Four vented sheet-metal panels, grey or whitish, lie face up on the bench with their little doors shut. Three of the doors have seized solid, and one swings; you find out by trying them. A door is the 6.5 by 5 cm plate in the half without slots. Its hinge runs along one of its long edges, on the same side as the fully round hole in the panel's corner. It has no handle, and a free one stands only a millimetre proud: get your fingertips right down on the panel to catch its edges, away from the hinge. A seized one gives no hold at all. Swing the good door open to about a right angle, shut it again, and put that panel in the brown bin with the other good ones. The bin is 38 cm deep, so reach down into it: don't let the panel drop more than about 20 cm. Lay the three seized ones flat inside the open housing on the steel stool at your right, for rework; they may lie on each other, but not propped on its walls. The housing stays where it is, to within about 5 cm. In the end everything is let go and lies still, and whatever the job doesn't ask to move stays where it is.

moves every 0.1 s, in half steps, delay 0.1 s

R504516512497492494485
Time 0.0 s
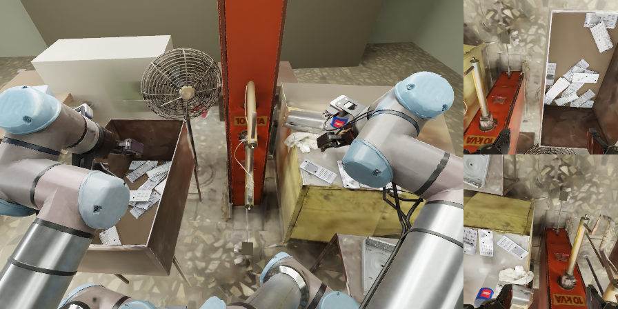C547 R573622368498587550400499496087 L422620363502586551400502501088

R509530523497482490485
R520568552493462477485
R529600577489442467490
R537636604483422454500
R544662623480408446500
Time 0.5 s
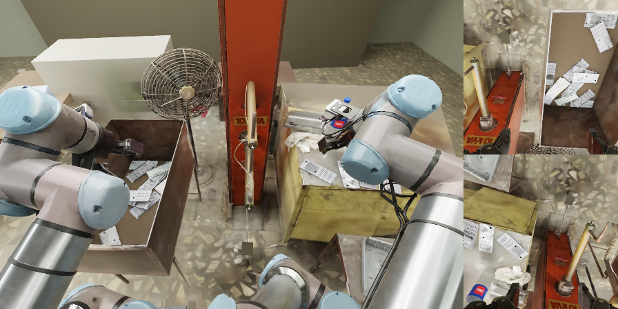C547 R575629373498588547402507483072 L422620363502586551400502501088

R548680637479398440500
R549690645479392436500
R551696648479390436500
R551698648477388435500
R552698650477388435500
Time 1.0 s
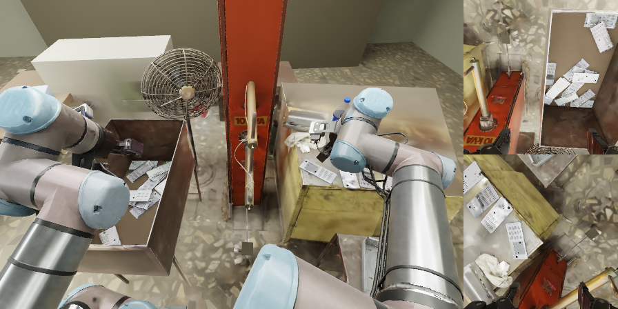C547 R582655394504592538430530435072 L422620363502586551400502501088

R552698650477388435500
R552698650477388435500
R554696652477386435500
R554696652476386433500
R554696652476386433500
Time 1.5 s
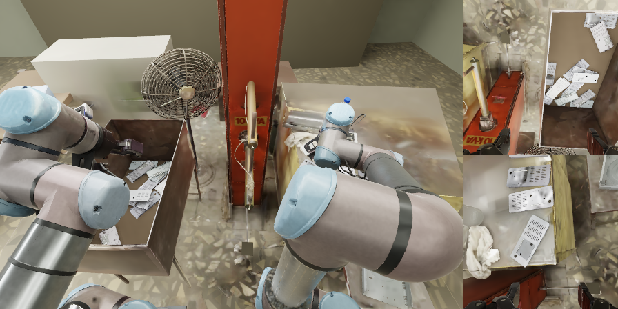C547 R591685416515593532490534407072 L422620363502586551400502501088

R554696652478388434500
R554694650478388434500
R548686639479400440500
R544676627482410446500
R535658604486430458500
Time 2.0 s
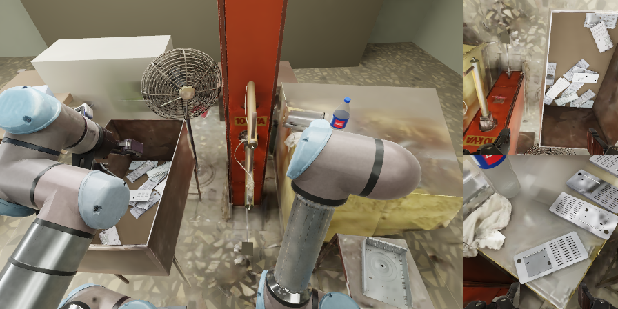C547 R599713439528590534552516416072 L422620363502586551400502501088

R530644585489446467500
R523632565493464479500
R518626554494476487500
R514612542497486492500
R511600533497492496500
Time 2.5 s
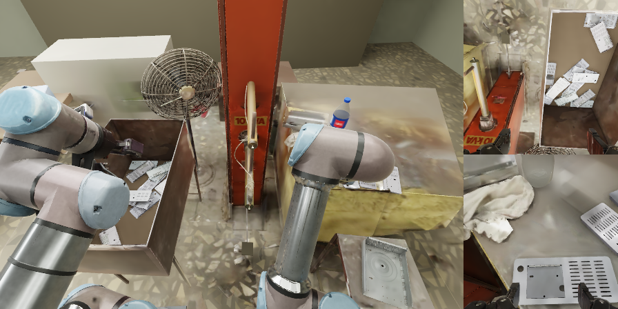C547 R603735451532587538574502433072 L422620363502586551400502501088

R507572523
R504546514
R503526508
R501514504
R500506502
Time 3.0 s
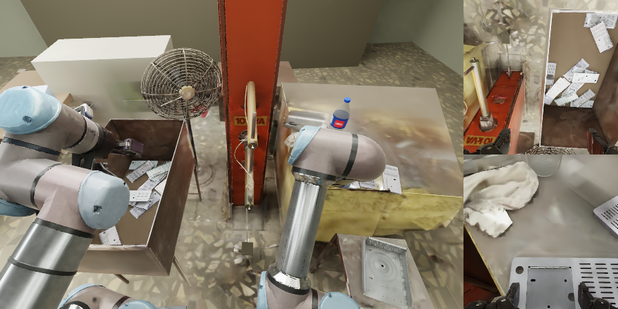C547 R604745455532587538576500435072 L422620363502586551400502501088

R500504502
hold
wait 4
R499508494
R499518490
R498526488
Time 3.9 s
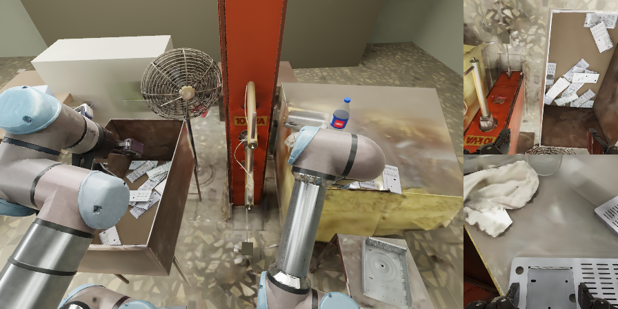C547 R605746455532587538576500435072 L422620363502586551400502501088

R498532486
R499530490
R499526492
R501518496
R501512496
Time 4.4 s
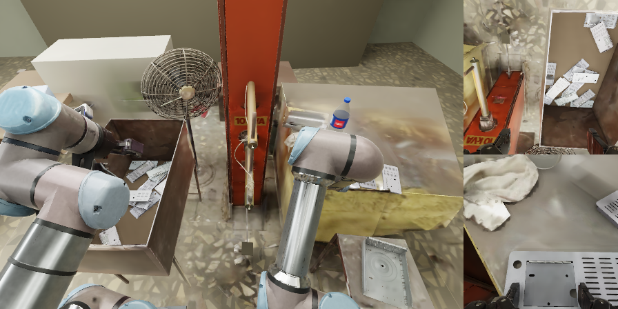C547 R604750454532587538576500435072 L422620363502586551400502501088

R502508498
R502504498
R502504498
R502504498
R502504498500502500494
R502504498500502500494
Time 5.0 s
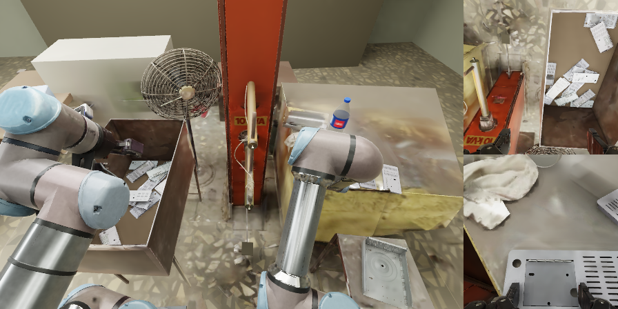C547 R604751454532587538576500435072 L422620363502586551400502501088

R502504498500502500493
R499504496
R495500491498500500495
R492494485
R492494485498500500495
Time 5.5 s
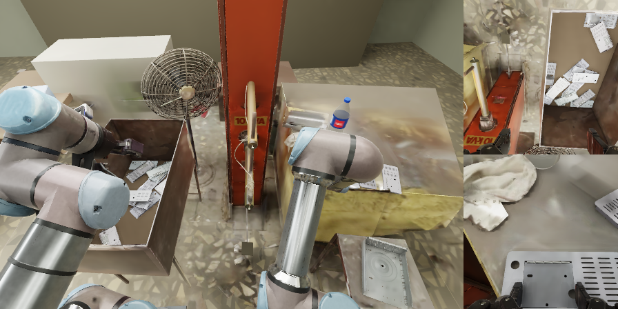C547 R605750453533586538576500435065 L422620363502586551400502501088

R494496487498500500495
R495496493500500500490
R497496496
R498496498
R500496498
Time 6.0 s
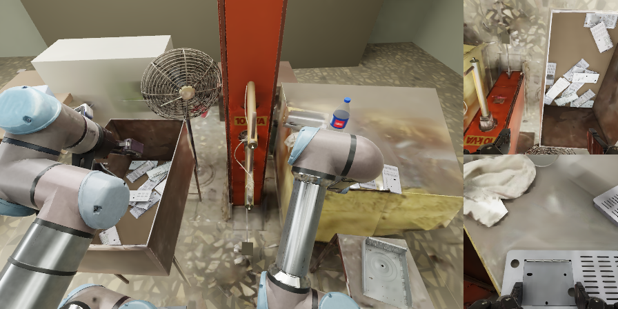C547 R604750452533587538576500435064 L422620363502586551400502501088

R500496500
R500496500
R500496500
R500496500
hold
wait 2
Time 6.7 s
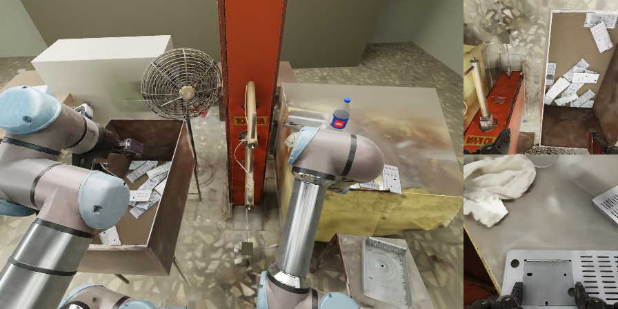C547 R604750452533587538576500435064 L422620363502586551400502501088

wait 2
R500500500495500505490
R500498500487500510490
R500492500478500517490
R502486500469500525490
R502478498458498532490
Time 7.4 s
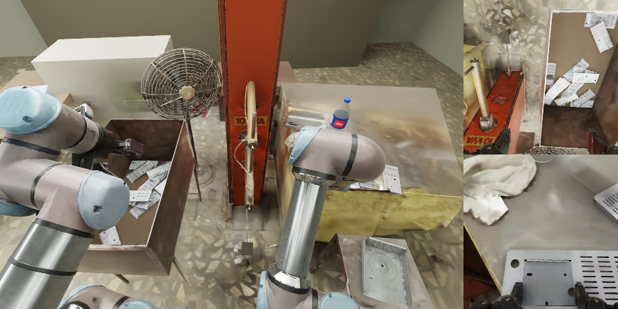C547 R603749451529589534576500435064 L422620363502586551400502501088

R501470496451498539490
R503466495446498544490
R503462495442498547490
R506464501444498546490
R509470505446498544490
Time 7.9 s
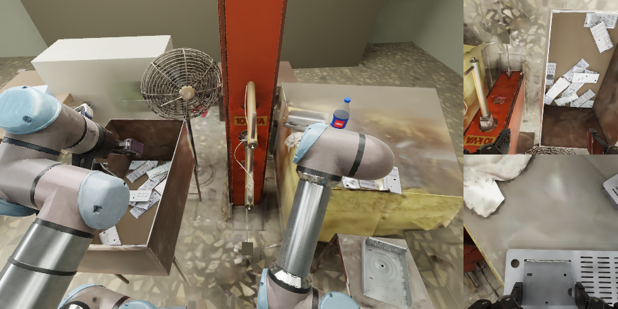C547 R604746451510599510577499436064 L422620363502586551400502501088

R507482503451498539490
R507488505456498535490
R509498509464498529490
R510508513471500524490
R510510511480500517490
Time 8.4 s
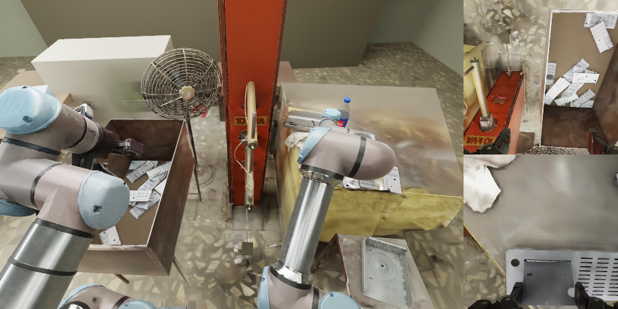C547 R605742453491599486578498437064 L422620363502586551400502501088

R507510507487500510490
R505508503493500505490
R502508502
R502492500498500500514
R502476500500500500511
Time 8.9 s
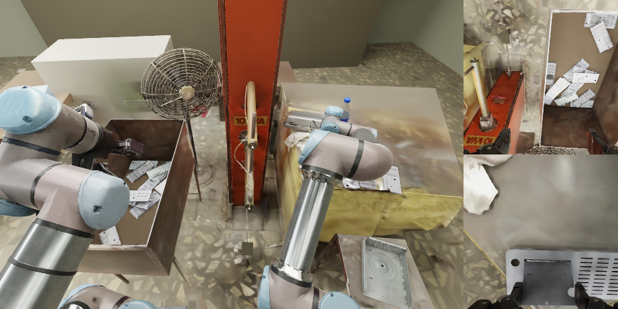C547 R605743454485597479578498437064 L422620363502586551400502501088

R500468498504518497511
R500462498509534495511
R498464498521570489505
R498474498528598486500
R496482499536622481481
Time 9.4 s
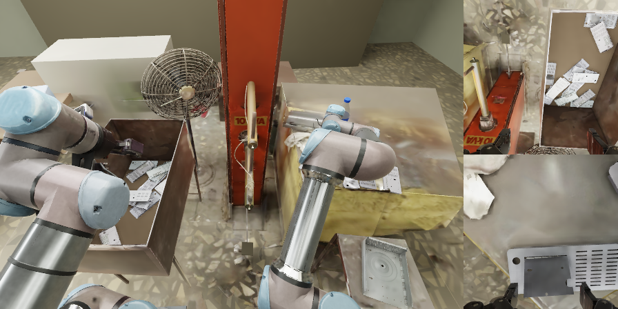C547 R605739454485598484569499427075 L422620363502586551400502501088

R495486497540636480481
R495488495541644478481
R495488495543648478490
R495488493543650478494
R495488493543648478500
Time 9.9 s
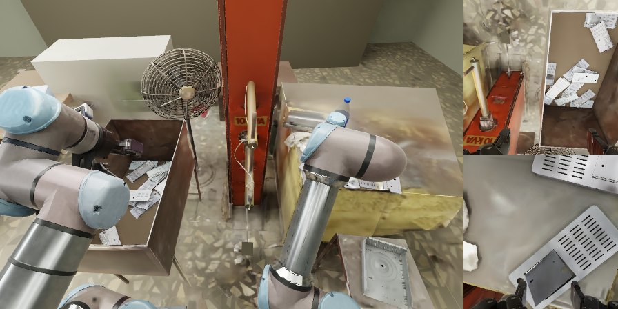C547 R605738453495599511507511401056 L422620363502586551400502501088

R497490492540634480500
R497492494536618483500
R502506500529588488500
R507518505521560491500
R510530511513536494500
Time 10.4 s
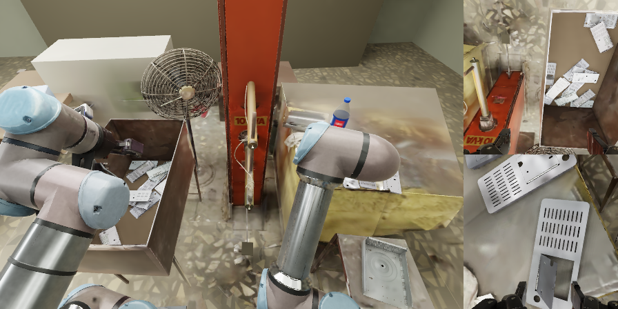C547 R605737453518595526448531421056 L422620363502586551400502501088

R512544510506520497500
R510536511502510498478
R510524511502504500478
R512510514493502505478
R515498518486500512490
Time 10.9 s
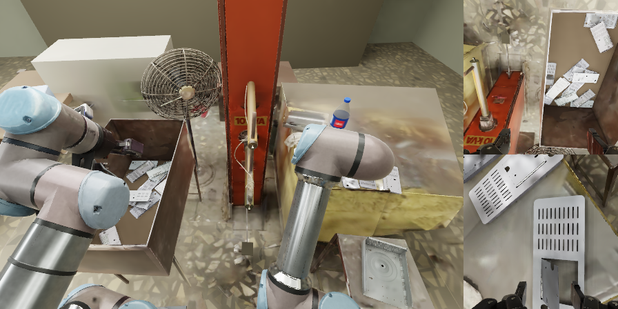C547 R606741455523594527439535429049 L422620363502586551400502501088

R521492523475500522491
R526488527466500529500
R529490530460500534500
R531490532457500538500
R531494530464500531500
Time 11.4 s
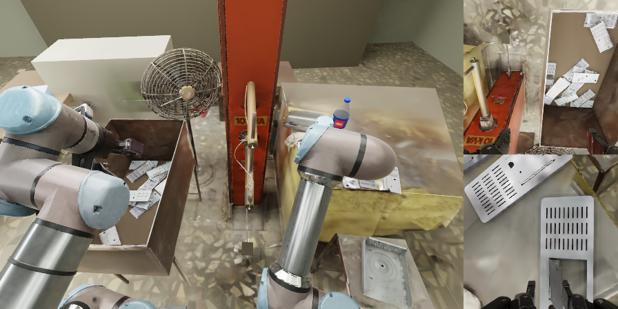C547 R609740459512598514436519425034 L422620363502586551400502501088

R531496530473502524500
R521498521482502515500
R514500514489500508500
R509502507495500505500
R505502503
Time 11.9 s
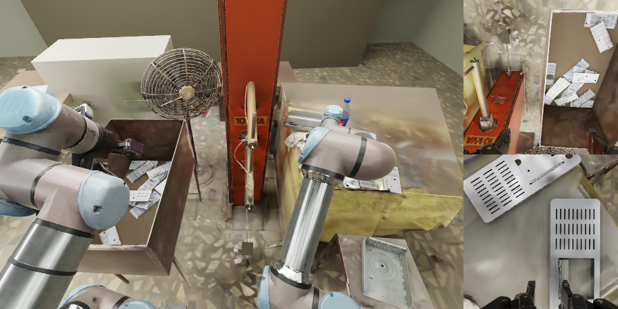C547 R613739463501600501435501424034 L422620363502586551400502501088

R502504502
R502504500
hold
hold
hold
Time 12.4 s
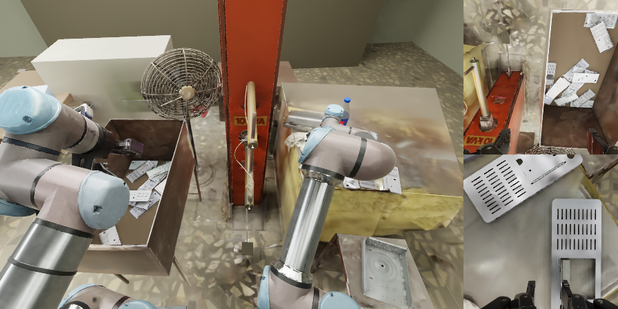C547 R613739463500600500435500424034 L422620363502586551400502501088

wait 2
R486504486
R474506471
R460506457
R449500451
R446502445
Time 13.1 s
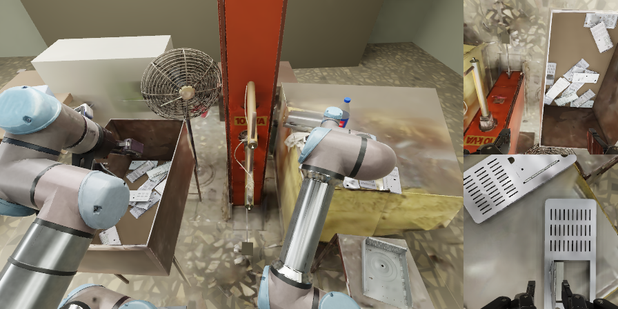C547 R611741460499600499435499424034 L422620363502586551400502501088

R445506443
R448516447
R452526450
R462534459
R469540468
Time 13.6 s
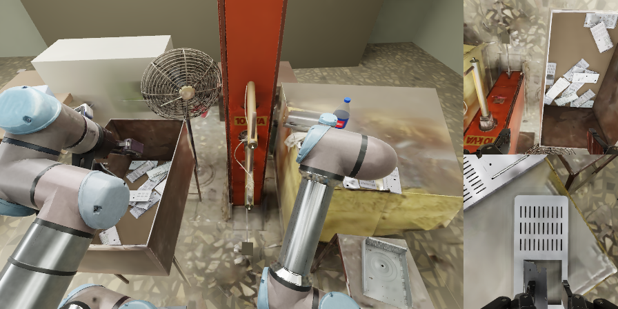C547 R603744451499600499435499424034 L422620363502586551400502501088

R479538479
R484536486
R489526493
R493520495
R495512497
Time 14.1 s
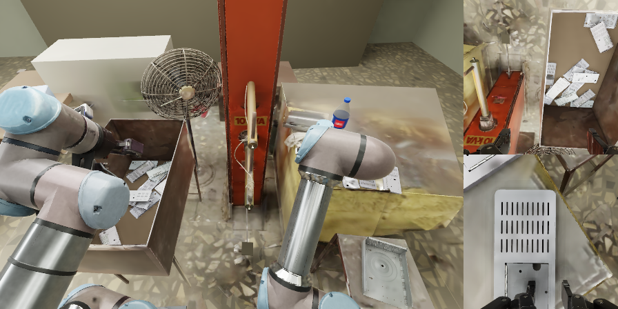C547 R600749448500600500435500424034 L422620363502586551400502501088

R496506499
R496506499
R496504499
R496504499
R496504499
R500486498
R502468500
R528468500500500500540
R555470504500500500540
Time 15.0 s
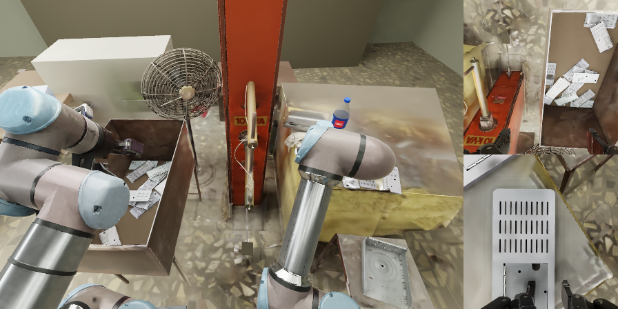C547 R600749448500600500435500424034 L422620363502586551400502501088

R574476510502500500540
R582488508500500500540
R564494507500500500539
R543500504500500500524
R525500503500500500512
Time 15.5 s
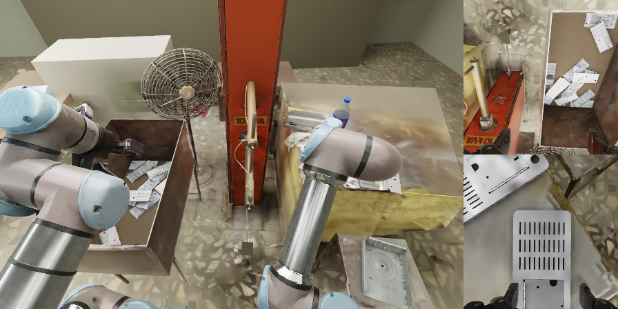C547 R610747448500600500435500424074 L422620363502586551400502501088

R512498502500500500512
R506498501
hold
hold
hold
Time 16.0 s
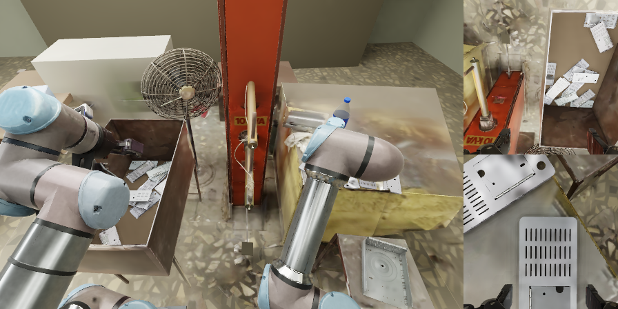C547 R612746449500600500435500424086 L422620363502586551400502501088

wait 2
R500512500
R500524500
R500536500
R500542500
R500540500
R500534500
R500526498
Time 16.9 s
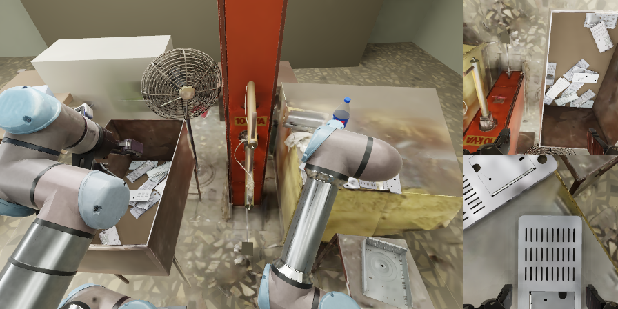C547 R612751449500600500435500424086 L422620363502586551400502501088

R500518498
R500510498
R500506498
hold
hold
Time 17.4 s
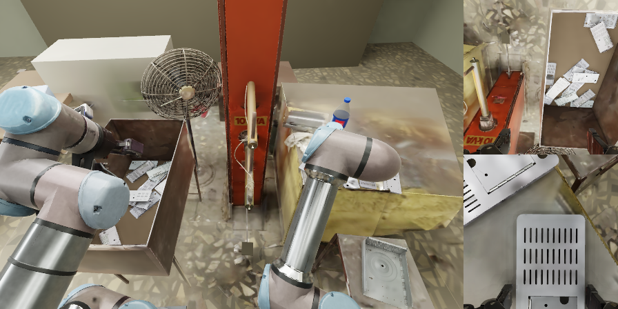C547 R612753449500600500435500424086 L422620363502586551400502501088

R500502500500500500481
R500500500500500500481
R500476498500500500460 L499480494
R498452498500500500460 L500462488
R490414489500500500465 L501434480
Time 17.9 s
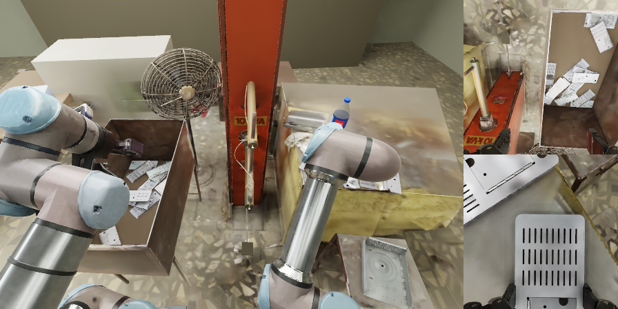C547 R612754449500600500435499424077 L422620363502586551400502501088

R486378484502498498465 L501414476
R465362454502498498465 L502400471
R447356429500496500490 L502392469
R421364388500494500490 L501390467
R401372357500492500490 L501390467
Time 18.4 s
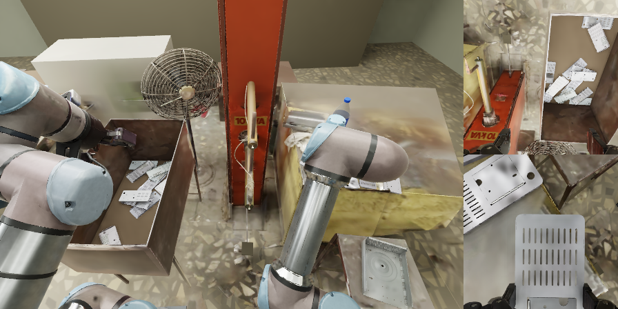C547 R609738444500600500435500424077 L422607359502586551400502501088

R385382335500490500490 L501388467
R375386320502488500490 L501388467
R370390314502488500490 L501388467
R368392311502488500490 L501388465
R368394309502488500490 L500400470
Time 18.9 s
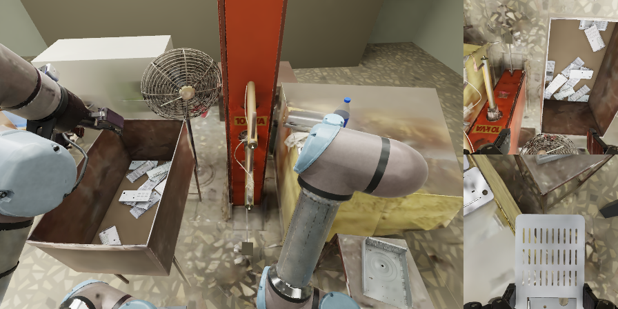C547 R592720419500600499439499421077 L422591354502586551400502501088

R367396307500488500490 L500412474
R367396305500488500490 L499438482
R367398305500488500490 L500460488
R365398307500490500490 L501478494
R364400309500490500490 L502490498
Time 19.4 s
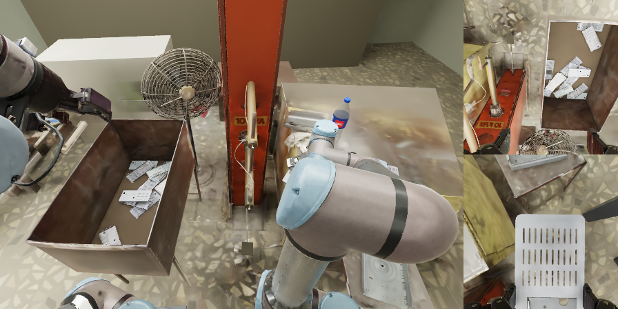C547 R572704391500600500444499417077 L422579351502586551400502501088

R356402314502490500490 L500496500
R349404318502488500490
R336410327502488500490
R325414337500488500490
R311422351500488500490
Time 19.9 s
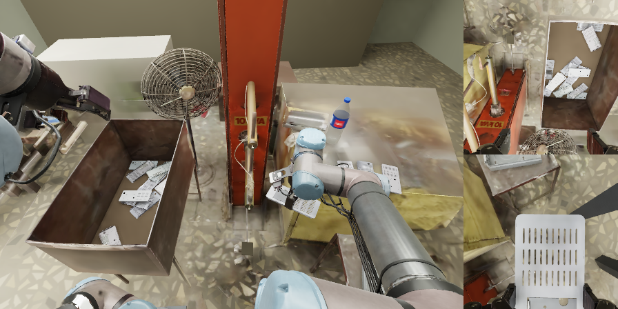C547 R550689363500600500449500414077 L422578351502586551400502501088

R301426363500486500490
R287436383500486500490
R276440401502486500490
R267452424502488500490
R257460442500488500490
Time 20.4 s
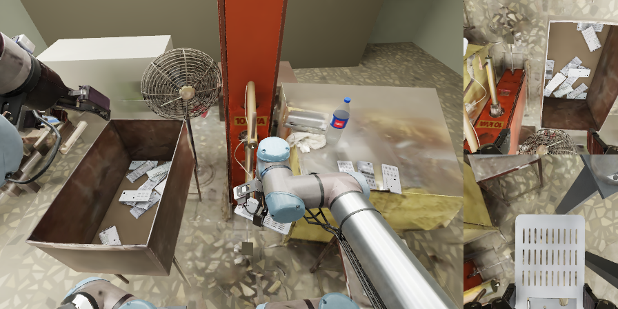C547 R519679344500600500455500411077 L422578351502586551400502501088

R252474463500488500490
R247482482500488500490
R246494502500488500490
R244502516500488500490
R246512534502490500490
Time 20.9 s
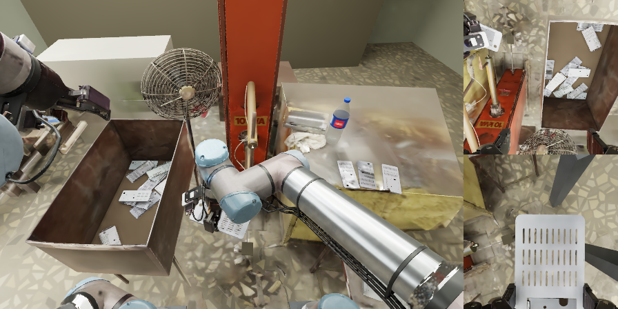C547 R483676340500600499461500408077 L422578351502586551400502501088

R248518546502490500490
R249522556502490500490
R252526562500490500490
R253528564500490500490
R253528566500490500490
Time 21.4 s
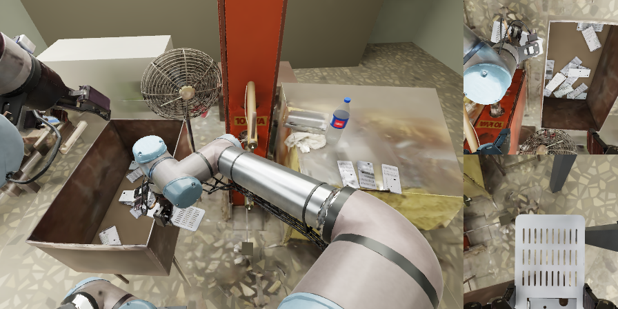C547 R446678348501600500466500406077 L422578351502586551400502501088

R253530566500490500490
R253530566500492502490
R257538565500492502490
R259546565500492502490
R271572563500492500490
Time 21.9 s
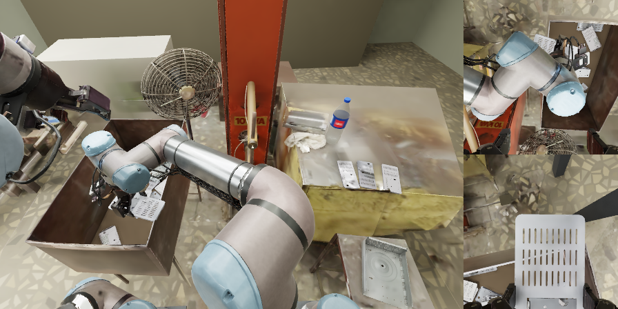C547 R409683358500600500470500405077 L422578351502586551400502501088

R284596561500492500490
R314630553500494500490
R339656545
R376680536500496500490
R403698530
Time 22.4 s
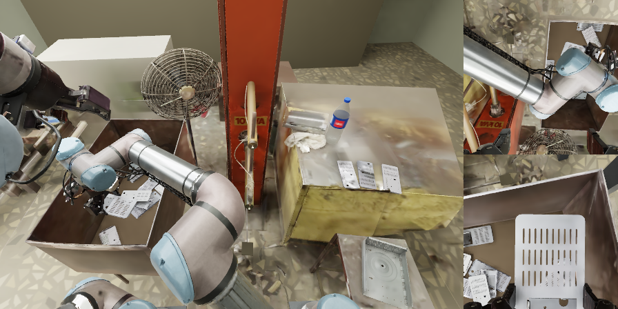C547 R378699368500600500474500404077 L422578351502586551400502501088

R428710522
R444718520
R456720516
R460722516
R465714513
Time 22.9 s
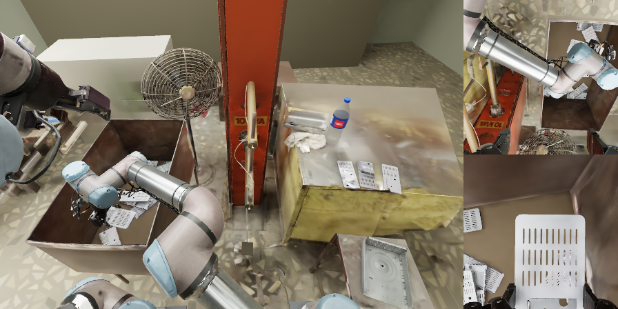C547 R367731372500600500475500403077 L422578351502586551400502501088

R467704513
R473668510
R479634507
R484588504
R490552501
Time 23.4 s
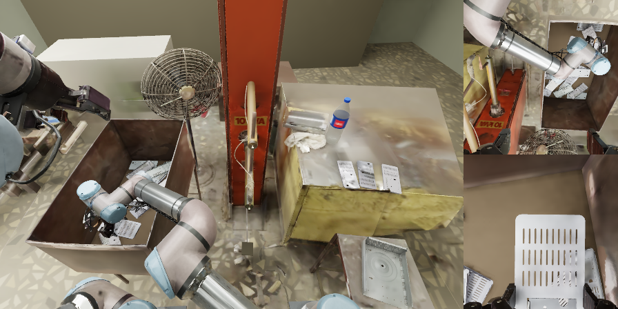C547 R363759374500600500475500403077 L422578351502586551400502501088

R492526501
R494510499
R496502499
R496500499
hold
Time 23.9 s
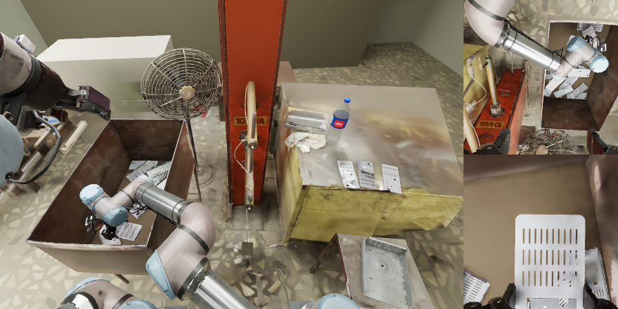C547 R362764374500600500475500403077 L422578351502586551400502501088

hold
hold
hold
hold
hold
R502498500500500500514
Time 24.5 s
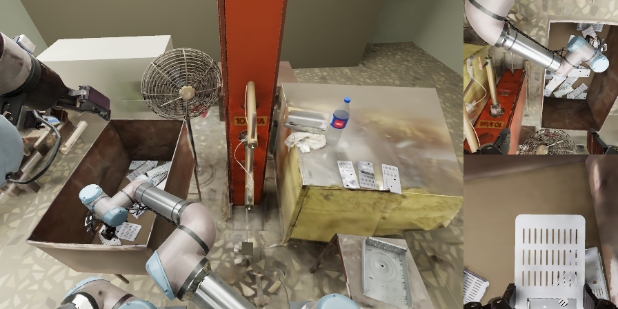C547 R362764374500600500475500403077 L422578351502586551400502501088

R502498500500500500509
R506474497500500500509
R508448497500500500509
R513390494502500502508
R519342491
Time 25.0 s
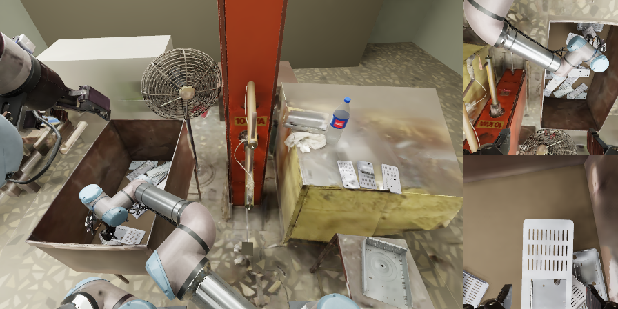C547 R362762373501600499475500403086 L422578351502586551400502501088

R527304488
R533276487
R536262485
R540254484
R554256480500502500500
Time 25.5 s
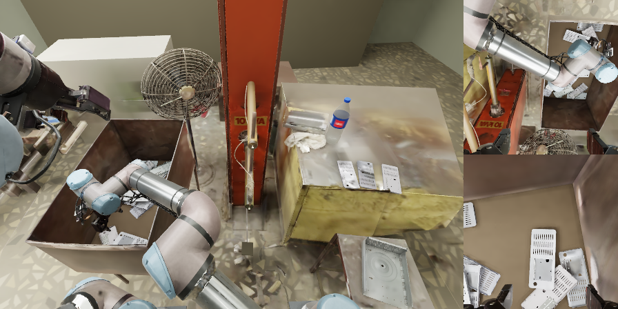C547 R366734371500600500475500403086 L422578351502586551400502501088

R568258478
R601276469500508500500
R630292463500514500500
R665330456500520500500
R693362452500524500500
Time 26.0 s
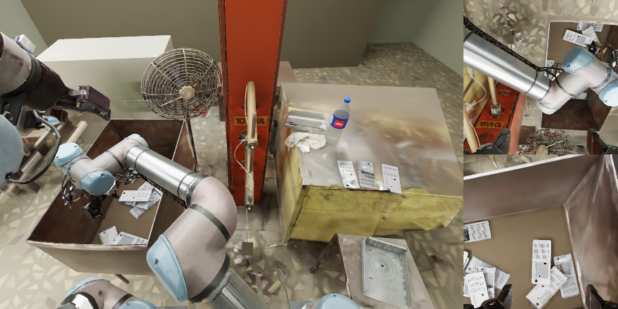C547 R378700367500600500472500404086 L422578351502586551400502501088

R715402447500528500500
R729434445500530500500
R738456444500532500500
R742470443500532500500
R744476443500532500500
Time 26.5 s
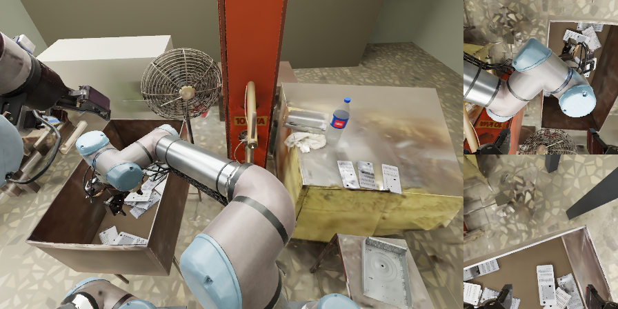C547 R409685360501600500459500409086 L422578351502586551400502501088

R746480441500532502500
R746482441500534502500
R744482441500534502500
R745486445502534500500
R746488451502534500500
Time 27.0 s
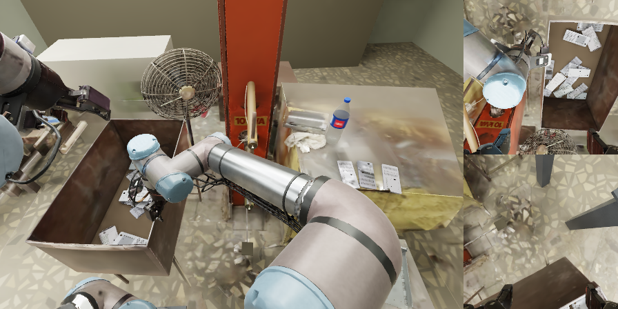C547 R446681351500600499444500417086 L422578351502586551400502501088

R747492459502534500500
R748496469500534500500
R750502480500534500500
R749508489500536500500
R749514503500536500500
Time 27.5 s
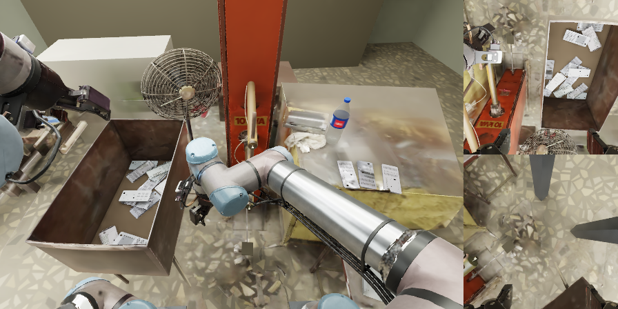C547 R483680346500600500430500429086 L422578351502586551400502501088

R746518513500536500500
R745526530500536500500
R742530542500536500500
R738536557500536500500
R734542568500536500500
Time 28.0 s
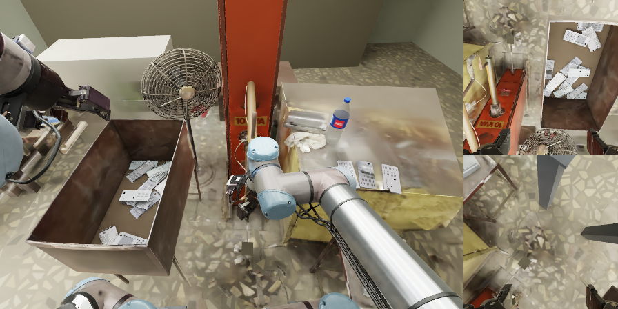C547 R520683349500600500418500443086 L422578351502586551400502501088

R728548585500536500500
R724552595500534500500
R718558608500534500500
R713562617500532500500
R706566630500532498500
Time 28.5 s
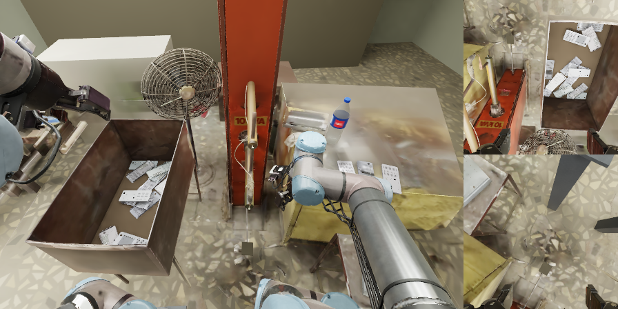C547 R554690362499600500409499459086 L422578351502586551400502501088

R700570639500532498500
R695572646500532498500
R692576652500532500500
R688578655500530500500
R686578655500530500500
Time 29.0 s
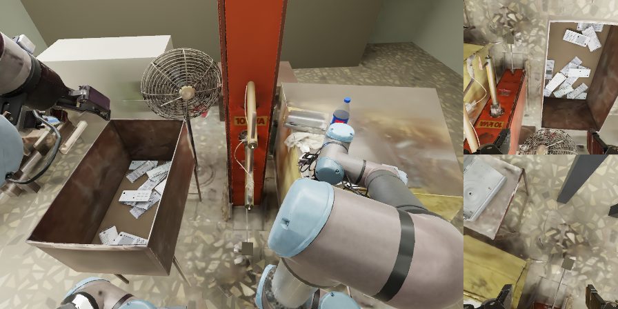C547 R583701383500600499403500475086 L422578351502586551400502501088

R684580658502530500500
R684580658502530500500
R684580658502532500500
R684580658500532500500
R684580658500532500500
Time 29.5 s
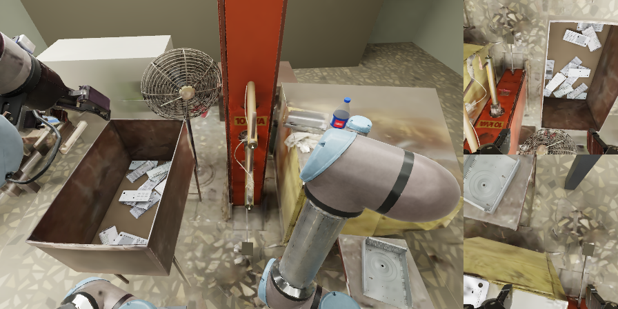C547 R610712407500600500400500490086 L422578351502586551400502501088

R682580658500530500500
R675584651500528500500
R666586644500528500500
R638592618500522500500
R613596597500518500500
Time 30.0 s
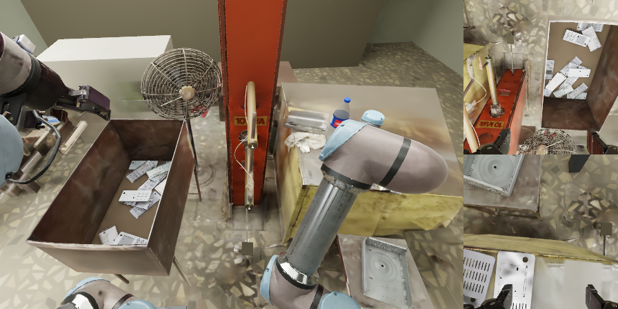C547 R637724430500600500400500505086 L422578351502586551400502501088

R585604571500512500500
R564608553500508500500
R548602538
R534594527
R523568519
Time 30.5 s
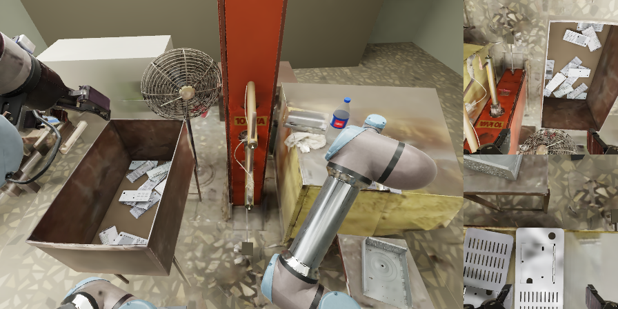C547 R649739441500600500401500512086 L422578351502586551400502501088

R516546510
R509526507
R507514503
R504506501
R504504501
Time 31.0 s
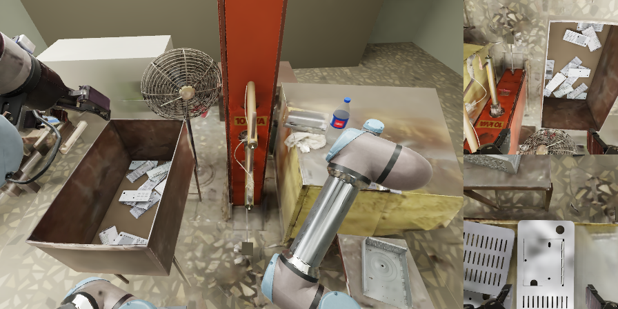C547 R651746443500600500401500512086 L422578351502586551400502501088

hold
hold
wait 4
R502508512
R506518525
R506534525
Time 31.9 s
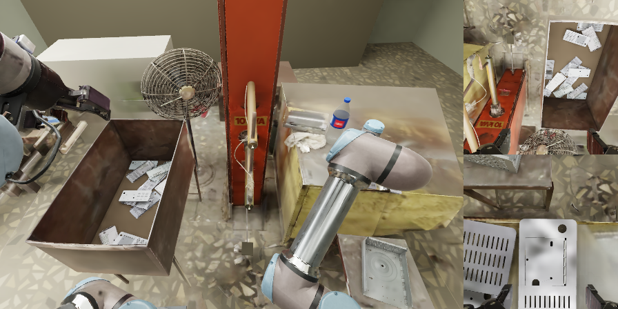C547 R652746443500600500401500512086 L422578351502586551400502501088

R503546520
R500544512
R499538506
R499526504
R498516502
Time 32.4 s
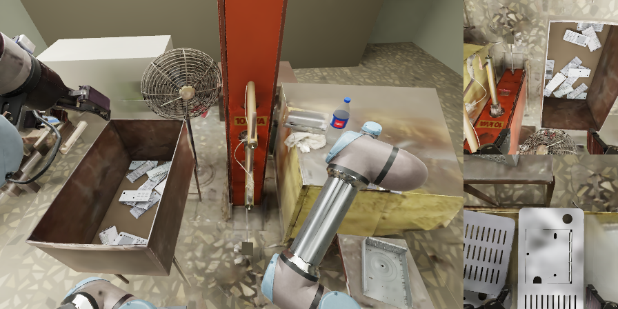C547 R653752446500600500401500512086 L422578351502586551400502501088

R498510502
R498504502
R498502502
R498502500
R496500501500500500481
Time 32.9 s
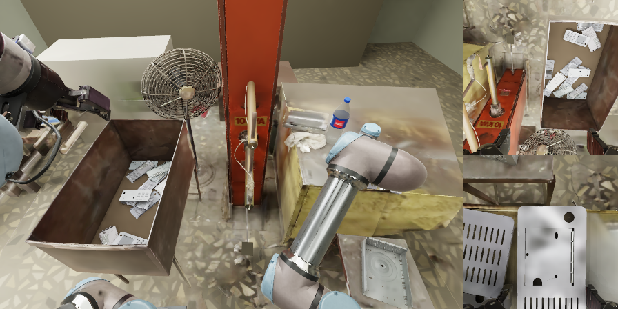C547 R653754446500600500401500512086 L422578351502586551400502501088

R498500500500500500481
R498478498500500500460
R498454498500500500460
R502422484500500500465
R507390475500502500466
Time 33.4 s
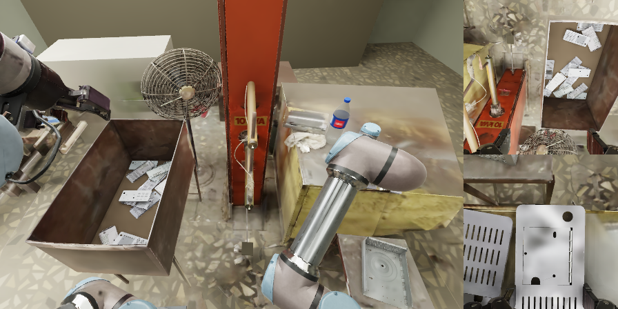C547 R652752446500600500401500512077 L422578351502586551400502501088

R515398435500504500466
R526414399500506500490
R536442353500510500490
R543464318500512500490
R549478293500514500490
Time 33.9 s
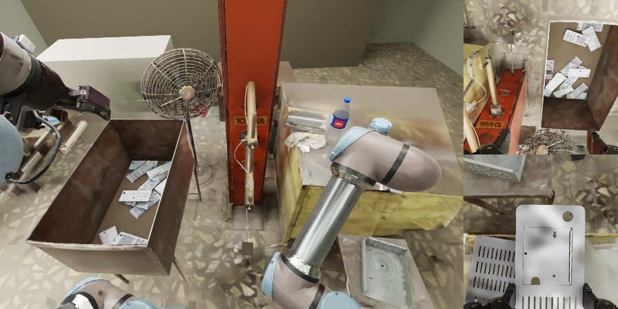C547 R655740435499600500401499515077 L422578351502586551400502501088

R553488276500516498490
R554492268500516498490
R553496264500516498490
R553496262500516498490
R553498262500516500490
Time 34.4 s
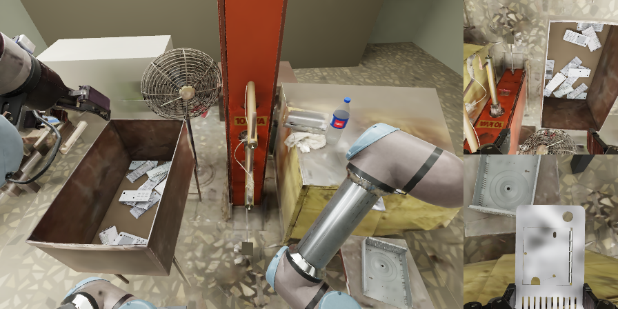C547 R663739403499600499403500522077 L422578351502586551400502501088

R553510264500516500490
R553520264500516500490
R550548273502516500490
R547572279502514500490
R541606304502512498490
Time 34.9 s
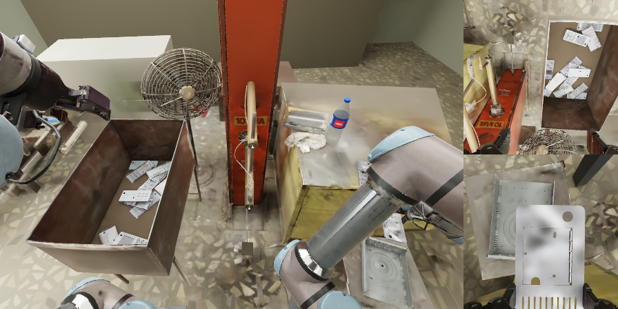C547 R671742367499600500405499530077 L422578351502586551400502501088

R536632325500510498490
R526664359500508500490
R520684386500508500490
R514700415
R507710438
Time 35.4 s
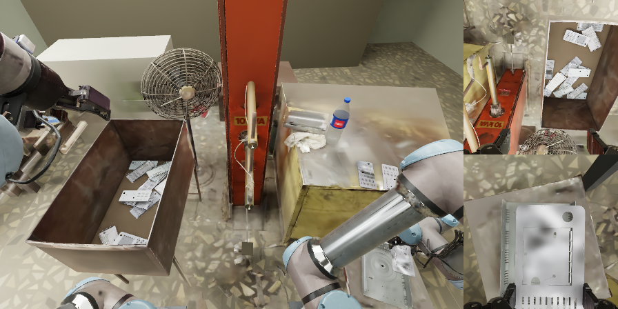C547 R676762343500600500406500535077 L422578351502586551400502501088

R502706459
R502698471
R501676482
R500656488
R499632492
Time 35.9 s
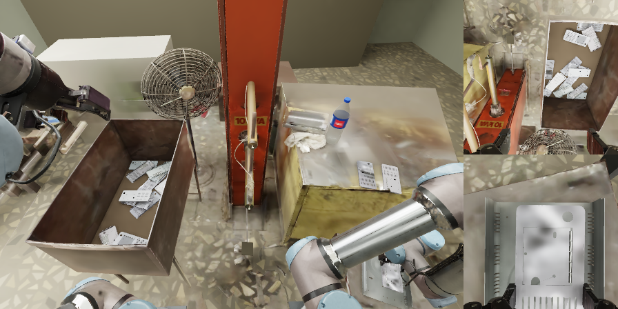C547 R677792337500600500407500537077 L422578351502586551400502501088

R499614496
R499592496
R502574498
R502550498
R502530498
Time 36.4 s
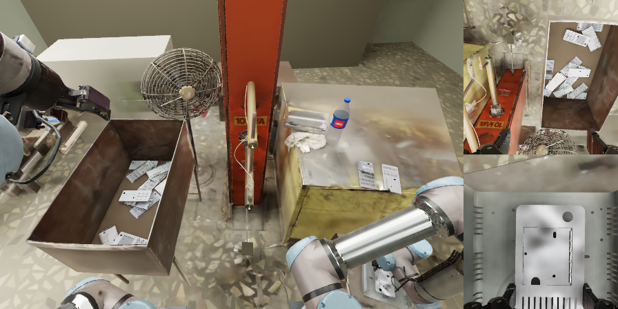C547 R677809336500600500407500537077 L422578351502586551400502501088

R502516498
R502508498
hold
hold
hold
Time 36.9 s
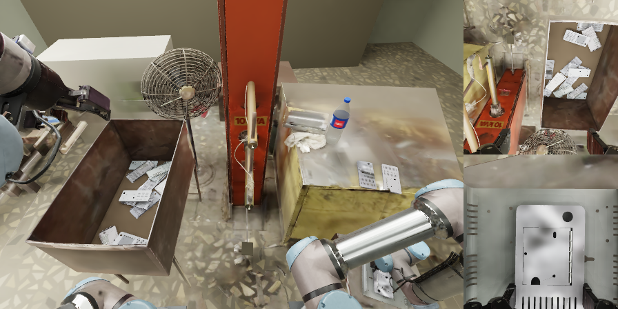C547 R677812336500600500407500537077 L422578351502586551400502501088

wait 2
R500498500500500500514
R500498500500500500510
R500472502500500500510
R500448502500500500510
R501390504500500500508
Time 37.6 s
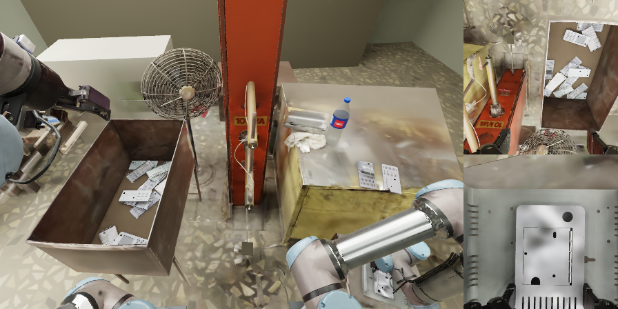C547 R677811336500600500407500537082 L422578351502586551400502501088

R501342506
R499300508
R499274510
R498260516
R497252523
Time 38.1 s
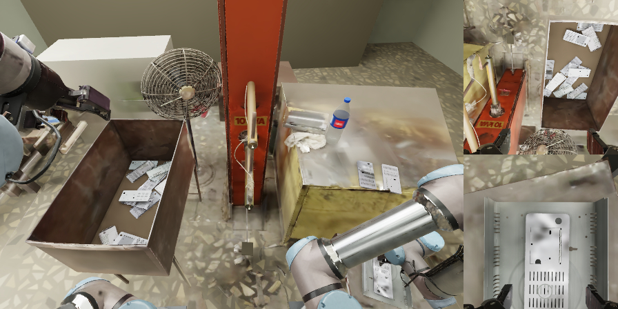C547 R677788337500600500407500537086 L422578351502586551400502501088

R495256547
R494260570500498500500
R494286612
R495308648500496500500
R496352686
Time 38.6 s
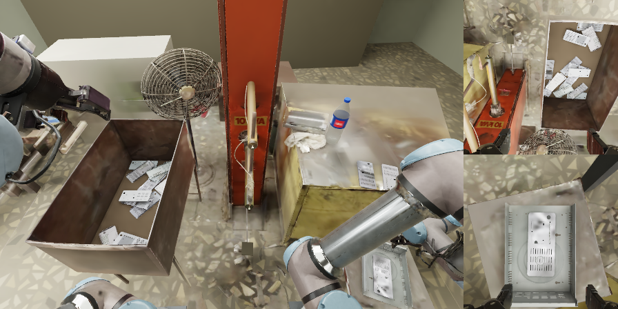C547 R677753345500600500407500536086 L422578351502586551400502501088

R496386713500494500500
R495426733500494500500
R495456745500494500500
R493482749500494500500
R492496754500494500500
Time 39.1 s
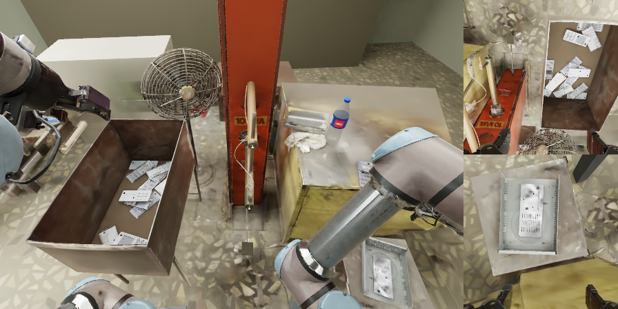C547 R678737376500600500406500534086 L422578351502586551400502501088

R492502756500494500500
R492506756500494500500
R493510747500494500500
R492514742
R491530707
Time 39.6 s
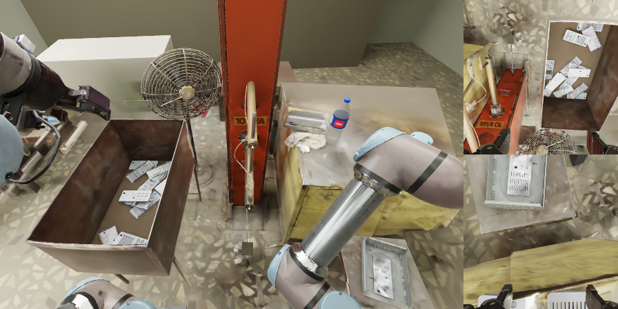C547 R678737414500600500405500531086 L422578351502586551400502501088

R493544675498496500500
R492556630
R494562596
R495548561
R495534537
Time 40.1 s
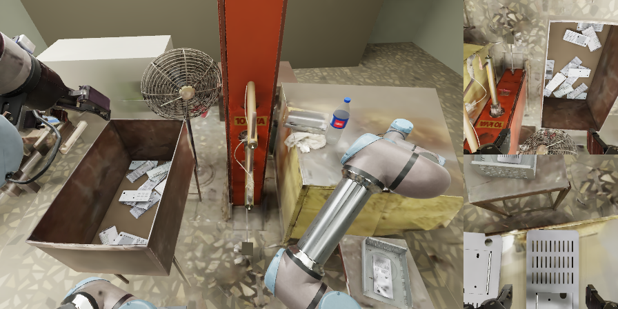C547 R677743439500600500404500529086 L422578351502586551400502501088

R497520519
R497510508
R497506505
R498504502
hold
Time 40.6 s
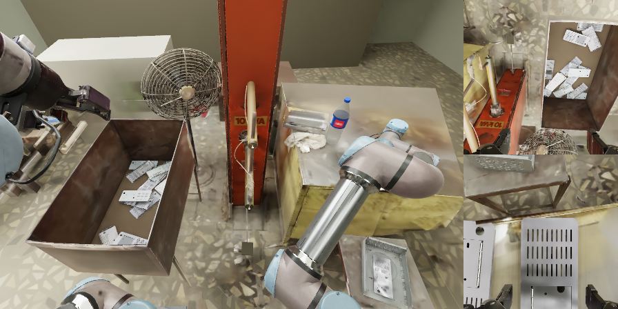C547 R677746442500600500404500529086 L422578351502586551400502501088

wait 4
R500510500
R498524500
R498536500
R498546500
R498542500
R498536500
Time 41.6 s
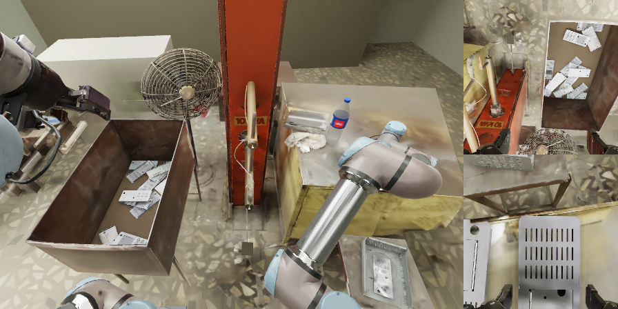C547 R677750443500600499404500529086 L422578351502586551400502501088

R500526500
R500518500
R500510500
R500506500
hold
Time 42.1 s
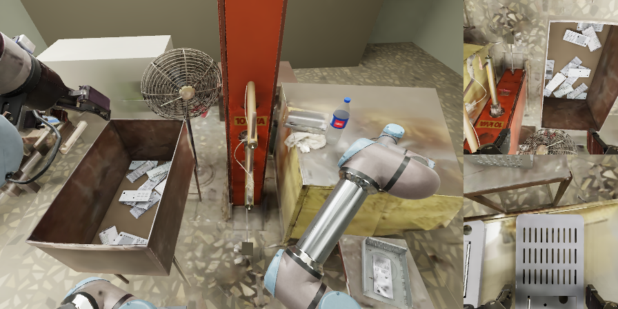C547 R676753443500600499404500529086 L422578351502586551400502501088

hold
R500502500502500500481
R500500500502500500481
R500476498500500500460
R500450498500500500460
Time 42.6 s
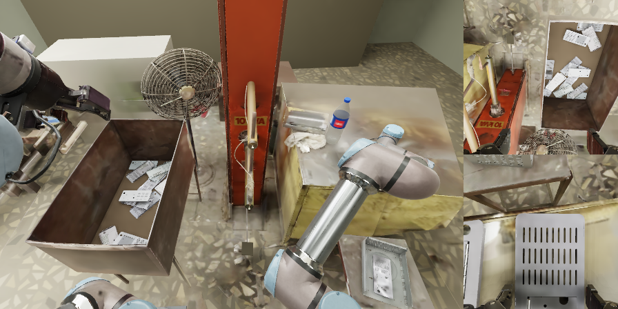C547 R676754443500600500404500529082 L422578351502586551400502501088

R500416484500500500465
R502386469500500500465
R502396427500502500465
R502414387
R501442338
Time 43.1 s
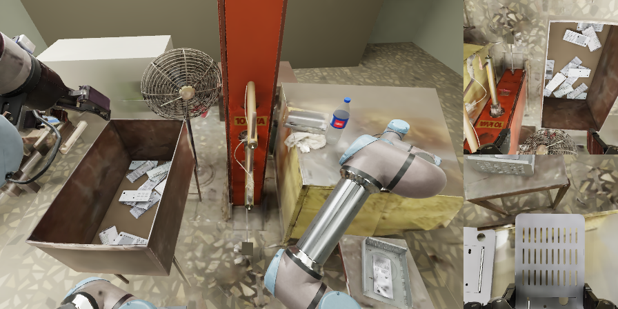C547 R676743439499600499404500529077 L422578351502586551400502501088

R500464302502504500490
R500480276
R498488262502506500490
R497492254500506498490
R497494252500506498490
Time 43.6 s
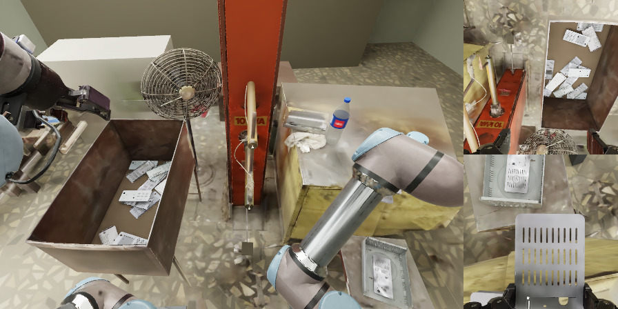C547 R677739409499600500405499531077 L422578351502586551400502501088

R497500250500506498490
R497504250500506498490
R497526254
R498546258500506500490
R498580276
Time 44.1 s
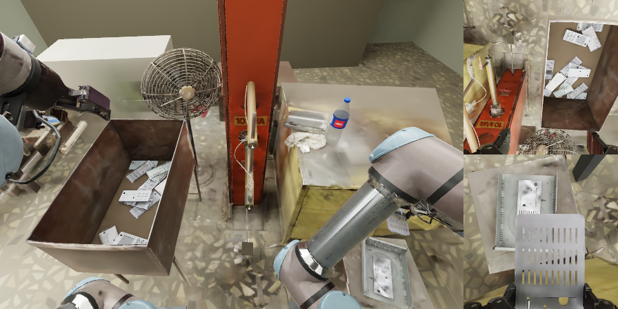C547 R676740372500600500406500534077 L422578351502586551400502501088

R499610294
R497644327
R497672355500504500490
R497696391
R496710418
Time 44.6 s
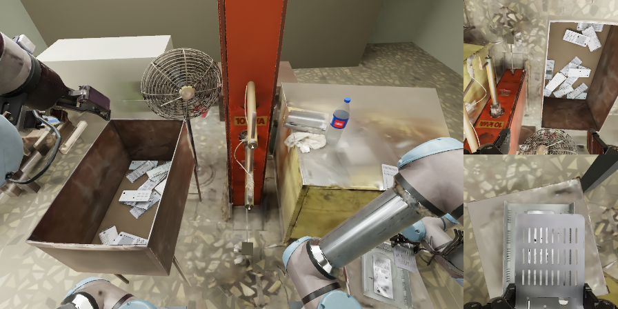C547 R676758343500600500407500536077 L422578351502586551400502501088

R496712444
R497708462
R499686476
R500666486
R501642492
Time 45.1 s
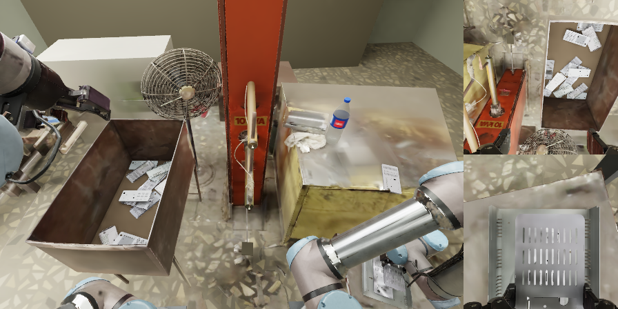C547 R676789335500600500407500537077 L422578351502586551400502501088

R501622496
R502598498
R502578498
R502552498
R502532498
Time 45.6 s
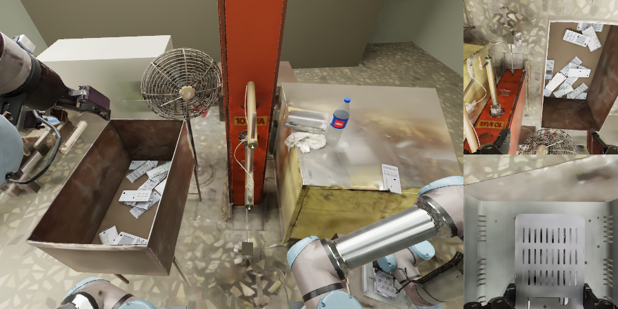C547 R676806334500600500407500537077 L422578351502586551400502501088

R502516500
R504508499
hold
hold
hold
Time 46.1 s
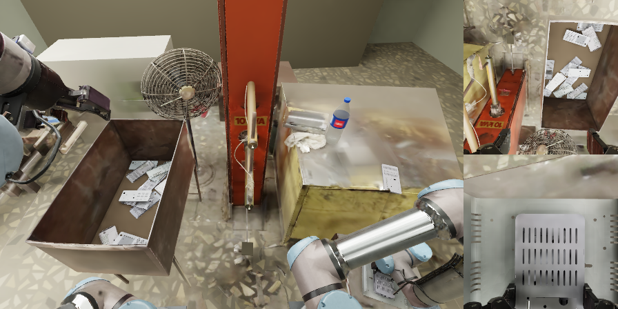C547 R676810334500600500407500537077 L422578351502586551400502501088

hold
hold
hold
hold
hold
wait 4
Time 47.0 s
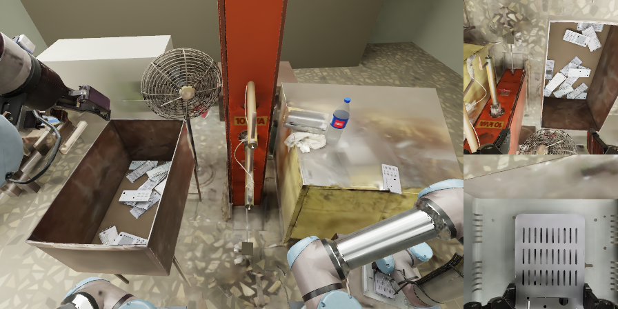C547 R676809334500600500407500537077 L422578351502586551400502501088

hold
R500500500500500500514
R500500500500500500509
R500474500500500500509
R498450502500500500509
R499396504500500500508
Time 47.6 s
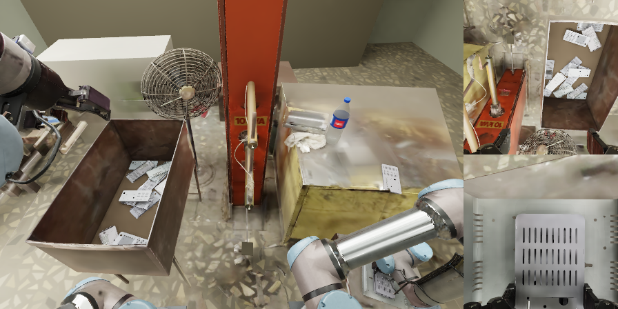C547 R676808334500600500407500537082 L422578351502586551400502501088

R499350504
R497308507
R497282508
R498268516
R499260522
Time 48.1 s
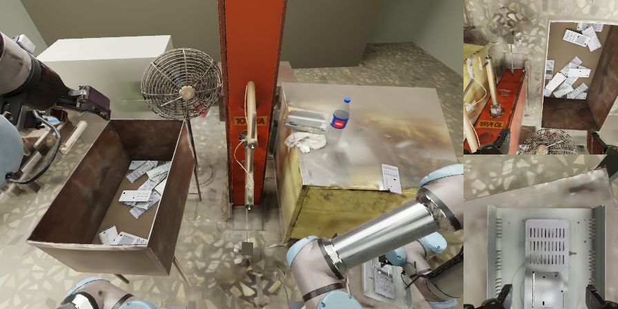C547 R677786334500600500407500537086 L422578351502586551400502501088

R507264548
R514270571
R526296611
R537318646
R548360681
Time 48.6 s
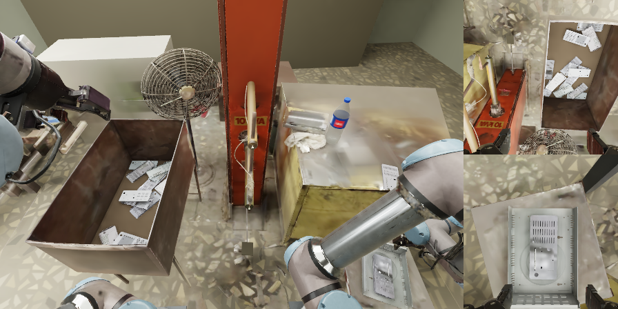C547 R679752343500600500407500537086 L422578351502586551400502501088

R555394704
R562434721
R563464731
R564488737
R565500739
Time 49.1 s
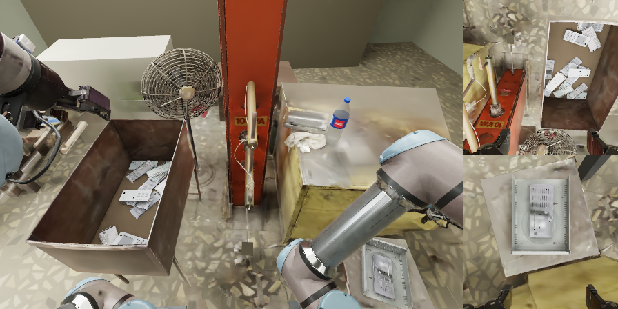C547 R688736373500600500407500537086 L422578351502586551400502501088

R565506741
R565510741
R564514733
R561518726500498500500
R550534693
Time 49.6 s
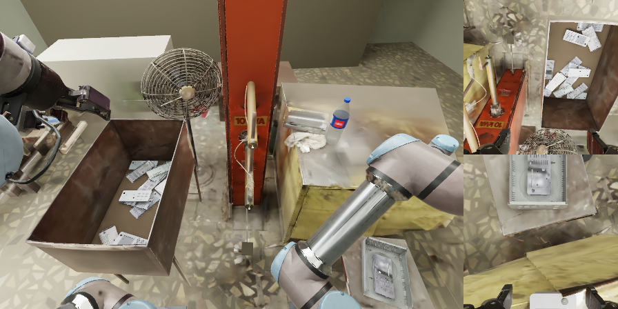C547 R699736409500600500407500537086 L422578351502586551400502501088

R541550662
R529560621
R521566590
R512554557
R505540534
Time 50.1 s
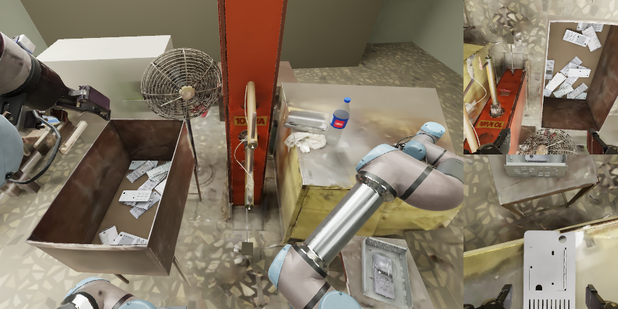C547 R706742432500600500407500536086 L422578351502586551400502501088

R501526518
R499516508
R497512505
R496508503
R496508501
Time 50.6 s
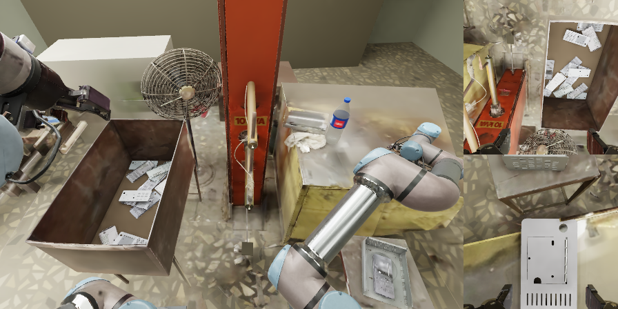C547 R706745435500600500407500536086 L422578351502586551400502501088

R498504500
hold
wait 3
R502512500
R502526502
R502538502
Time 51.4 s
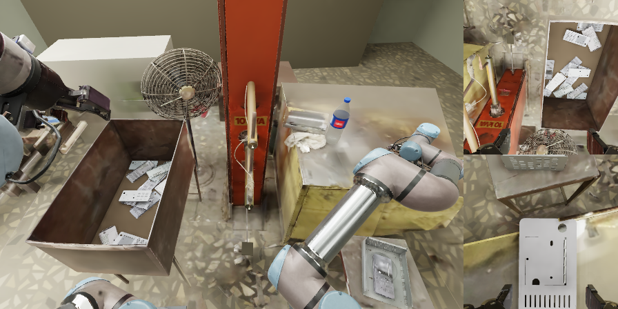C547 R706746435500600500407500536086 L422578351502586551400502501088

R502544502
R502540502
R502534502
R502524502
R500514500
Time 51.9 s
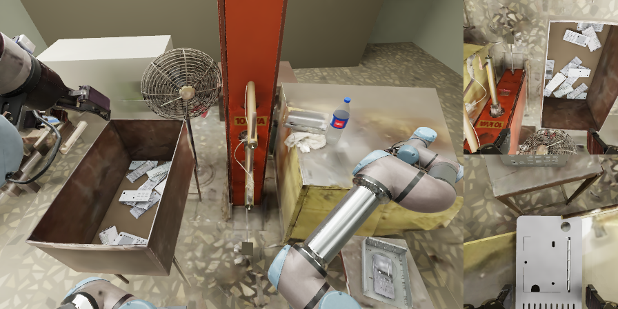C547 R706752435500600500407500536086 L422578351502586551400502501088

R500508500
hold
hold
hold
R500502500500500500481
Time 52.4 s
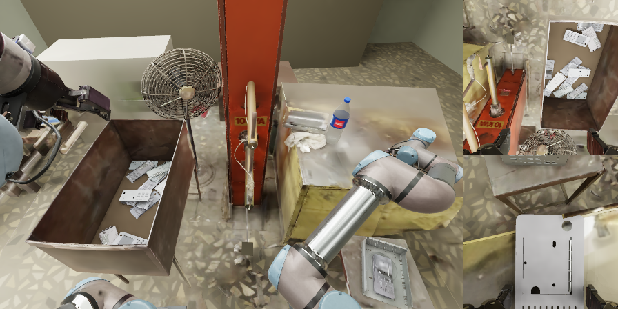C547 R706753435500600500407500536086 L422578351502586551400502501088

R500500500500500500481
R500476500500500500460
R500452498500500500460
R496420484500500500465
R494388475500500500465
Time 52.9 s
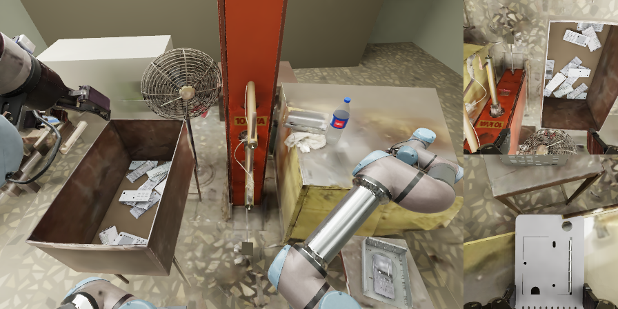C547 R706753435500600500407500536077 L422578351502586551400502501088

R485394436500500500465
R475412398
R459440352
R448460318
R438476293
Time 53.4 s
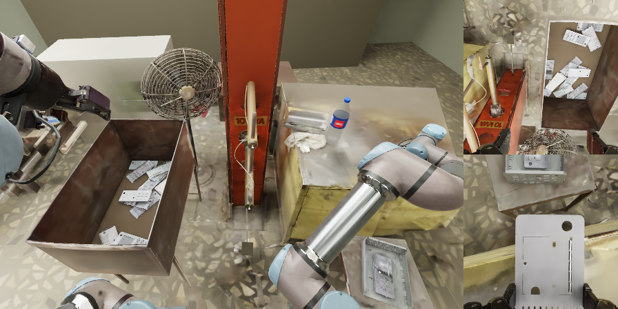C547 R702740424499600499407500536077 L422578351502586551400502501088

R432484277
R429490270
R428492268
R428498266
R428504266
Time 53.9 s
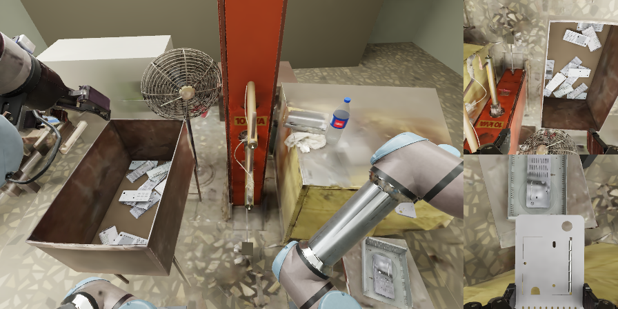C547 R693739391499600499407499536077 L422578351502586551400502501088

R429526270
R431544273
R436578291
R442606306
R452640337
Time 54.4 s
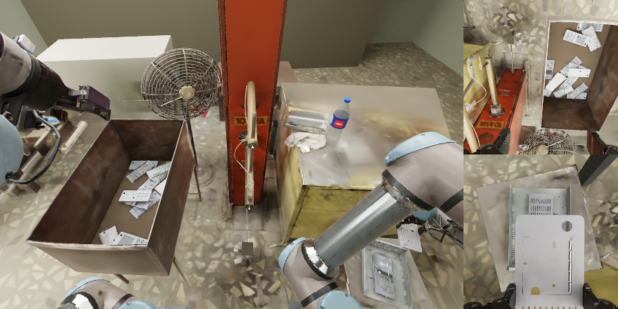C547 R682745357499600500407499536077 L422578351502586551400502501088

R462664364
R471690395
R480704420
R488702445
R493698463
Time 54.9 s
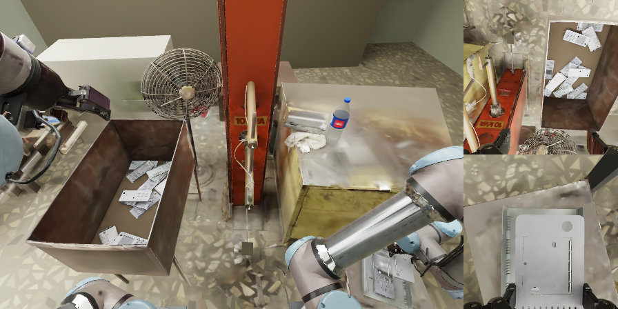C547 R677770338500600500407500536077 L422578351502586551400502501088

R497678476
R500658486
R501634492
R503616495
R503592495
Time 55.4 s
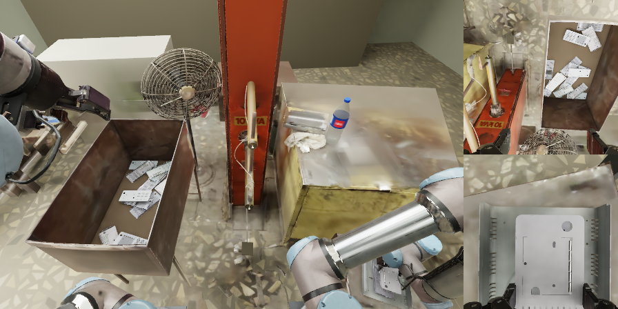C547 R676796334499600500407499536077 L422578351502586551400502501088

R504574497
R504550497
R504530497
R504516499
R504506499
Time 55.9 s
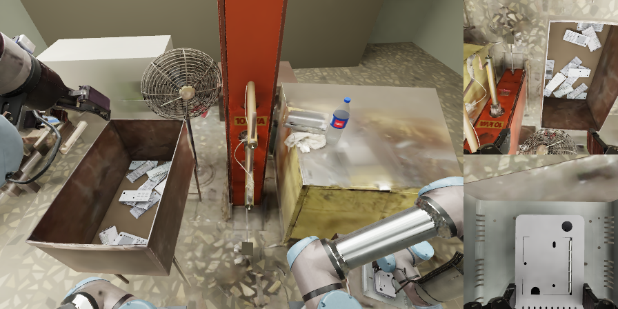C547 R675807334499600500407499536077 L422578351502586551400502501088

R504502499
R504498499
R502496500
hold
hold
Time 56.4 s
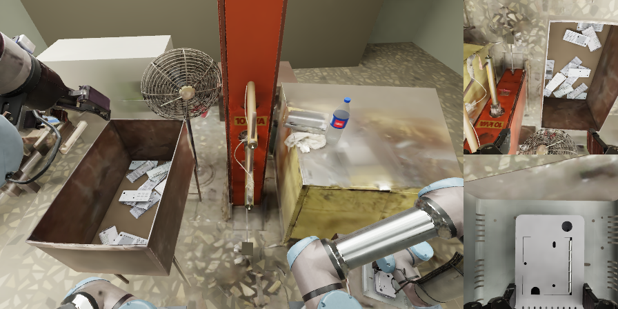C547 R676807334500600500407500536077 L422578351502586551400502501088

hold
hold
hold
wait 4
R500502500500502500514
R500500500500502500510
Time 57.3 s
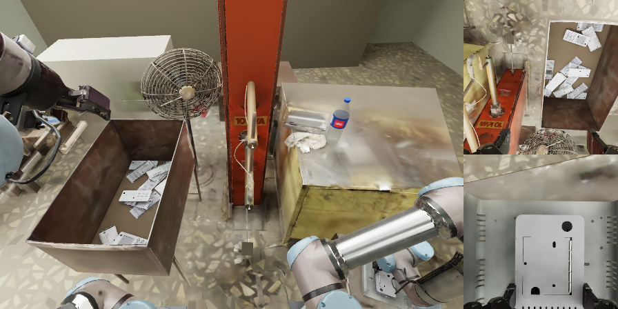C547 R676807334500600500407500536077 L422578351502586551400502501088

R500482500500502500510
R500464500500502500510
R500424500500500500508
R500390500
R500360500
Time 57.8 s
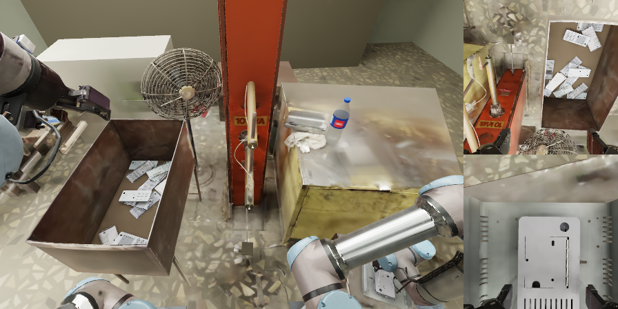C547 R676803334500600500407500537086 L422578351502586551400502501088

R500342500
R500340500
R498344498
R498370498
R498394498
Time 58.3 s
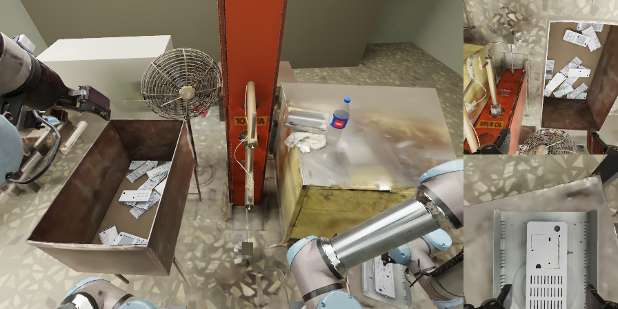C547 R676780334500600500407500537086 L422578351502586551400502501088

R498430498
R498458498
R498478500
R500488500
R500494500
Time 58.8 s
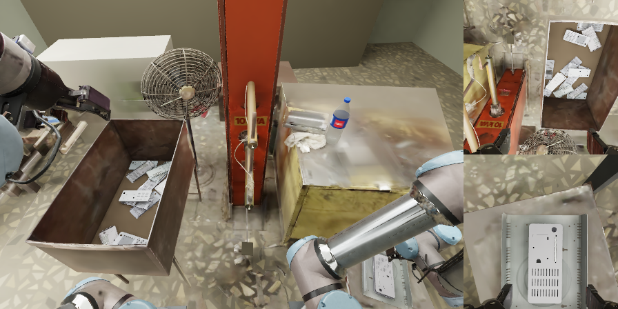C547 R676770334500600500407500536086 L422578351502586551400502501088

hold
hold
hold
hold
hold
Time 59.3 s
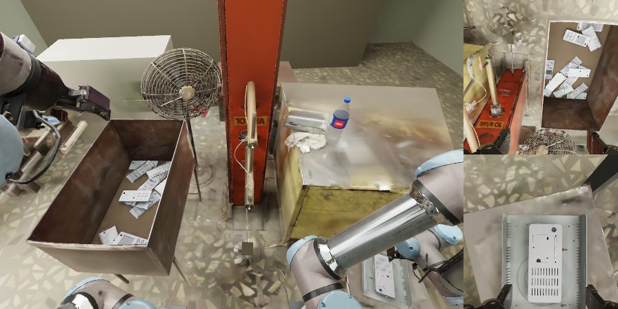C547 R676769334500600500407500536086 L422578351502586551400502501088

hold
hold
hold
hold
hold
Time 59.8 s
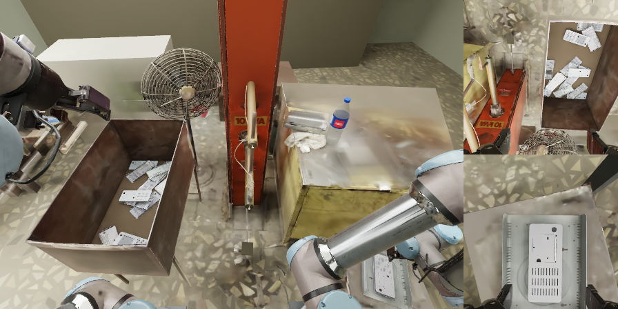C547 R676769334500600500407500536086 L422578351502586551400502501088

hold
hold
hold
hold
hold
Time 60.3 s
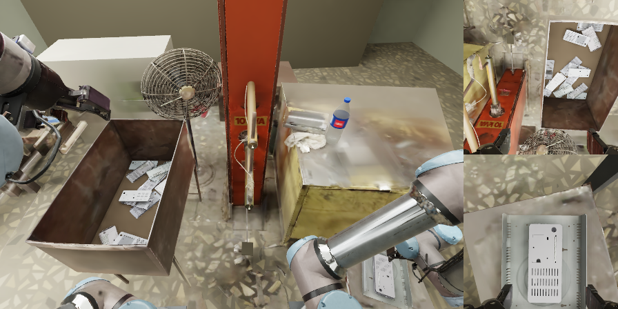C547 R676769334500600500407500536086 L422578351502586551400502501088

done
